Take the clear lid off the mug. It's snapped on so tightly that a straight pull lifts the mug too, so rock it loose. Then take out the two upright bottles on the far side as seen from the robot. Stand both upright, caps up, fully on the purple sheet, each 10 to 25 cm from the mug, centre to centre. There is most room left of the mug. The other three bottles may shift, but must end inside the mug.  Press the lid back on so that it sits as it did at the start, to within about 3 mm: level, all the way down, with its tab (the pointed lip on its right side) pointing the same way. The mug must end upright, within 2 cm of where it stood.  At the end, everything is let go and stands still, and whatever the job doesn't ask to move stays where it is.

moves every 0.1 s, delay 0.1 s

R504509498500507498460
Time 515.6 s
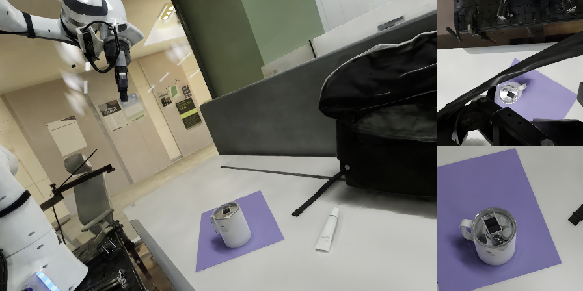C511 R432480424485591461450527582088e357409369

R508518495501513497460
R513528492502520495460
R516535490502524494463
R516538490503527494473
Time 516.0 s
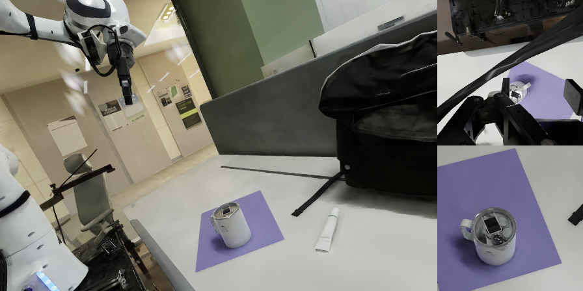C511 R435485422484591462460529587058e358409370

R516539491503528493483
R515538492503528493493
R514537492503528493500
R514537492504529493500
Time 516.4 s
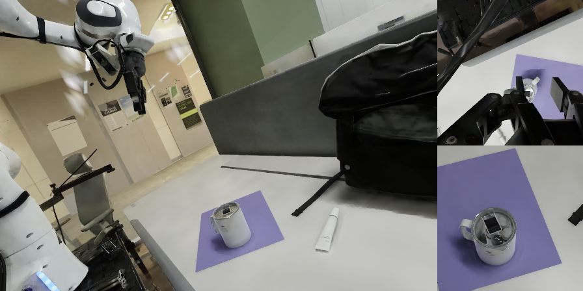C511 R440496419481593468486529595036e360409370

R514537492504529493500
R515537491503529493500
R515537491503528493500
R515537491503528493500
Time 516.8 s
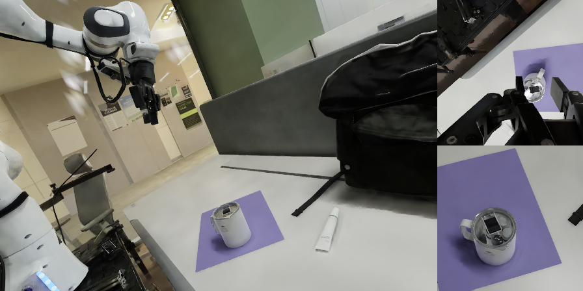C511 R445506417480595476514527595036e361409371

R514537492503529493500
R514537491503529493500
R514537491503529493500
R515536491503528493500
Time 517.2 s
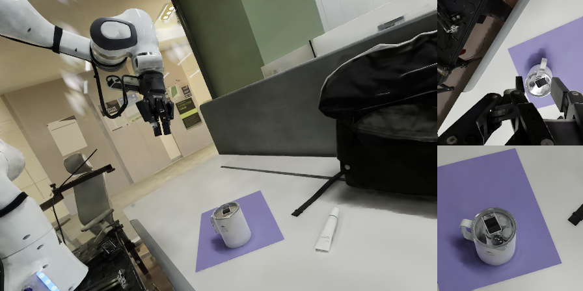C511 R450517414482597483541524588036e364409372

R515536491503528493500
R515536492503528493500
R515537492503529493500
R515537491504529493500
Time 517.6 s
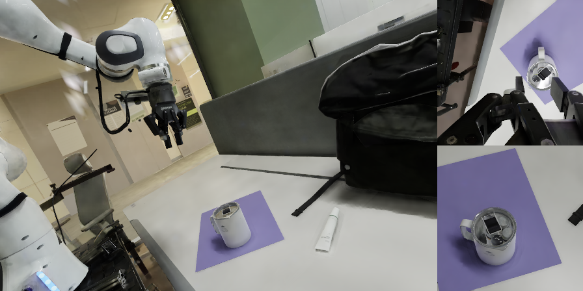C511 R455528411485598489565518574036e368409373

R516537491504529493500
R516536490503529493500
R516536490503529494500
R515536491503528494500
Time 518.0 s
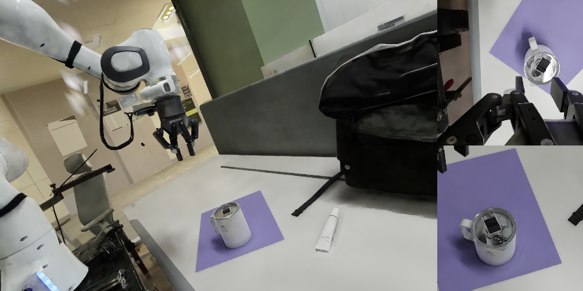C511 R460539409491599495583511554036e373409374

R514537492503528494500
R513538492503528493500
R512538493503529493500
R509540494502522495500
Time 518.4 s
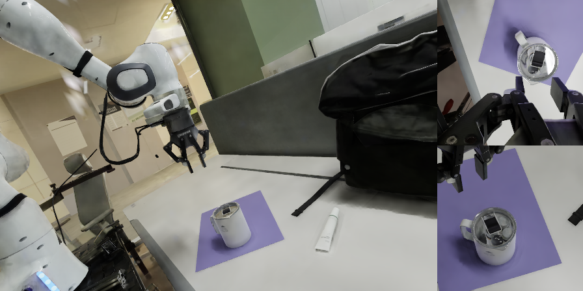C511 R464549407497600499595504530036e380411375

R508538494502515497500
R507535495501509498500
R506525495501505499500
R505521496500504499500
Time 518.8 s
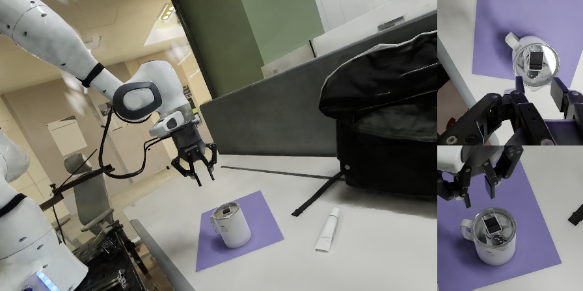C511 R466560406500600501599500516036e388413377

R504517497
R504514497
R504513497
R505512497
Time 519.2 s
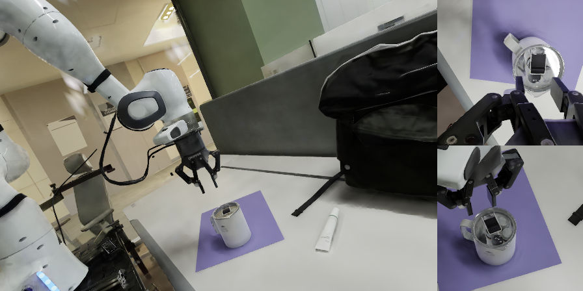C511 R466565405500600501599500514036e393415378

R505511497
R505511497
R505511497
R506508497
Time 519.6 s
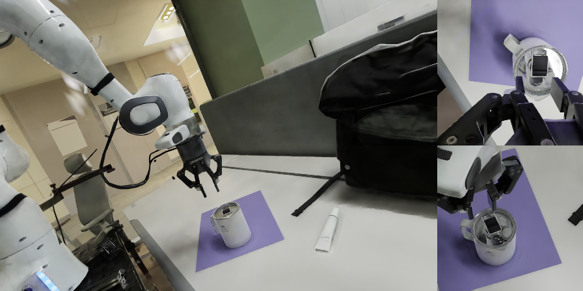C511 R466568405500600501599500514036e395416378

R506505497
R506503498
R505501498
R505501498
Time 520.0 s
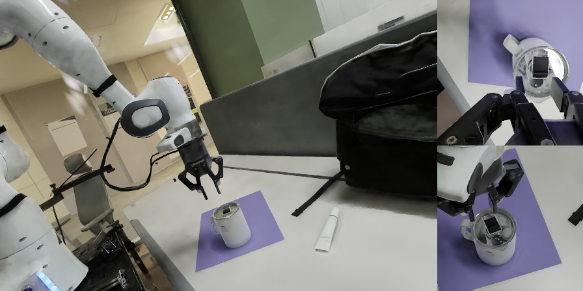C511 R467570405500600501599500514036e397417379

R504500498
R502501499
hold
hold
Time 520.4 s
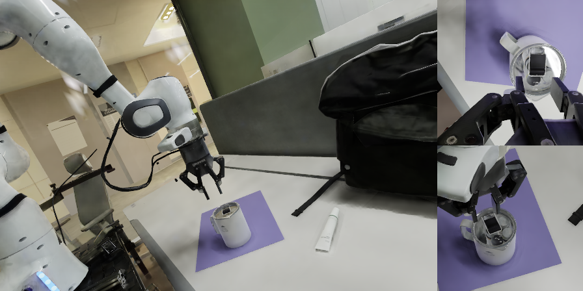C511 R468570405500600501599499513036e397417379

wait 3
R504505500500499500500
R508511500500498500500
R510517500500497501500
R511522501500497501500
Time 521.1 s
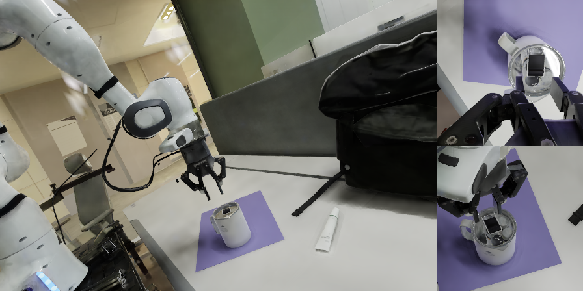C511 R469571405501600501599499514036e399418379

R509522501500497501500
R507521500500497501500
R504519500
R503518500
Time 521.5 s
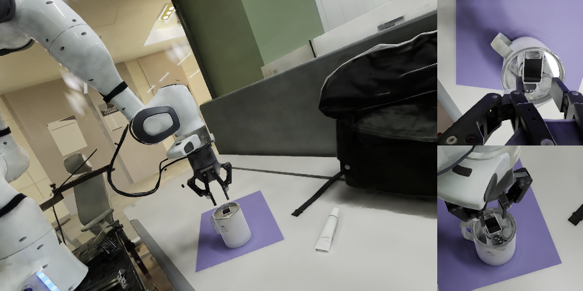C511 R471577405500600500599500514036e405421381

R502517500
R501516500
R501512499
R501510499
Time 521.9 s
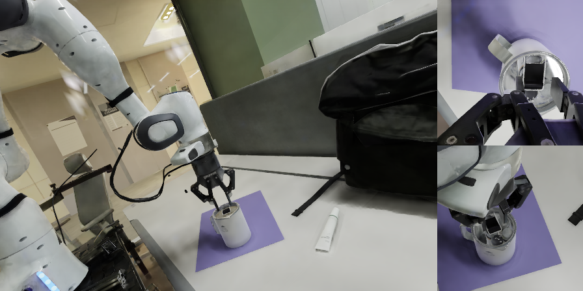C511 R471582405500600500599500515036e409424382

R501509499
R501508499
R501509499
R501509499
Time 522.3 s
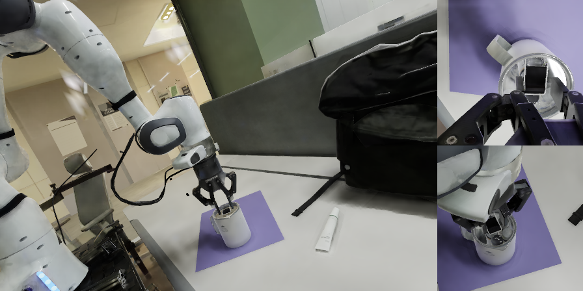C511 R471585405500600500599500515036e411426383

R501509499
R500507499
R500507499
R500507499
R500507499
R500507499
R500507499
R500507499
R500507499
R500507499501498500463
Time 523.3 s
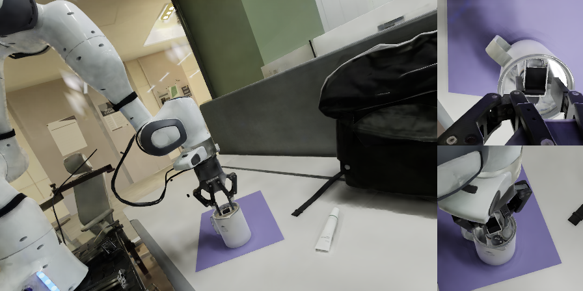C511 R471586405500600500599500515036e411426383

R500509499501498500463
R500509499501498500467
R499510499501498500477
R499508498501498499477
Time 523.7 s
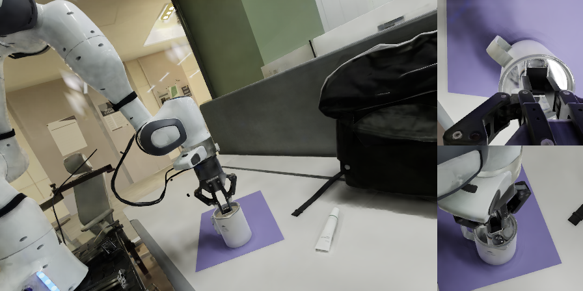C511 R471585405500600500599500515022e411426383

R498506498501498497477
R498506498501498496490
R498504498501498495490
R498504498501499494490
R497503498501499494490
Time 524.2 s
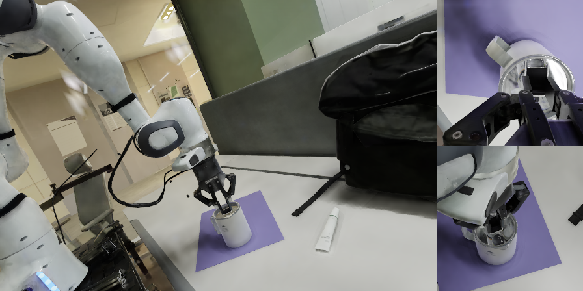C511 R471585405504600501599496516022e411426384

R497502498501499494490
R497502498501499494490
R497502498501500494490
R497502498502500494490
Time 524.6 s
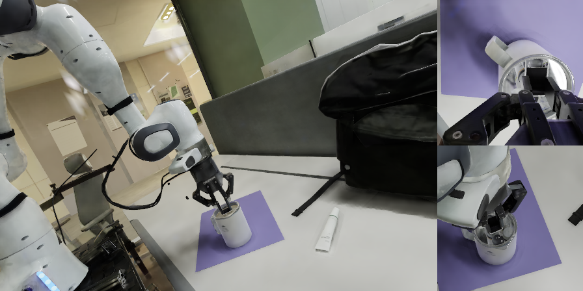C511 R471585405509600502598491516022e410425384

R497502498502500494490
R497502498501500494490
R497502498501500494490
R497503498501500495490
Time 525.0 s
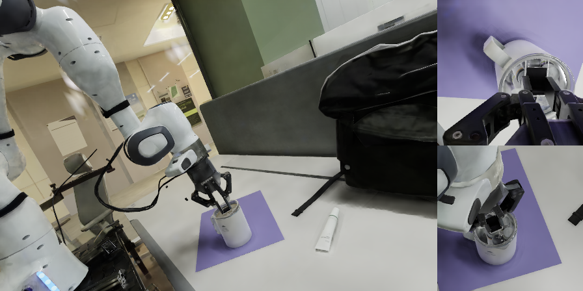C511 R471584405515599503598485516022e409425385

R497504498501500497490
R497505498
R497507498
R497508498
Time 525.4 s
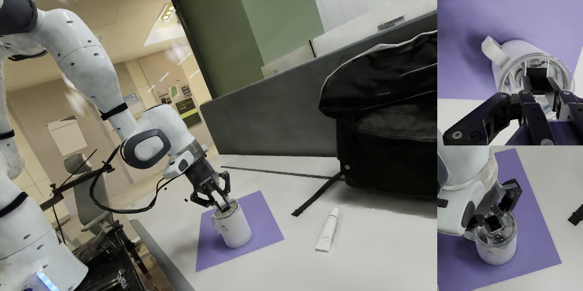C511 R471584405518598504597481516022e409425386

R500500500
hold
R500499500
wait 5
R500492500
R500485500
R498474501500500502490
R496464502499500503490
R487464514499500506490
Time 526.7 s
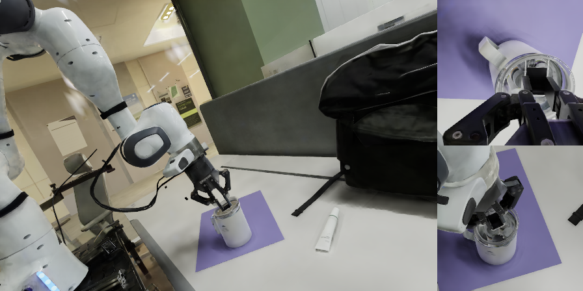C511 R472581406519598504597481516022e406423386

R479469527499500507490
R477477530499500507490
R473486535499501507490
R472492536499501508490
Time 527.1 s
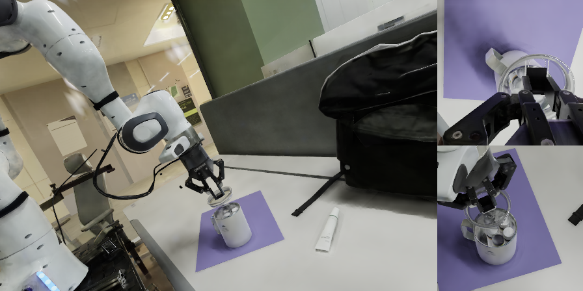C511 R469575413514599503597485517022e400420385

R471495538499501508490
R478496528499501507490
R479500529499502507490
R478505530499502507490
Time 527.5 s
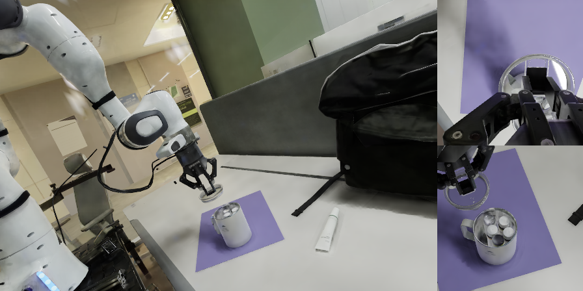C511 R462574423509600502598491518022e397419388

R477508533499502508490
R481523528499502507490
R486535520500502505490
R491539511500502504490
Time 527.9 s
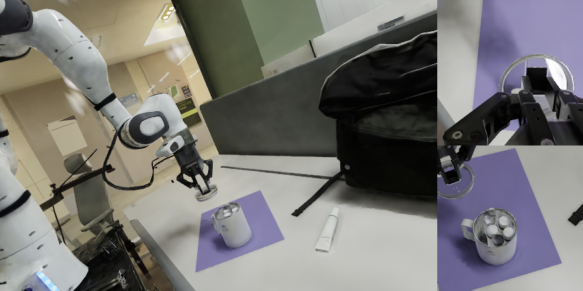C511 R457577432505600501598495518022e398421392

R496545506500502503490
R499548504501502502490
R501543504
R502541503
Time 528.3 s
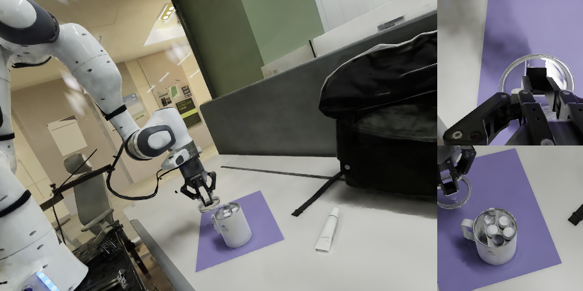C511 R455589433503600500598497518022e405428398

R502537503
R502532503
R502522503
R502518502
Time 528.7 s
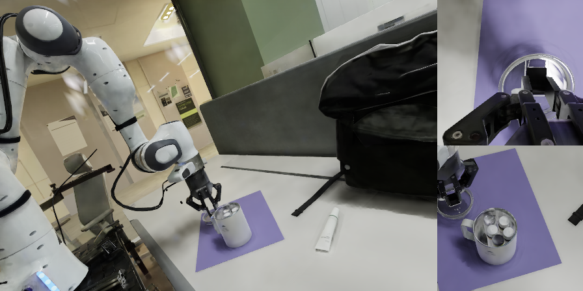C511 R455600433502600501598498518022e412436403

R502514502
R502512502
R501509501
R501509501
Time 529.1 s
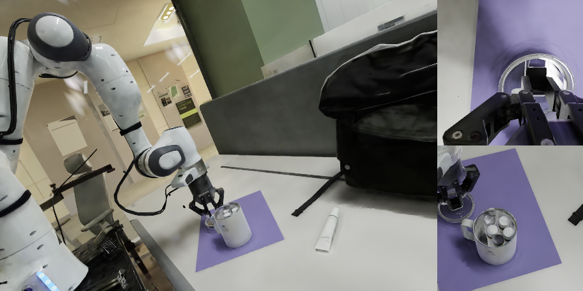C511 R455605434502600501598498517022e415440405

R500509501
R500509501
R500510500
R501508500
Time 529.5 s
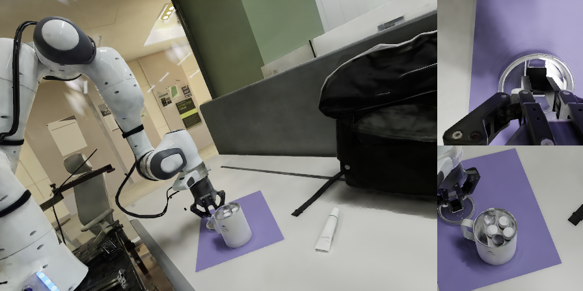C511 R455607434502600501598498517022e416442406

R501505500
R501504500
R500504500
R500504500
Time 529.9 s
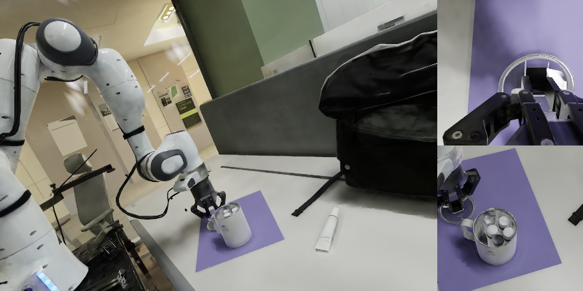C511 R455608434502600501599498517022e416442406

R500503500
R500503500
R500503500
R499503500
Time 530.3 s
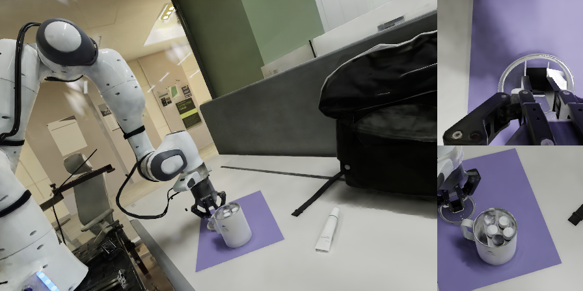C511 R455608434502600501599498516022e416442407

R499503500
R499503499500499500520
R499503499500499500520
R499493500500499500520
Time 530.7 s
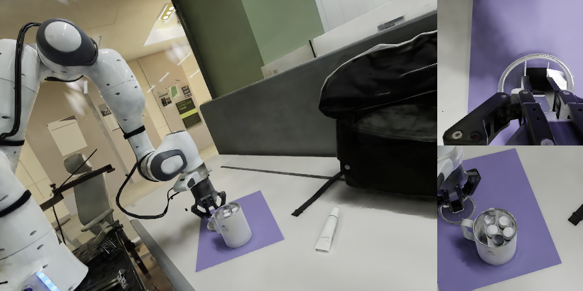C511 R455608434503600501599497516030e416442407

R498483499500499501512
R498474499500493502500
R498465498500486503500
R496459497501480505500
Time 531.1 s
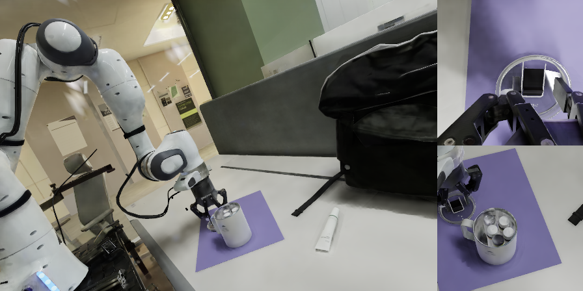C511 R456606435503600502598497521042e416441405

R494456495501476506500
R493455493501474507500
R493455490500473507500
R493456490500472506500
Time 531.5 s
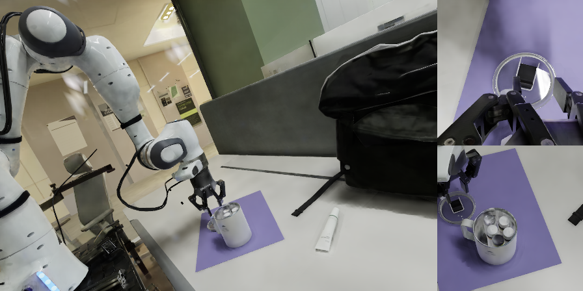C511 R457599436498600504592501540042e415436400

R492457491500472506500
R492458490500472506500
R492458490500471505500
R494459489500471505500
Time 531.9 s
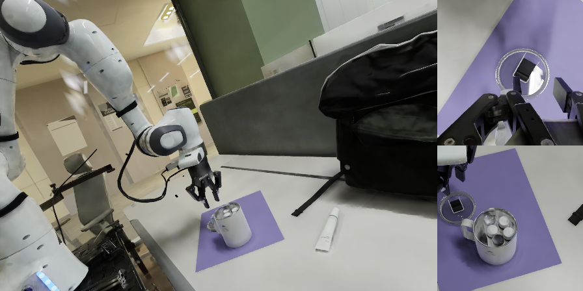C511 R456590436491600504578504562042e413430392

R495459488500471505500
R497462487499472505500
R499464486499472505500
R501467484499472504500
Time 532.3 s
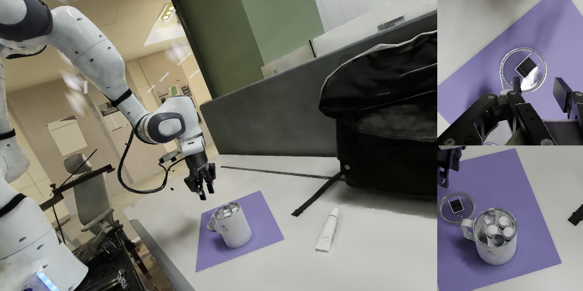C511 R455581436486599503558506581042e410426386

R503470482500472504500
R506474479499472505500
R507477476499472505500
R510481474499472505500
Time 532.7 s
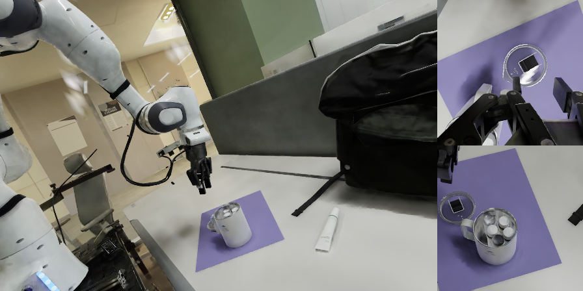C511 R457575433481598500534506594042e408424383

R512485472499472504500
R514488470499472504500
R515490469499472505500
R516493469499472505500
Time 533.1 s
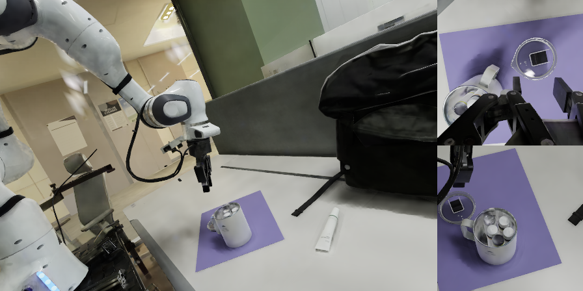C511 R461573427478597496508506600042e409424381

R517495469499472505500
R517496470499472505500
R517496470499472506500
R518495470499472506500
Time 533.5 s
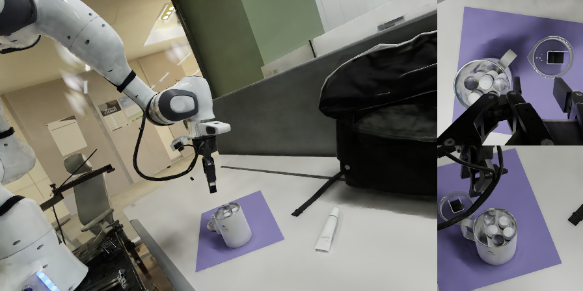C511 R466573419475596490478504597042e412425378

R519495470499472506500
R518497471500472505500
R517498472500472505500
R514503474499475505500
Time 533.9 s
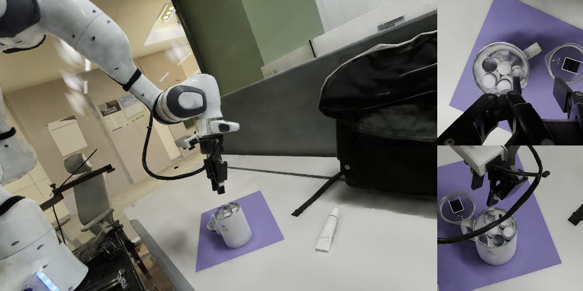C511 R470573414474595486455501589042e414427377

R512506477498480504500
R509505481498486503500
R507505485498491502500
R506504486497495501500
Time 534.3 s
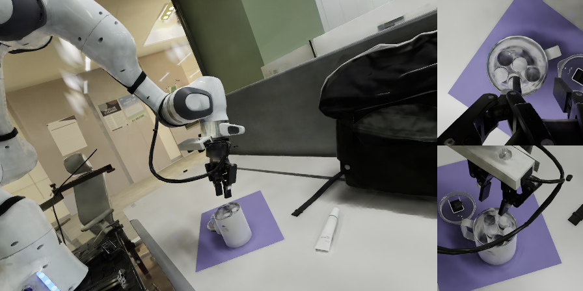C511 R473577410473595483439497579042e418430375

R506503487497496500500
R506503488497497500500
R506503489497498499500
R506504489498498499500
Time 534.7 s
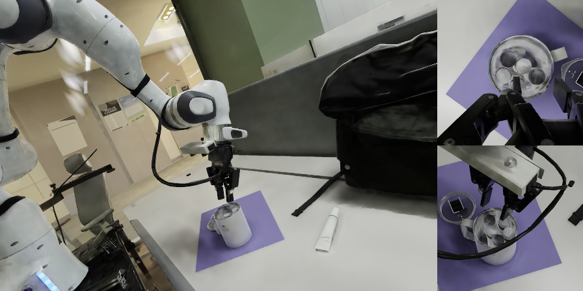C511 R473579409472594482438497579042e420432375

R506503490498498499500
R507500491498498498500
R507498492498498498500
R507496492498498498500
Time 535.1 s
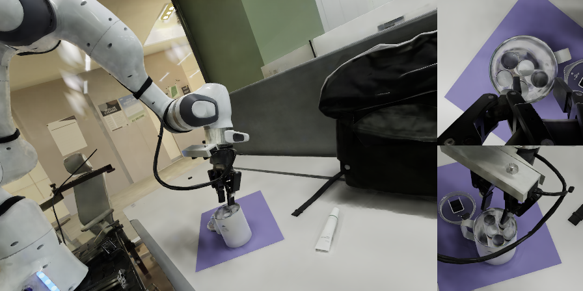C511 R473582408471594482438497579042e421433375

R507495492498498498500
R507494492498498498500
R506494492498498498500
R505495492498498498500
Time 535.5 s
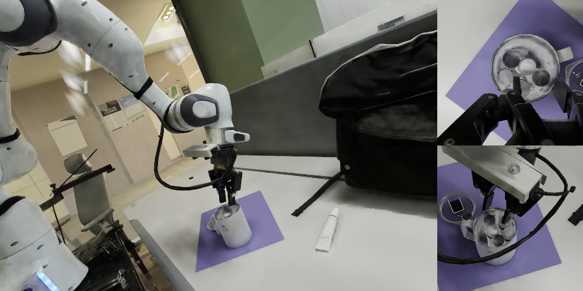C511 R474582408472594481438497578042e422434375

R502495494
R500495496
R499495497
R498496498
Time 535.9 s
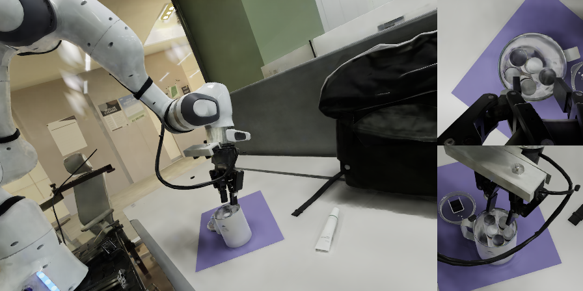C511 R475581407474594480436499577042e422433375

R497497498
R496498498
R496499498
R496500499
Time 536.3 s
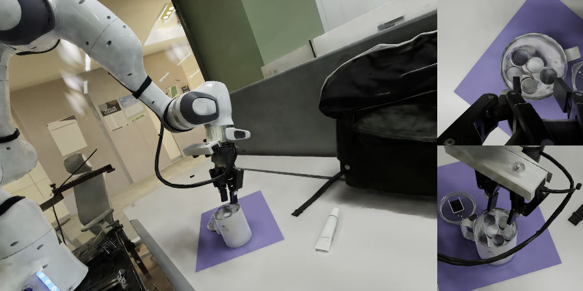C511 R476580406474594479436499577042e421433375

R498500500
hold
hold
hold
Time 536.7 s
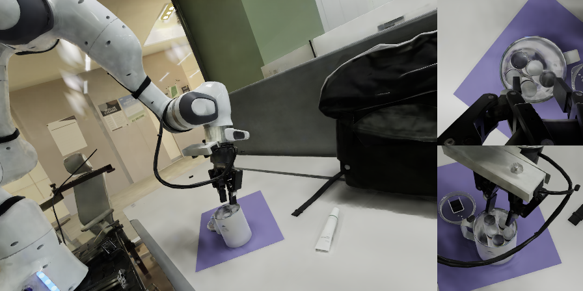C511 R475580406474594479436499577042e421433375

R501504501500501500485
R502507500500502500485
R502507500500502500488
R502510500
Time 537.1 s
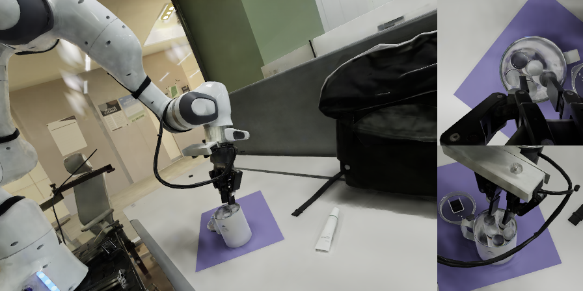C511 R475580406474594479437500578027e421433375

R502513500
R503515500500502500500
R503517500
R504518501501502500500
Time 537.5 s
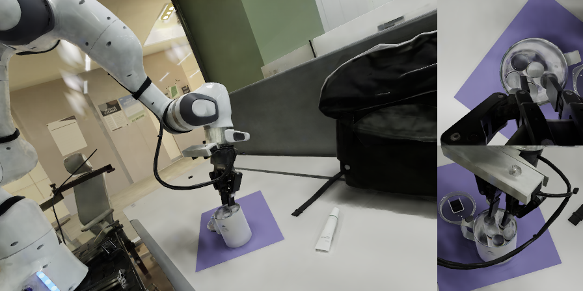C511 R474581405473594479438500578027e421433375

R505517502
R506515503
R507512504
R508510504
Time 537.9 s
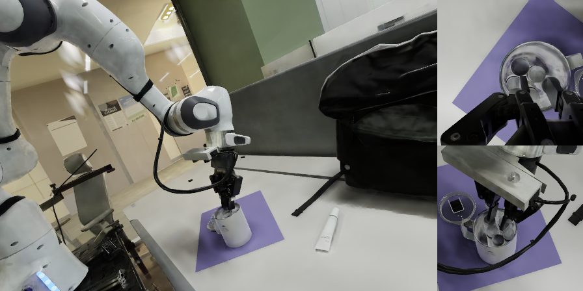C511 R473584404472594479439499579027e422434375

R508509504
R507509504
R505507503
R503504502
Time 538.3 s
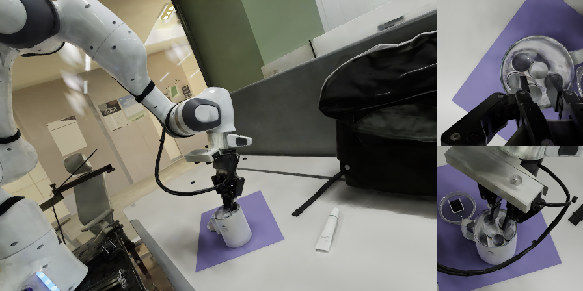C511 R475585405473594480439499579027e423435375

R502501502
R501499501
hold
R500498499
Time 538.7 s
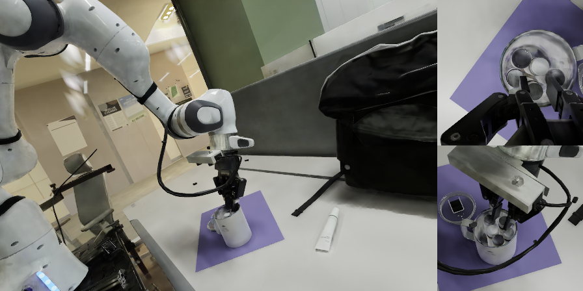C511 R475587406473594481439499579027e424436375

R499498498
R499498498
R499498498
R499498498
R499498498
R499498499
R499498499
R499498499
R499498499
R499498499
R499498499
R499499499
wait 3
R500502501
R502504502
R502506502
R502508502
R502510502
R502512502
R502512502
R503511502
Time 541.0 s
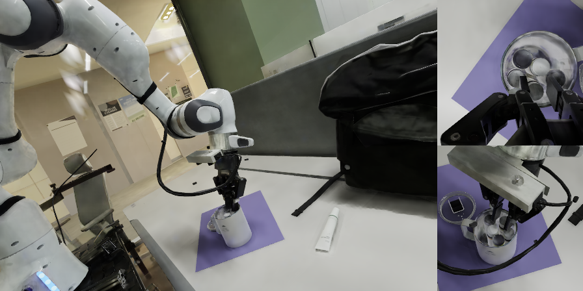C511 R476586405473594480439500579027e424436375

R503510503
R503509504
R504509505
R504509505
R504509504
R503509504
R503509504
R503509504500501500494
R503510504500501500494
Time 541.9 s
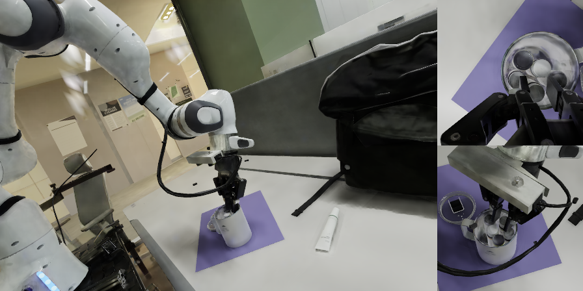C511 R475587405473594480439500579026e424437375

R503510504
R501510503
R500510502501500501487
R500510502501500501488
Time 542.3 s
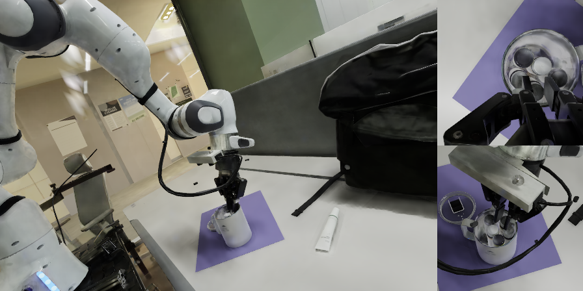C511 R476587405474594479439501580019e424437376

R500510503501500501489
R500512503
R500511503
R500511503
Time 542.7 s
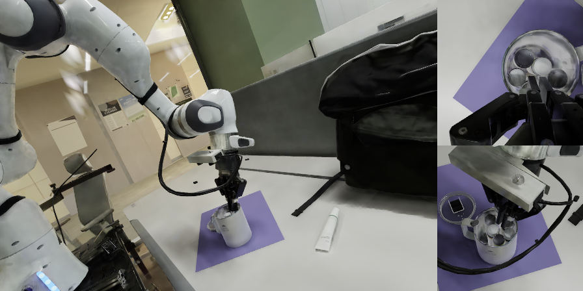C511 R476587405474594479439501579008e424437376

R500511503
R500511503
R500511503
R500511503
R497505501
R493498500
R490494500
R487489499
R487483499
R488477499
R493473500
R497472501
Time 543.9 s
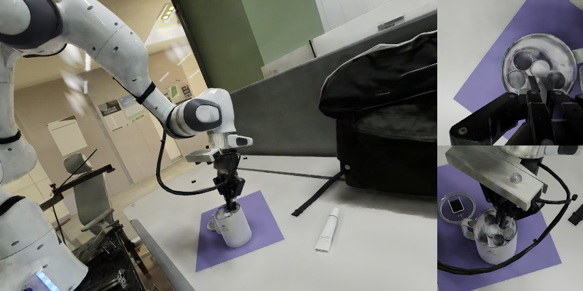C511 R476585405474594479439501579008e423435376

R496480500502501502533
R495488501502501502533
R494495501502501503530
R493497501502501503520
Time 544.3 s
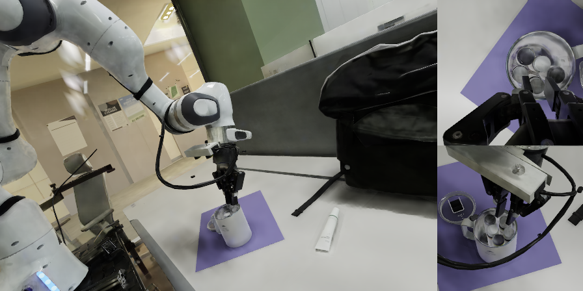C511 R477582405476595478439503579026e421433376

R493497501502501503510
R493496501502501503500
R493496501502501503500
R493496501502501503500
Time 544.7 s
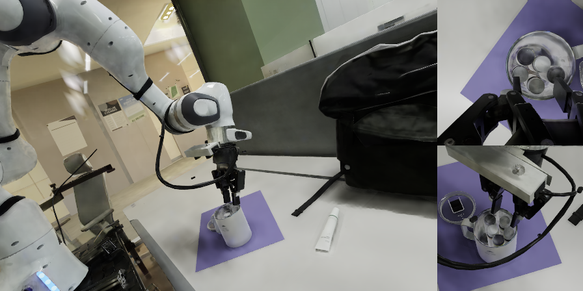C511 R477582405476595479439502579042e421433375

R493496501502500503500
R494496501
R496497501
R497497500
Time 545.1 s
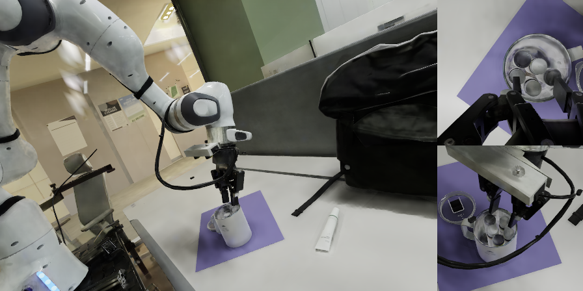C511 R476581405473594480440500580042e421433375

R498497500
R499498499
R499498499
R500498499
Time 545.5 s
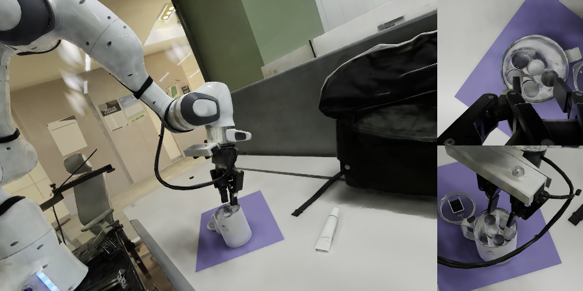C511 R475581406473594481439499580042e421433375

hold
hold
hold
hold
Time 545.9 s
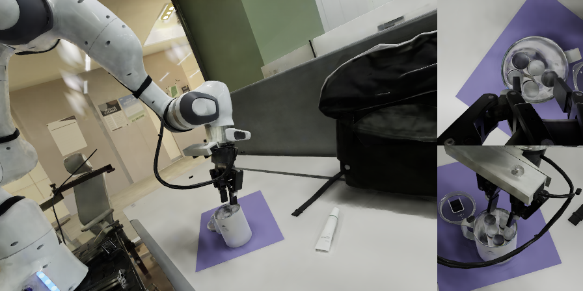C511 R475580405473594480439499579042e421433375

hold
R501504500500501500485
R501508501499501500485
R501508501499501500489
R502511501
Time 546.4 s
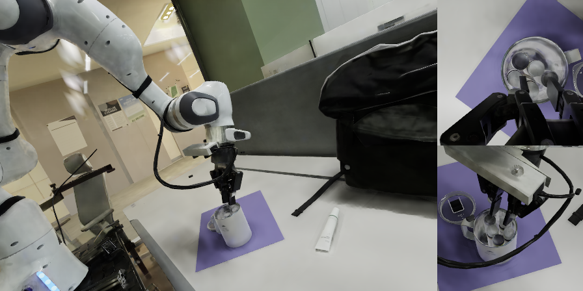C511 R475581405473594480439499579027e421433375

R503513501
R503514501
R504516501500502499500
R504517502
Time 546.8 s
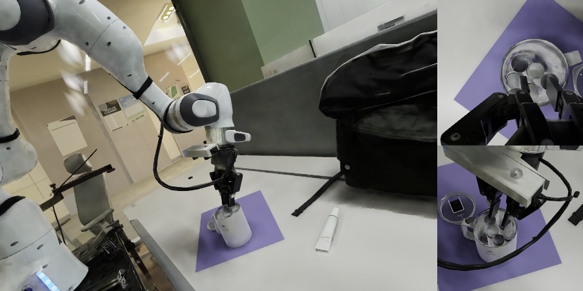C511 R474582405472594480439499580027e421433375

R505517503
R506515504
R507513504
R508511504
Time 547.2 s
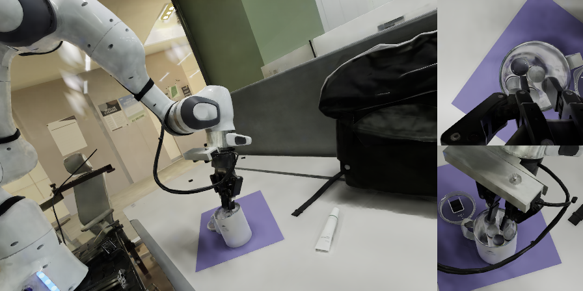C511 R473584405471594481440498580027e422434375

R508510504
R507509503
R506507502
R505504501
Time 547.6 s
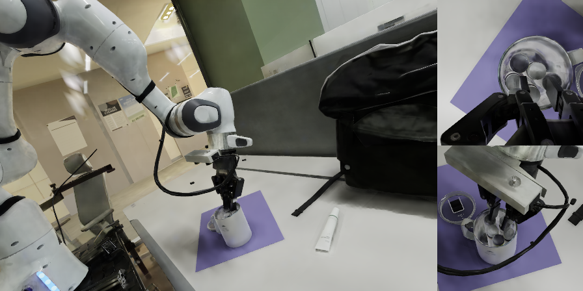C511 R474585406472594482441498581027e423435375

R504501499
R502500499
R501499498
hold
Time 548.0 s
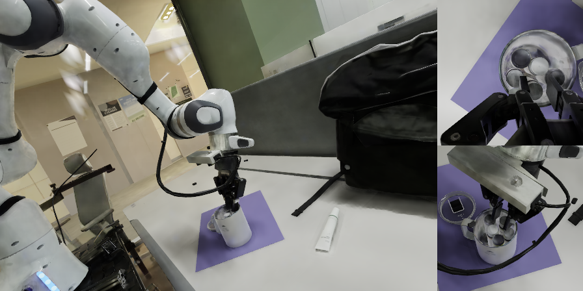C511 R476586406473594481441499581027e424436375

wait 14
R501500501
R503502502
R504502503
R504504503
R504506503
R504508503
R504510503
R504509503
R504509504
R504509504
R504508504
R504508504
R504508504
R504508504
R504508503
R504509503500500500494
R503509503500500500494
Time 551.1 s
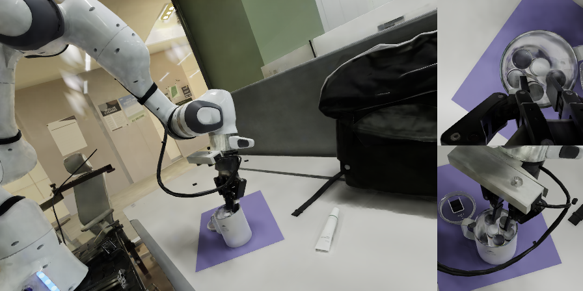C511 R476587406473594481441500580026e424437375

R503510503
R501510504
R501510503500501501488
R501510503500501501488
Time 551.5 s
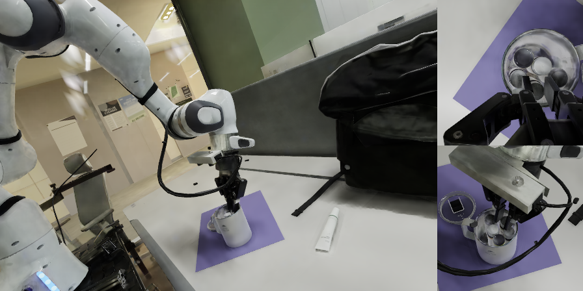C511 R476587405474594480441500580020e424437376

R501510503500500501489
R500510503500500501489
R500510503501500501489
R500510503
R500510503
R500510503
R500510503
R500510503
R497504501
R493498499
R490494499
R486489499
R487480499
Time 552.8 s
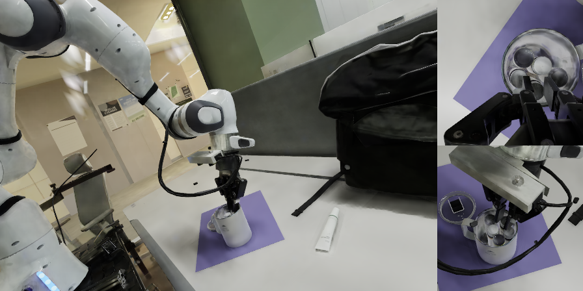C511 R476587405474594480441501581020e424436376

R487471499
R489456500
R488444501
R487435501
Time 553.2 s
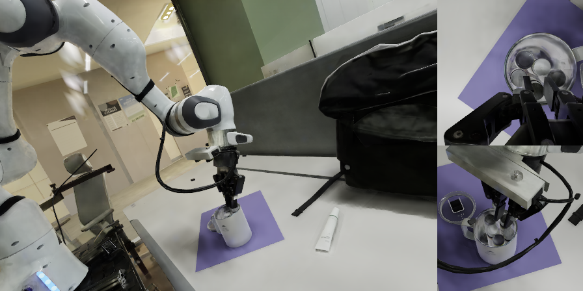C511 R476582405474594479441502581020e421433375

R486431501
R486432509502503502490
R487435518502507502490
R488453532502508502490
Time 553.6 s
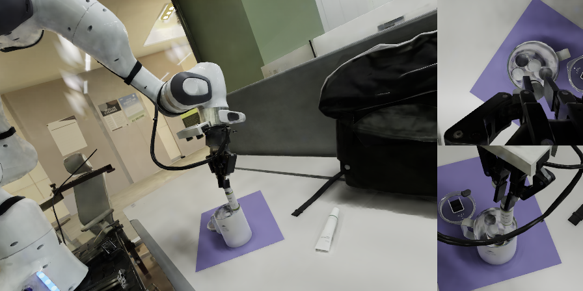C511 R477565405474594479443503582020e413426375

R491471543503509502490
R493486551502509502490
R494496555502509503490
R496500558502510504490
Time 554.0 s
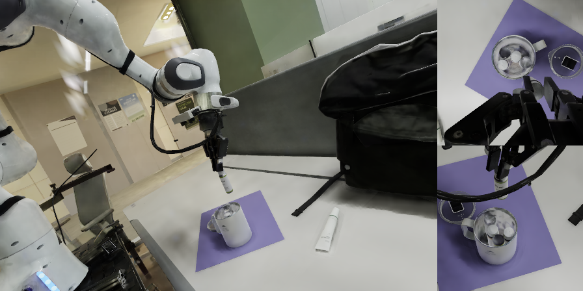C511 R476556415474595481449503586020e409423377

R498501559503510504490
R500502559503510504490
R501502558503510504490
R500502558502511504490
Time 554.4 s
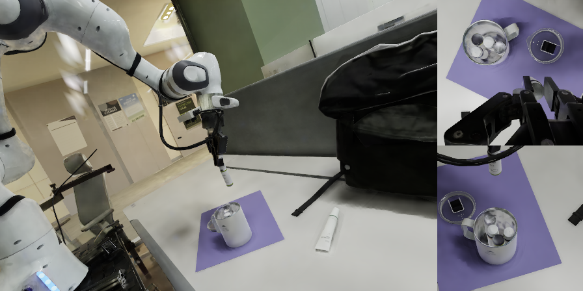C511 R477557430474595484456503590020e413427382

R500511554502512504490
R499520550503512505490
R498523541503511505490
R498532530503511505490
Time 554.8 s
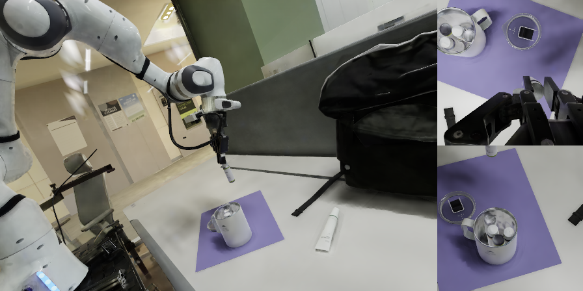C511 R478561443472595486465503594020e419434387

R498538522503511504490
R499535517503510503490
R498536514503509502490
R498533513503508502490
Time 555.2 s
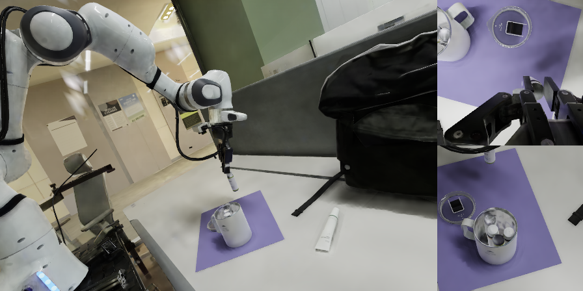C511 R478573447469594489473503596020e424441389

R498524512503507501490
R498520512503505501490
R498516512503504501490
R498510511503503501490
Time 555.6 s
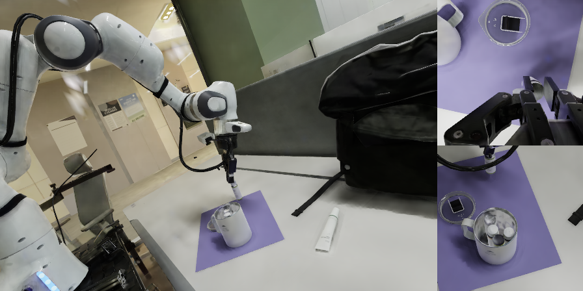C511 R478582447468594491478502597020e428446391

R498510511503503501490
R498509510503503501490
R498509510502502501490
R498506510502502501490
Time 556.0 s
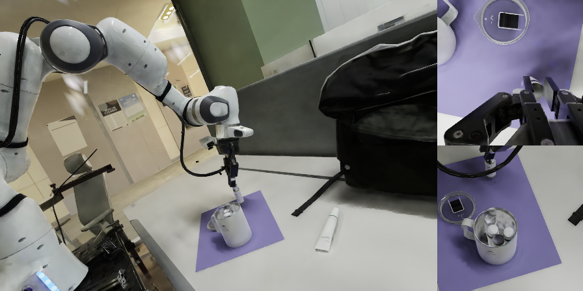C511 R478586448468594491479502598020e429448391

R498506510
R498506510502502501490
R498506509
R498507509
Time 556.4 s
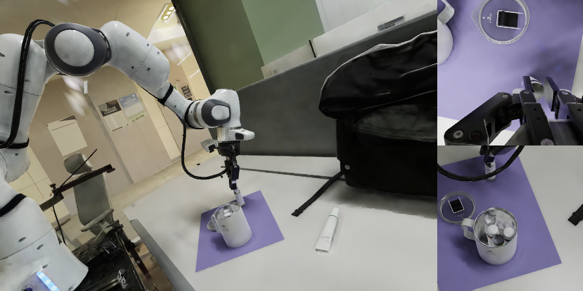C511 R478589448468594491479502598020e430450392

R499504509
R498504509
R498504509
R498504509
R498503509
R498503509
R498503508
R498503508
R498503507
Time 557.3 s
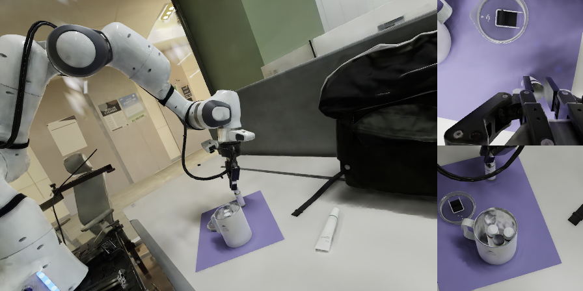C511 R478589448468594491480502598020e430450392

R498503507
R498503507
R499503505503501500522
R499503503503501500522
R499493503502501500521
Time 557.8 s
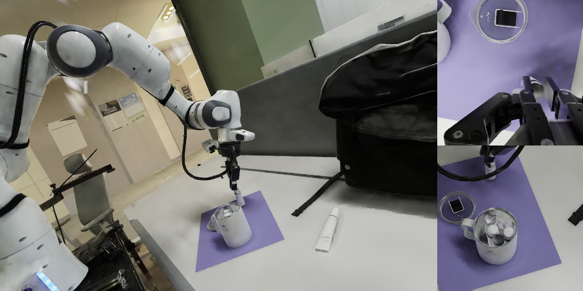C511 R478589449468594492480502598025e430451393

R498481501502500501512
R497462501502504501500
R496447500501508501500
R493440480501514502500
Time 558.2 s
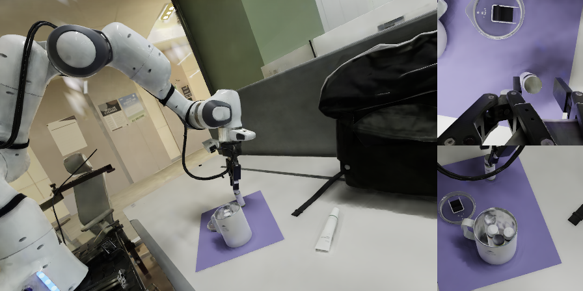C511 R480588450469595494482500598042e429449392

R488439460500519502500
R484454445500518503500
R480469438500516503500
R478482440500514502500
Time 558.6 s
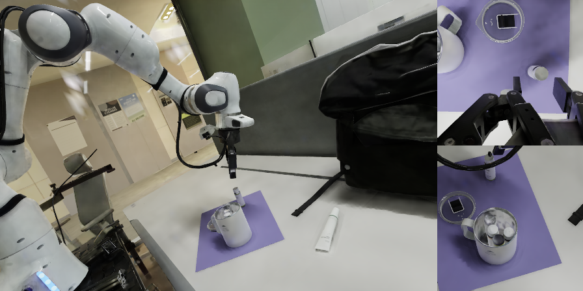C511 R482575442468595500499500600042e425440387

R479489459500510501500
R481491462500509500500
R482491462501510500500
R484490456501511500500
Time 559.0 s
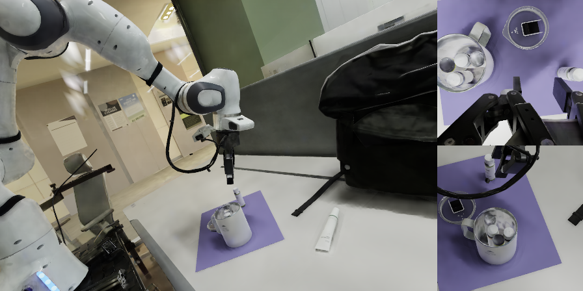C511 R479574427467594503511501599042e422434380

R486490464501509500500
R486490462501509500500
R485490461501509500500
R485490459502509500500
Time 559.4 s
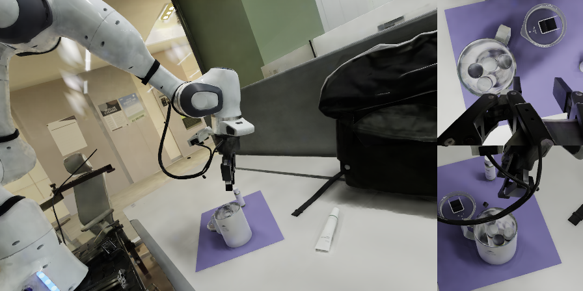C511 R479574417467594506521501598042e420432376

R486490467502507499500
R487495472502506499500
R487499478502505499500
R487502482502504500500
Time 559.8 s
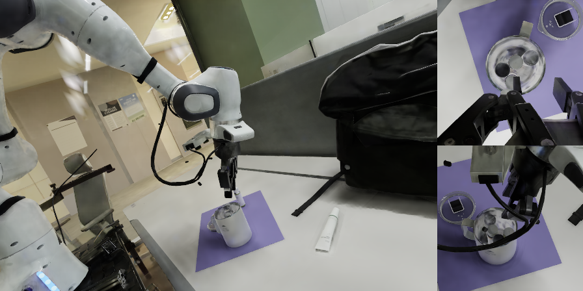C511 R478575407468594508529502596042e418430373

R488501485502503500500
R489502490
R491503495
R491504498
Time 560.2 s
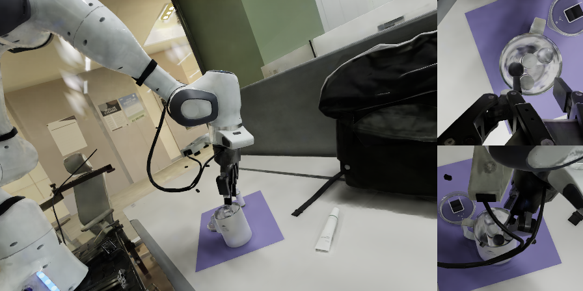C511 R477577402469594509533502594042e418430371

R492506499503499500500
R493507499503499500500
R493507499503499500500
R493506499
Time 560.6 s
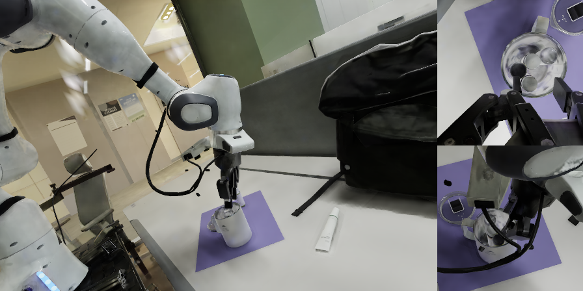C511 R477580402469595509534502594042e419431371

R493503500
R494500500
R494497500
R494496500
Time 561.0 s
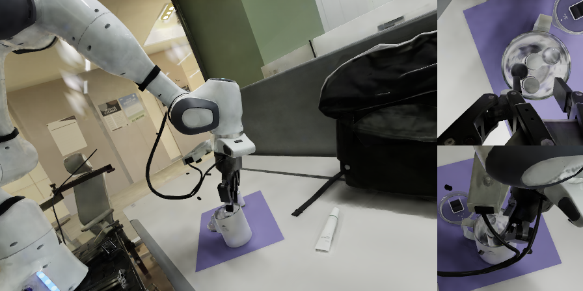C511 R476582401469595510534502594042e420432371

R494496500
R494496500
R495496500
R495496500
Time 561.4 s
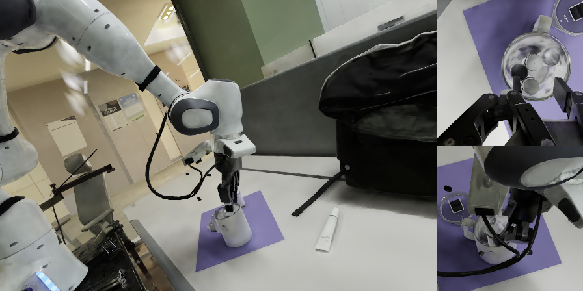C511 R476582401469594511533501594042e420432371

R496495500
R497495501
R498496501
R499497501
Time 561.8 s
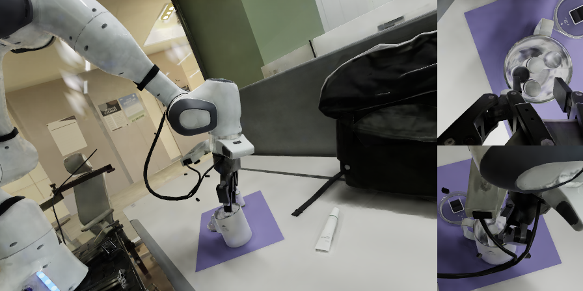C511 R475581401469594511533500594042e419431371

hold
hold
hold
hold
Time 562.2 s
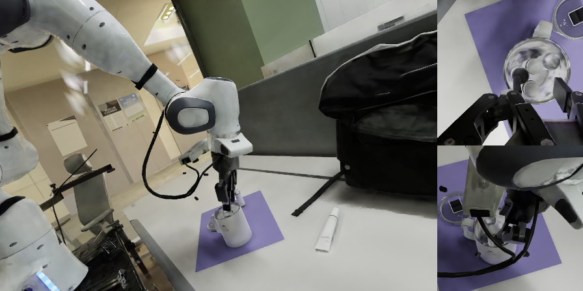C511 R475580401469594511533499594042e419430371

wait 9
R501505501500501500485
R502509501500502500485
R502511501500503500488
R502513501499503500500
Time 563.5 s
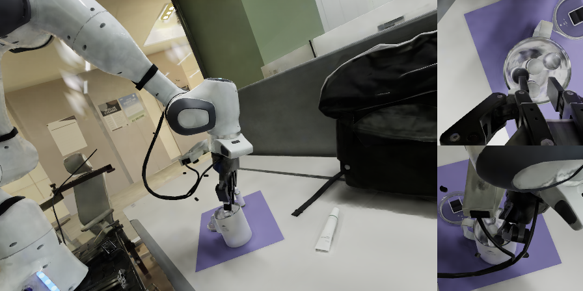C511 R475581401469594512533499594027e419431370

R503511500499503500500
R503511500499503500500
R503511500499503500500
R503510499499503500500
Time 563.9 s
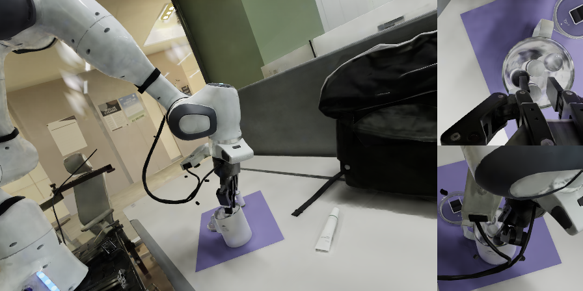C511 R474584402469594512535499594027e421432370

R504507499499503500500
R504505499
R505503499
R505502499
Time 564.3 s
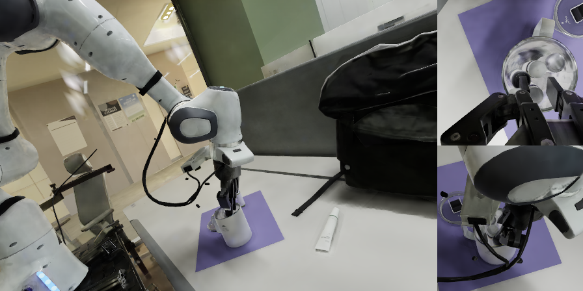C511 R474586402469594513536499593027e421433370

R505502499
R504502499
R502502500
hold
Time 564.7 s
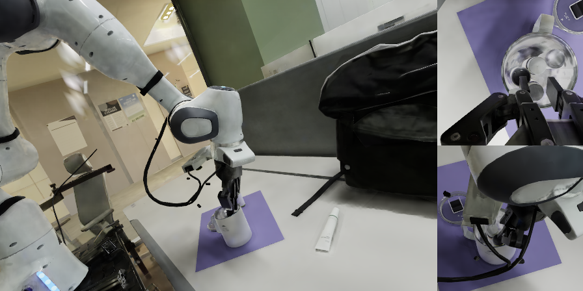C511 R475586401469594513537499593027e422433370

hold
hold
hold
hold
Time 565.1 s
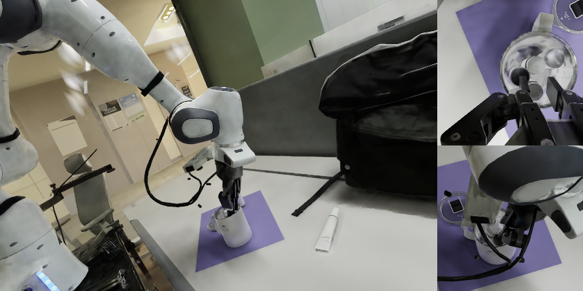C511 R475586402469594513537500593027e422434371

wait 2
R501501499
R502502499
R502504499
R502506499
R502507499
R502508499
R501507498
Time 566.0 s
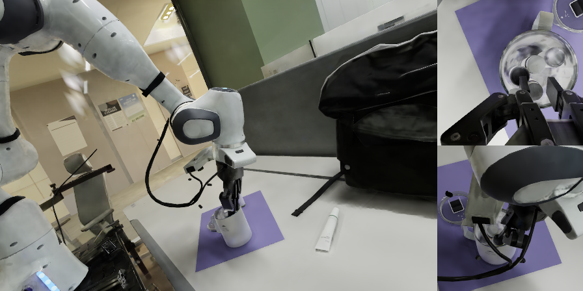C511 R476587402469594513538500593027e423434371

R501507498
R501507498
R501507498
R501507498
R501507498
R501507498
R501507498
R501508498500500500494
R501508498500500500494
R501508498
R499508500
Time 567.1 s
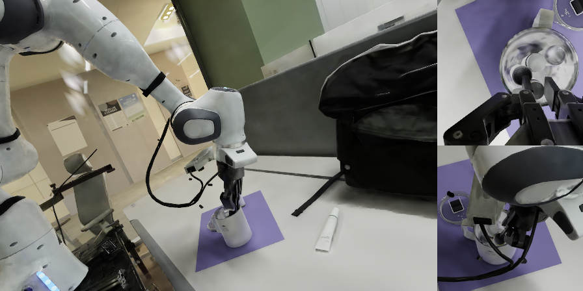C511 R476587401469594513538500593021e423434371

R499509500500499500487
R499509500500499500488
R499509500500499500489
R499509500500499500489
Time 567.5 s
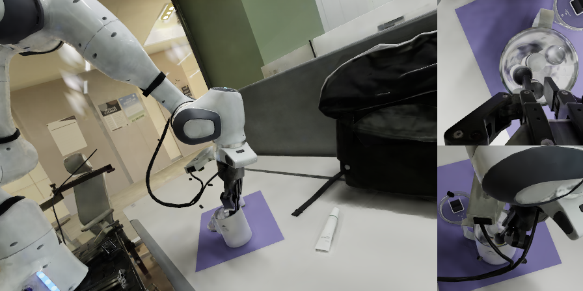C511 R476587401469594513538500593019e423434371

R499509500500499500489
R499509500
R499509500
R499509500
R499509500
R499509500
R496503500
R493498501
R489493501
R486489502
R486480502
R487470502
R489455501
R490442500
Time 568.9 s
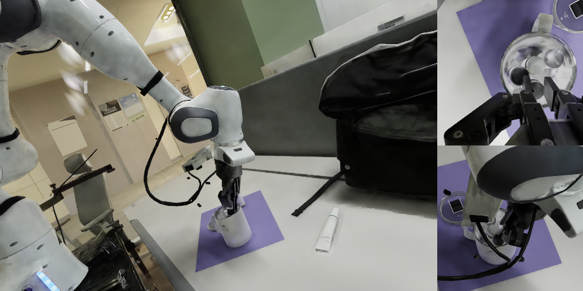C511 R475584402470595512537500593019e420431371

R489433500
R488429499
R489432508500506501490
R490436516501512501490
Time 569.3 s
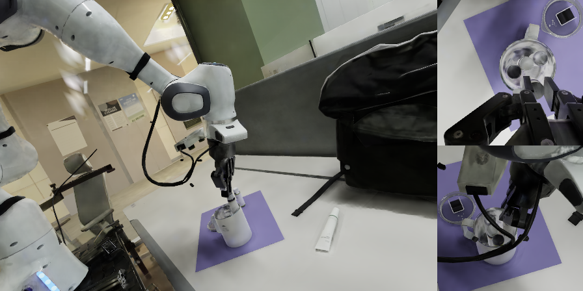C511 R476569403470595512538500592019e412425372

R493455529500515501490
R495473537500514502490
R497488544500513502490
R497495534500509502490
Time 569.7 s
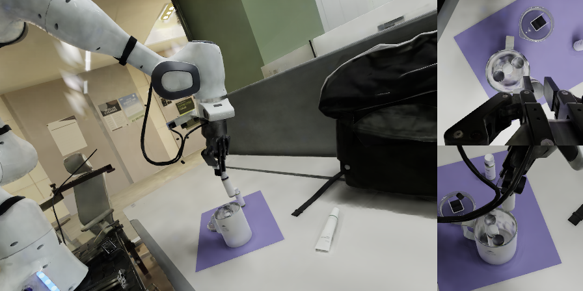C511 R477557411473595517550499586019e405420373

R503499535500510502490
R508501537501511501490
R512503544501513501490
R510503535501510500490
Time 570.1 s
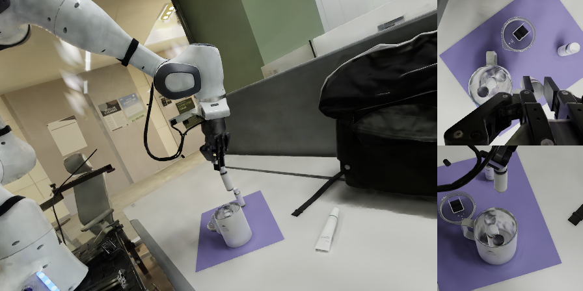C511 R478557423474595519560500580019e407422376

R509511535501511500490
R509519534501514500490
R509522532501514501490
R507532526501514501490
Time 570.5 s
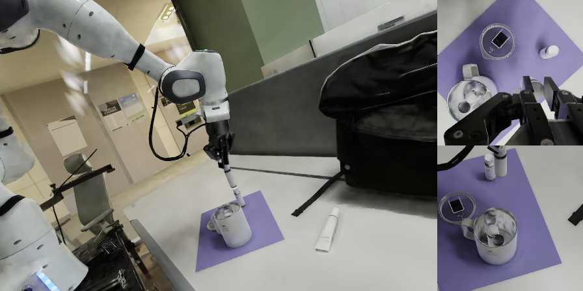C511 R480560432477595522568500573019e410424379

R506539518501514501490
R505537511501513501490
R504539506501513501490
R503536504501512500490
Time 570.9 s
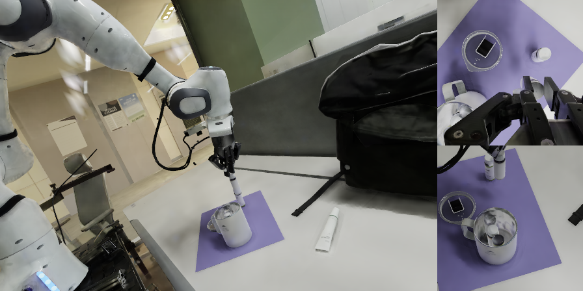C511 R481572437479595525577500563019e416430381

R503527503501509500490
R502523503501506500490
R501518503501505500490
R502511503501503500490
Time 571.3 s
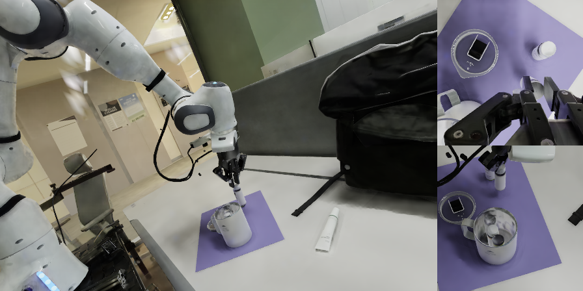C511 R481582437481594527582500557019e421435382

R502510503
R502509503
R502509504
R502507504
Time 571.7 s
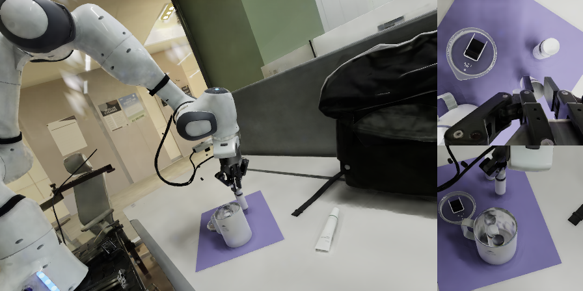C511 R481586437481594527583501555019e424438383

R502506504
R502506503
R502506503
R501507502
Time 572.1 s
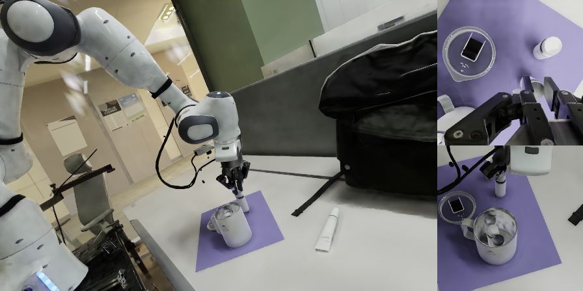C511 R481589437481594527584501555019e425439383

R501505502
R501503502
R501503502
R501503502
R501503502
R501503502
R501503502
R501503502
R501503502
R501503502500500499517
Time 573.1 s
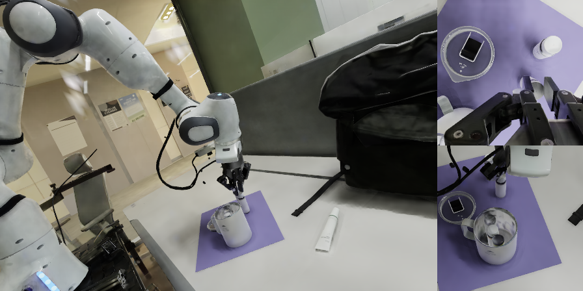C511 R481589437481594528584501554019e426440383

R500502502500500499517
R500493502500500499517
R499483501500500500508
R494473498496506498500
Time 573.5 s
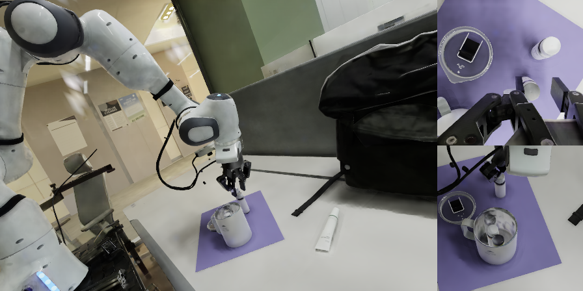C511 R482590438482594528584500554037e425440384

R488464496491512497500
R471467493487516496500
R455472490485518495500
R457479489488513496500
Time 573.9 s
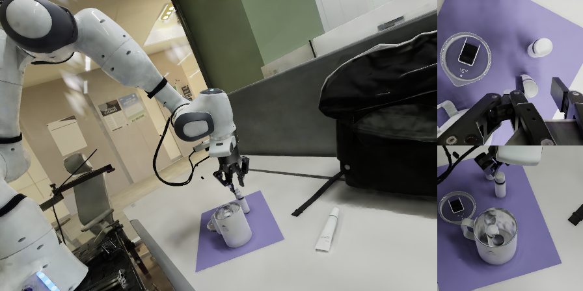C511 R481585439487596523590501544036e421436387

R453485485488513495500
R452488480487514495500
R461489480489512496500
R458492483488513496500
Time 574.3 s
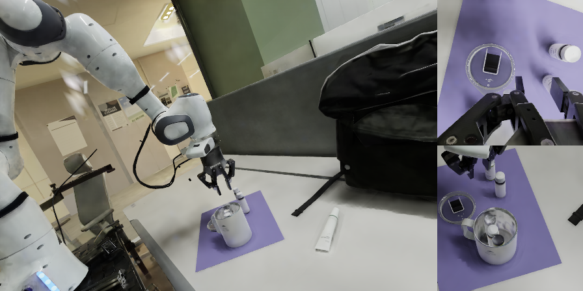C511 R469584437494599513595502531036e411430394

R458495484487515495500
R467494486490512496500
R473503490494507497500
R480508491497504498500
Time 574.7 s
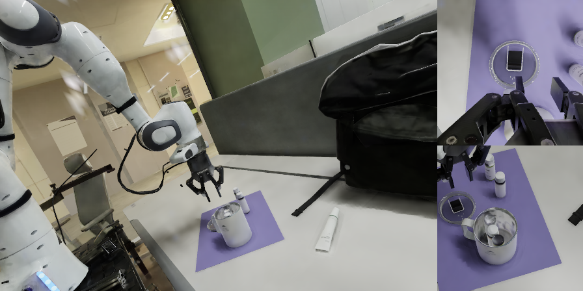C511 R460586435499600503598501518036e404428400

R486512489498502499500
R490510490
R493511492
R495510495
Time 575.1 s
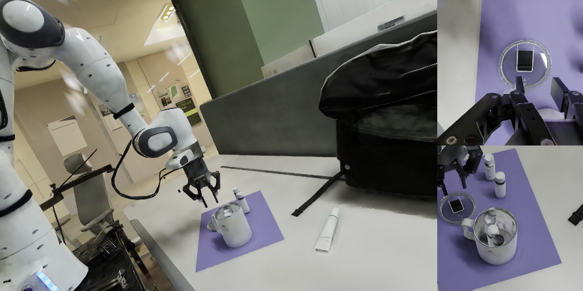C511 R456589433500600501599500516036e404429402

R495510497
R496509498
R496508500
R497508501
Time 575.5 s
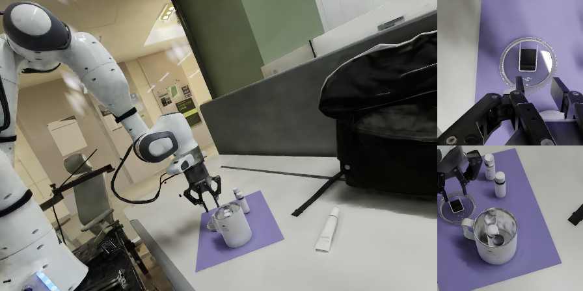C511 R456593432501600500599499516036e406431403

R497508502
R497506502
R497503502
R497500503
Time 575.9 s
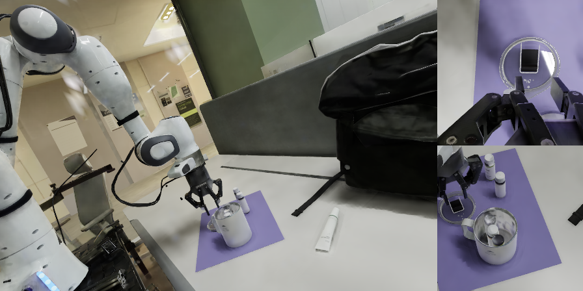C511 R456596432501600500599499516036e407433405

R497498503
R497497503
R497497502
R498497500
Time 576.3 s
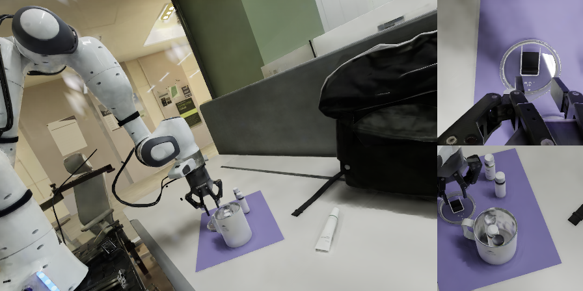C511 R456596433501600500599499516036e408433405

R499497499
R500497498
R499497499
R499497499
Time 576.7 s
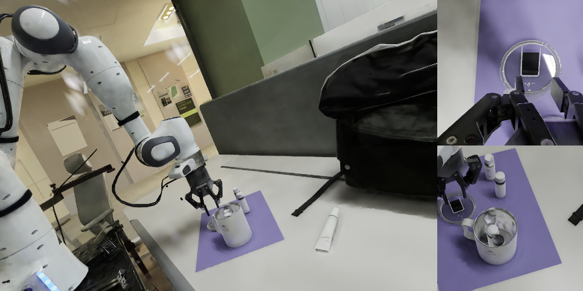C511 R456596432500600501599500516036e408433404

R498497500
R498498499
R497499499
R497500498
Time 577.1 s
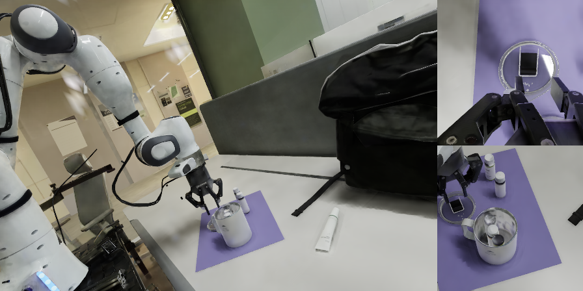C511 R456596433501600501599499516036e408433404

R497500498
R498500499
hold
hold
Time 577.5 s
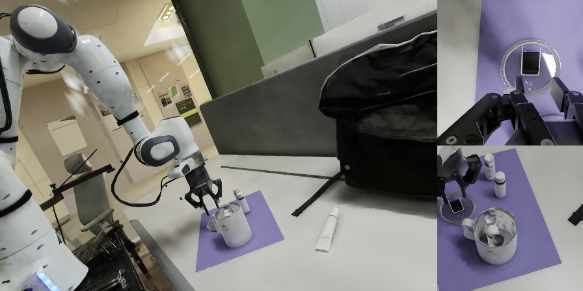C511 R455596432500600501599500516036e408433404

hold
R500508502
R501516505
R501522506
R502527506
R505529506
R508528506
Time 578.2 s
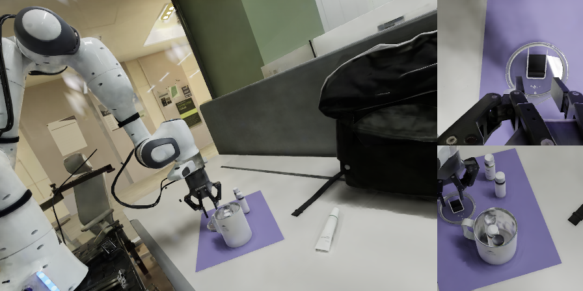C511 R454598433499600500599501516036e409434405

R509524506
R509521505
R509520505
R508519505
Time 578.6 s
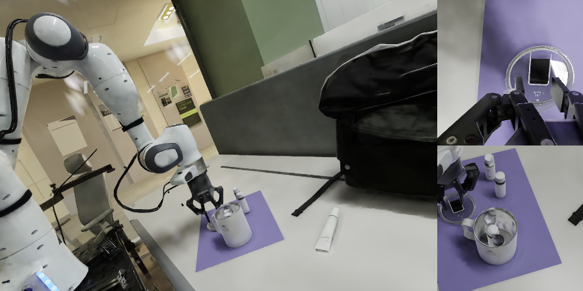C511 R454603433498600499599502516036e412438407

R508519504
R507520504
R507519504
R508516504
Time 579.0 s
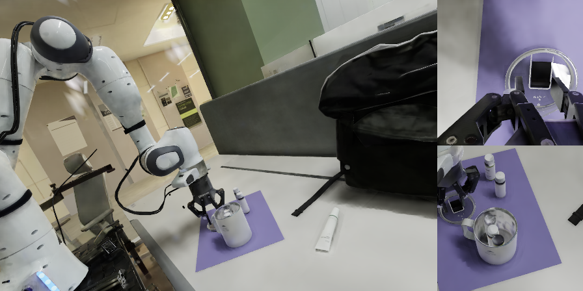C511 R453605433498600499599502517036e413440408

R508514504
R508511504501502498500
R508510504501502498500
R508510503
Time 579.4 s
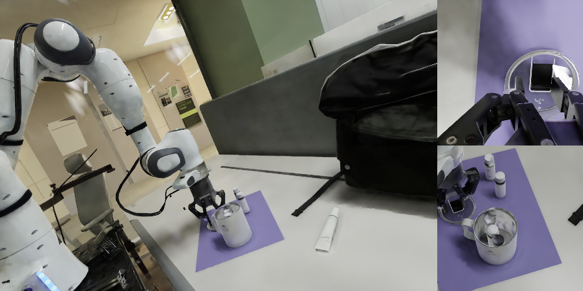C511 R454607433498600499599502516036e414441408

R507510503
R506510502
R504508501
R502504501
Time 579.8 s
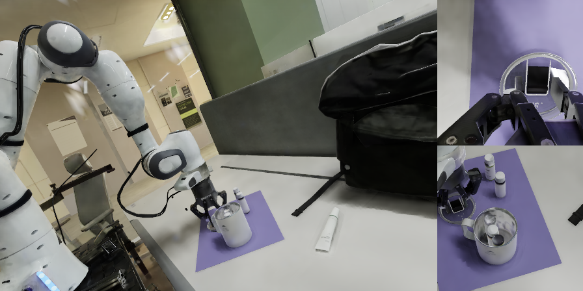C511 R455608434500600500599500515036e414443409

R502503501
R501503500
R500503500
R500503500
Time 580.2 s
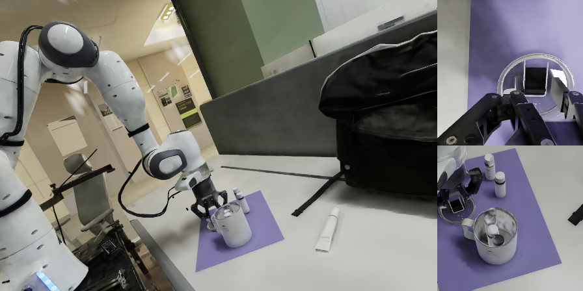C511 R455608434500600500599500515037e415443409

R500503500
R500503500500499500463
R500503500500499500463
R500503499500499500467
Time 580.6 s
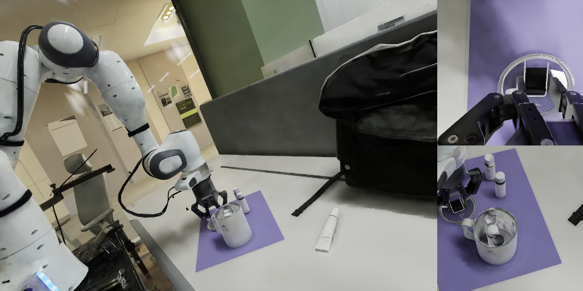C511 R455608434500600500599500515028e415443409

R500504497500500500477
R500493498500500500478
R500483498500499500478
R500463498
R500444498
R497423496
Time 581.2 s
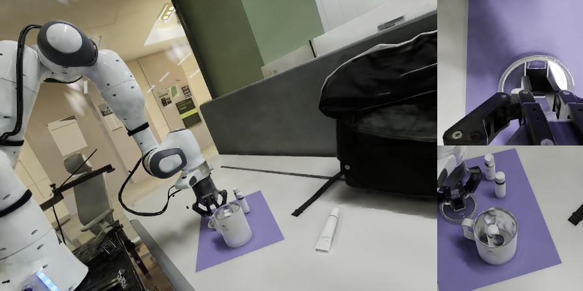C511 R457606435501600501599499514022e413441408

R492409494
R487426493
R489429483
R492433472
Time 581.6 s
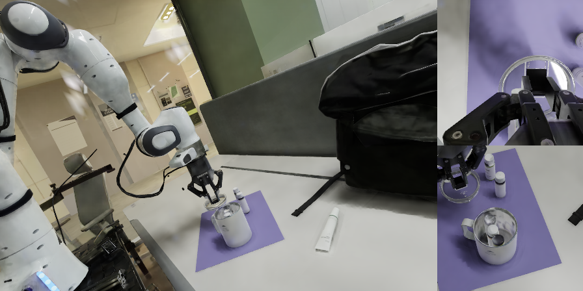C511 R460587437502600502599498514022e404429402

R500449459498498502490
R506463451498498502490
R508477448498497502490
R504486457498497502490
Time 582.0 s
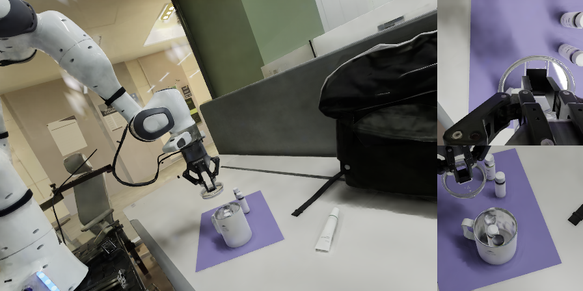C511 R463575428502600502599498513022e397421394

R505491459499496502490
R504492464499496502490
R504491465499496502490
R504491469499497502490
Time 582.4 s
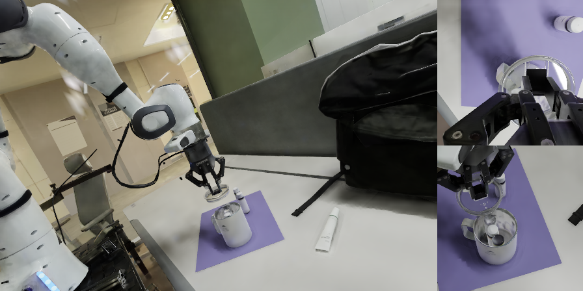C511 R468574417502600501599498513022e398420391

R501492473499497502490
R499495479500497502490
R497497484500496502490
R496499487500497502490
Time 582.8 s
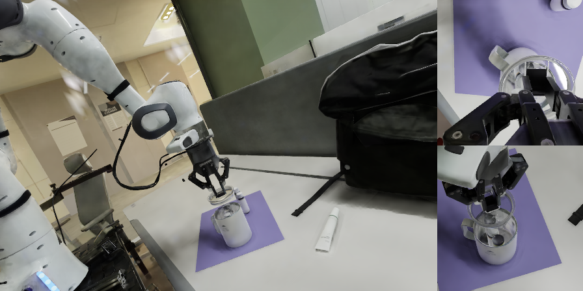C511 R471574410502600501599498513022e400420389

R495501489500497502490
R496503491500497502490
R497503491500497502490
R498503492
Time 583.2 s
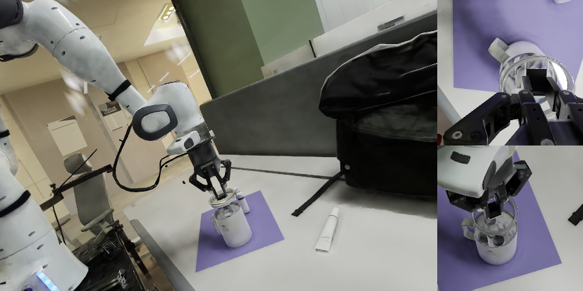C511 R472575407501600500599499514022e401421388

R499501495
R499499497
R499497499
R499497500
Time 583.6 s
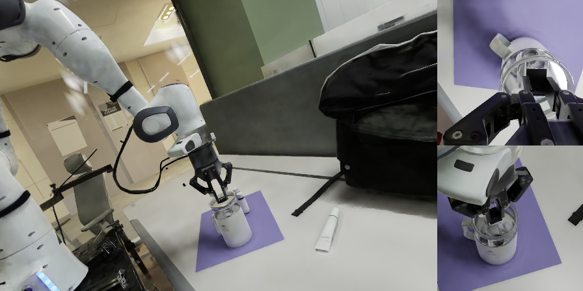C511 R471576406501600500599500514022e402421388

R499496500
R499497500
R499497500
R498497500
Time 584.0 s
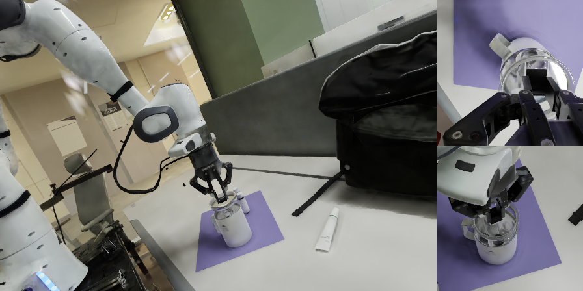C511 R472576406500600500599500516022e402421388

R498497500
R498497500
R498497500
R498497500
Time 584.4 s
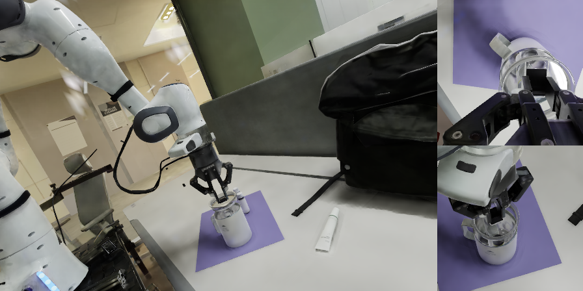C511 R472576406500600500599499516022e402421388

R498497500
R497498500
R497499499
R496500499
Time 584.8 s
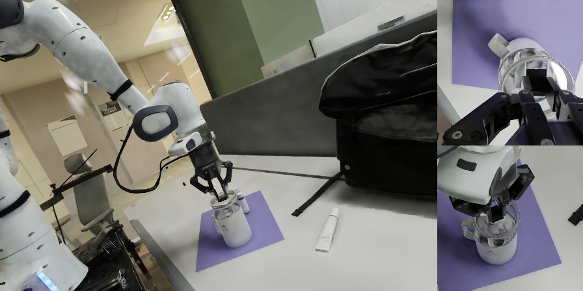C511 R472575406501600501599499516022e401421388

R497500499
R497500499
hold
hold
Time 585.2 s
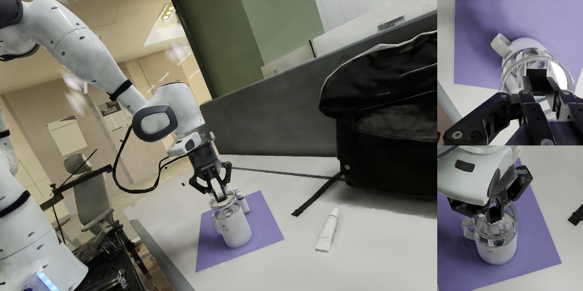C511 R471575406500600501599500516022e401421388

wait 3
R501507501500502500490
R501514501
R502514501
R503517501
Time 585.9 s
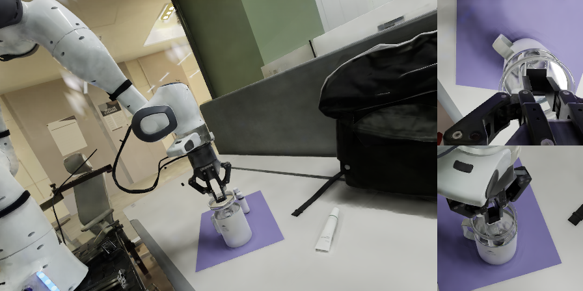C511 R470576406500600501599500515022e401421388

R505519501
R507517501
R508517501
R510517501
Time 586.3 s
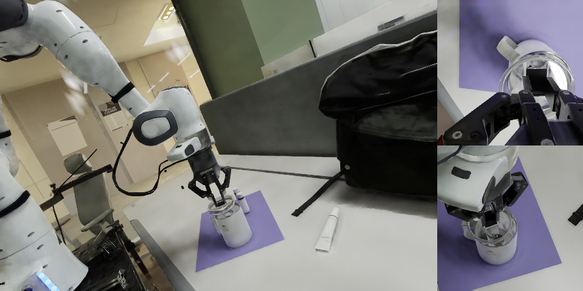C511 R469579406498600501599502514022e403422388

R510517501
R511518501
R511518502
R511519502
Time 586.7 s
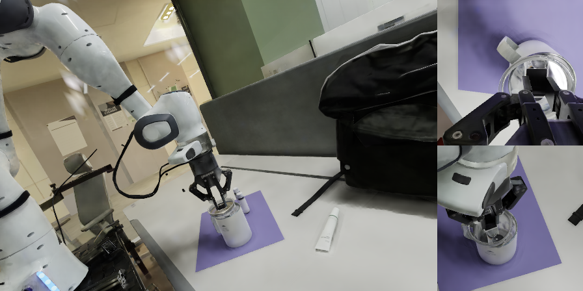C511 R469581405498600501599502514022e405423389

R510516502
R510513502
R510510502
R510510501
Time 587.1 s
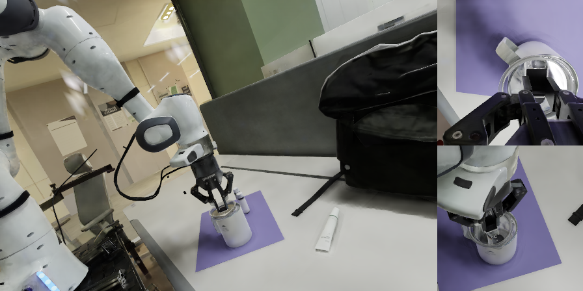C511 R469583406498600501599502514022e406424390

R510510501
R508510501
R506510500
R505510500
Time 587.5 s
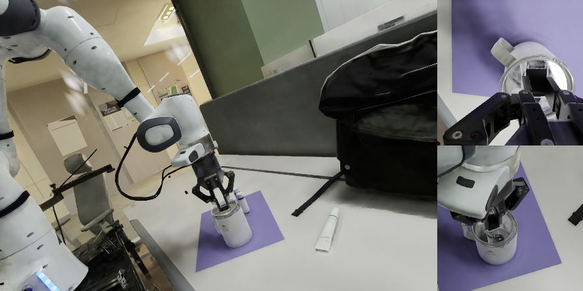C511 R470583406499600501599500514022e407425390

R505505500
R505501499
R505501499
R505500499
R505502499
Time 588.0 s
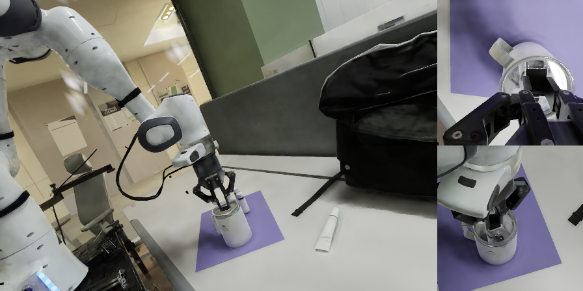C511 R471583406500600501599500515022e407425390

R504505499
R503507498
R502508499
R502507500
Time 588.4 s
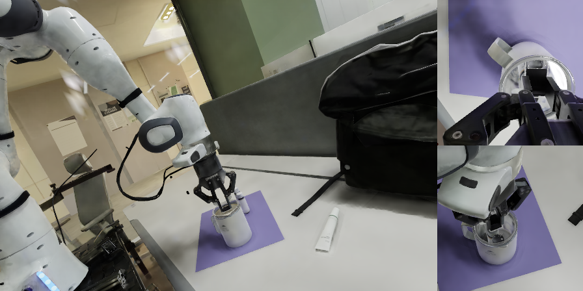C511 R471584406500600501599500514022e407425390

R501506500
R501506500
R501506500
R501506500
R501506500
R501506500
R501505500
R500507500
R500509500
R499511499
R499512499
R499514498
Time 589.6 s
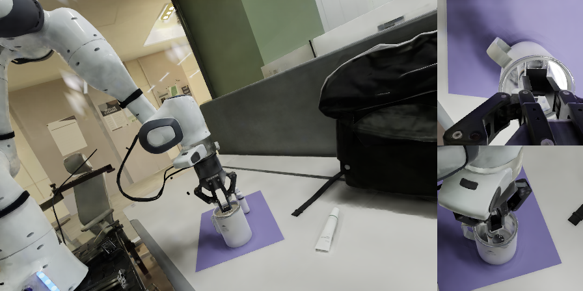C511 R471584406500600501599500514022e408426390

R498516498
R498519497
R498521497
R498519497
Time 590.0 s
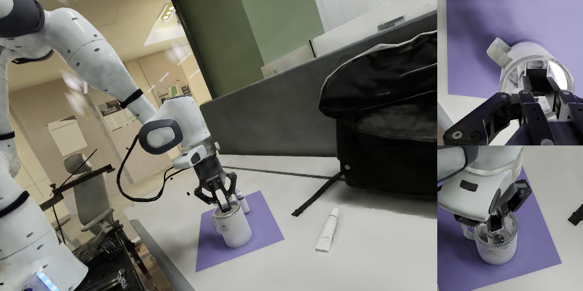C511 R471585406500600502599500514022e408426390

R500500500500500500490
hold
R500499500
hold
R500501500
R500502500
R500501500500500500520
R500500500500500500520
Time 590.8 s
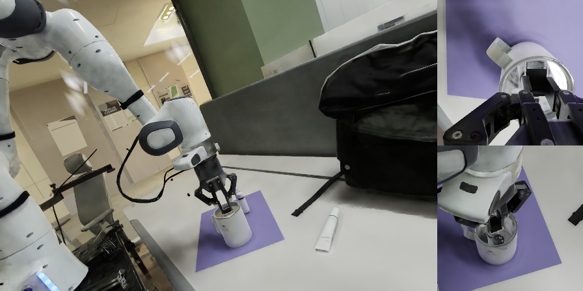C511 R471585406500600502599499514022e408426390

R500493500500500500520
R499487500500500500512
R499477500
R498467500
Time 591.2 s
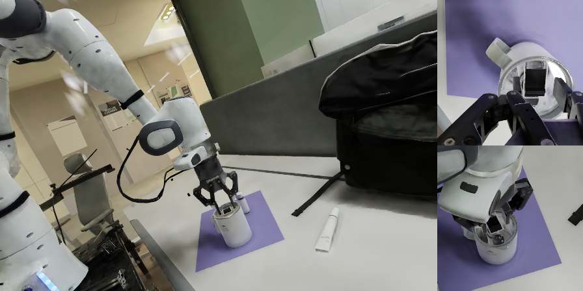C511 R472585406501600502599499514042e408426390

R493453498
R487442496
R477437493
R470435490
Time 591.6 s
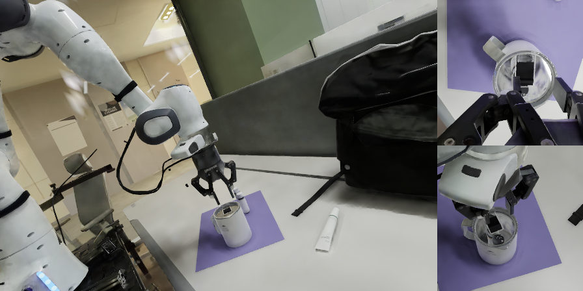C511 R473576406501600503599498515042e402421387

R467444490
R468453490
R474469492
R480481494
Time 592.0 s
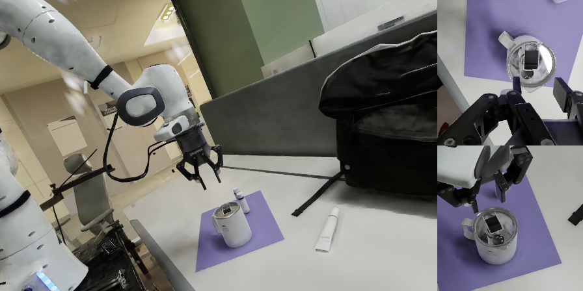C511 R469561405501600503599498516042e390414380

R485490495
R488494496498501501500
R490495496498501501500
R491495496498501501500
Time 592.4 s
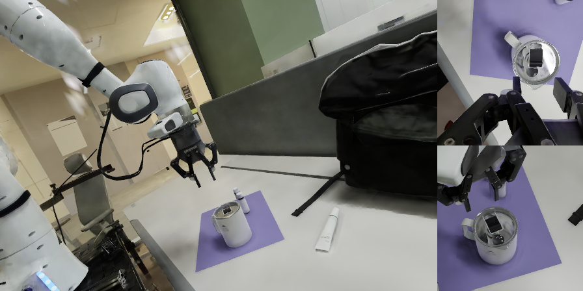C511 R466559404501600503599498516042e386412377

R492494497
R494495498
R497496499
R499498500
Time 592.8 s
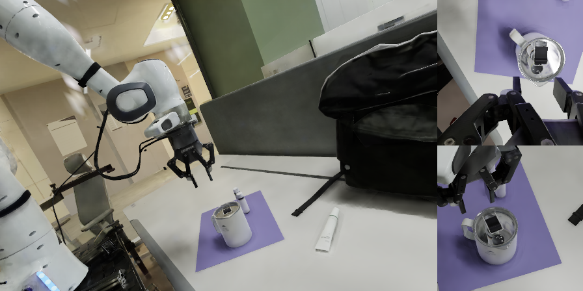C511 R464558403501600502599499515042e384412376

R500500500
hold
R501502500
R501502500
R501502500
R501502500
R501502500
R501502500
R501502500
R501502500
R502501500
R502501500
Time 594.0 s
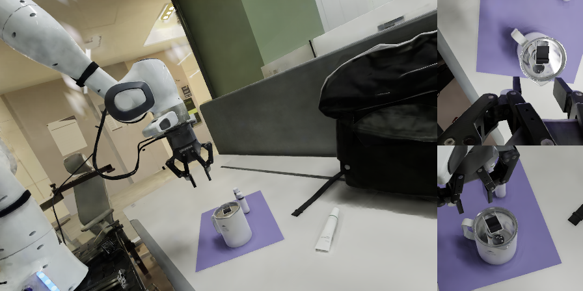C511 R464557403500600502599499515042e383412376

R502500501
R502500501
R502500501
R502500501
R502500501
R502500501
R502500501
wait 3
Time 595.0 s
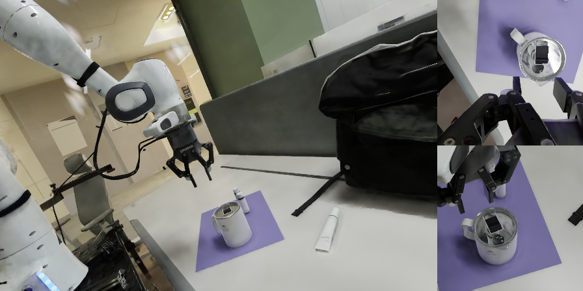C511 R464558403500600502599499515042e384412376

hold
hold
hold
hold
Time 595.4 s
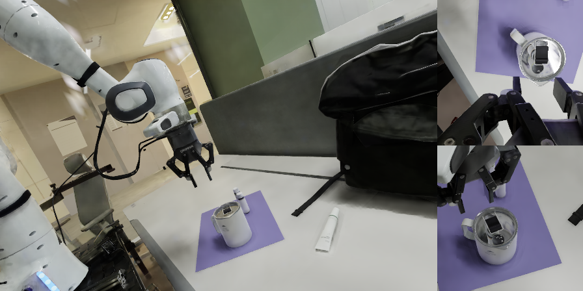C511 R464558403500600502599499515042e384412376

done
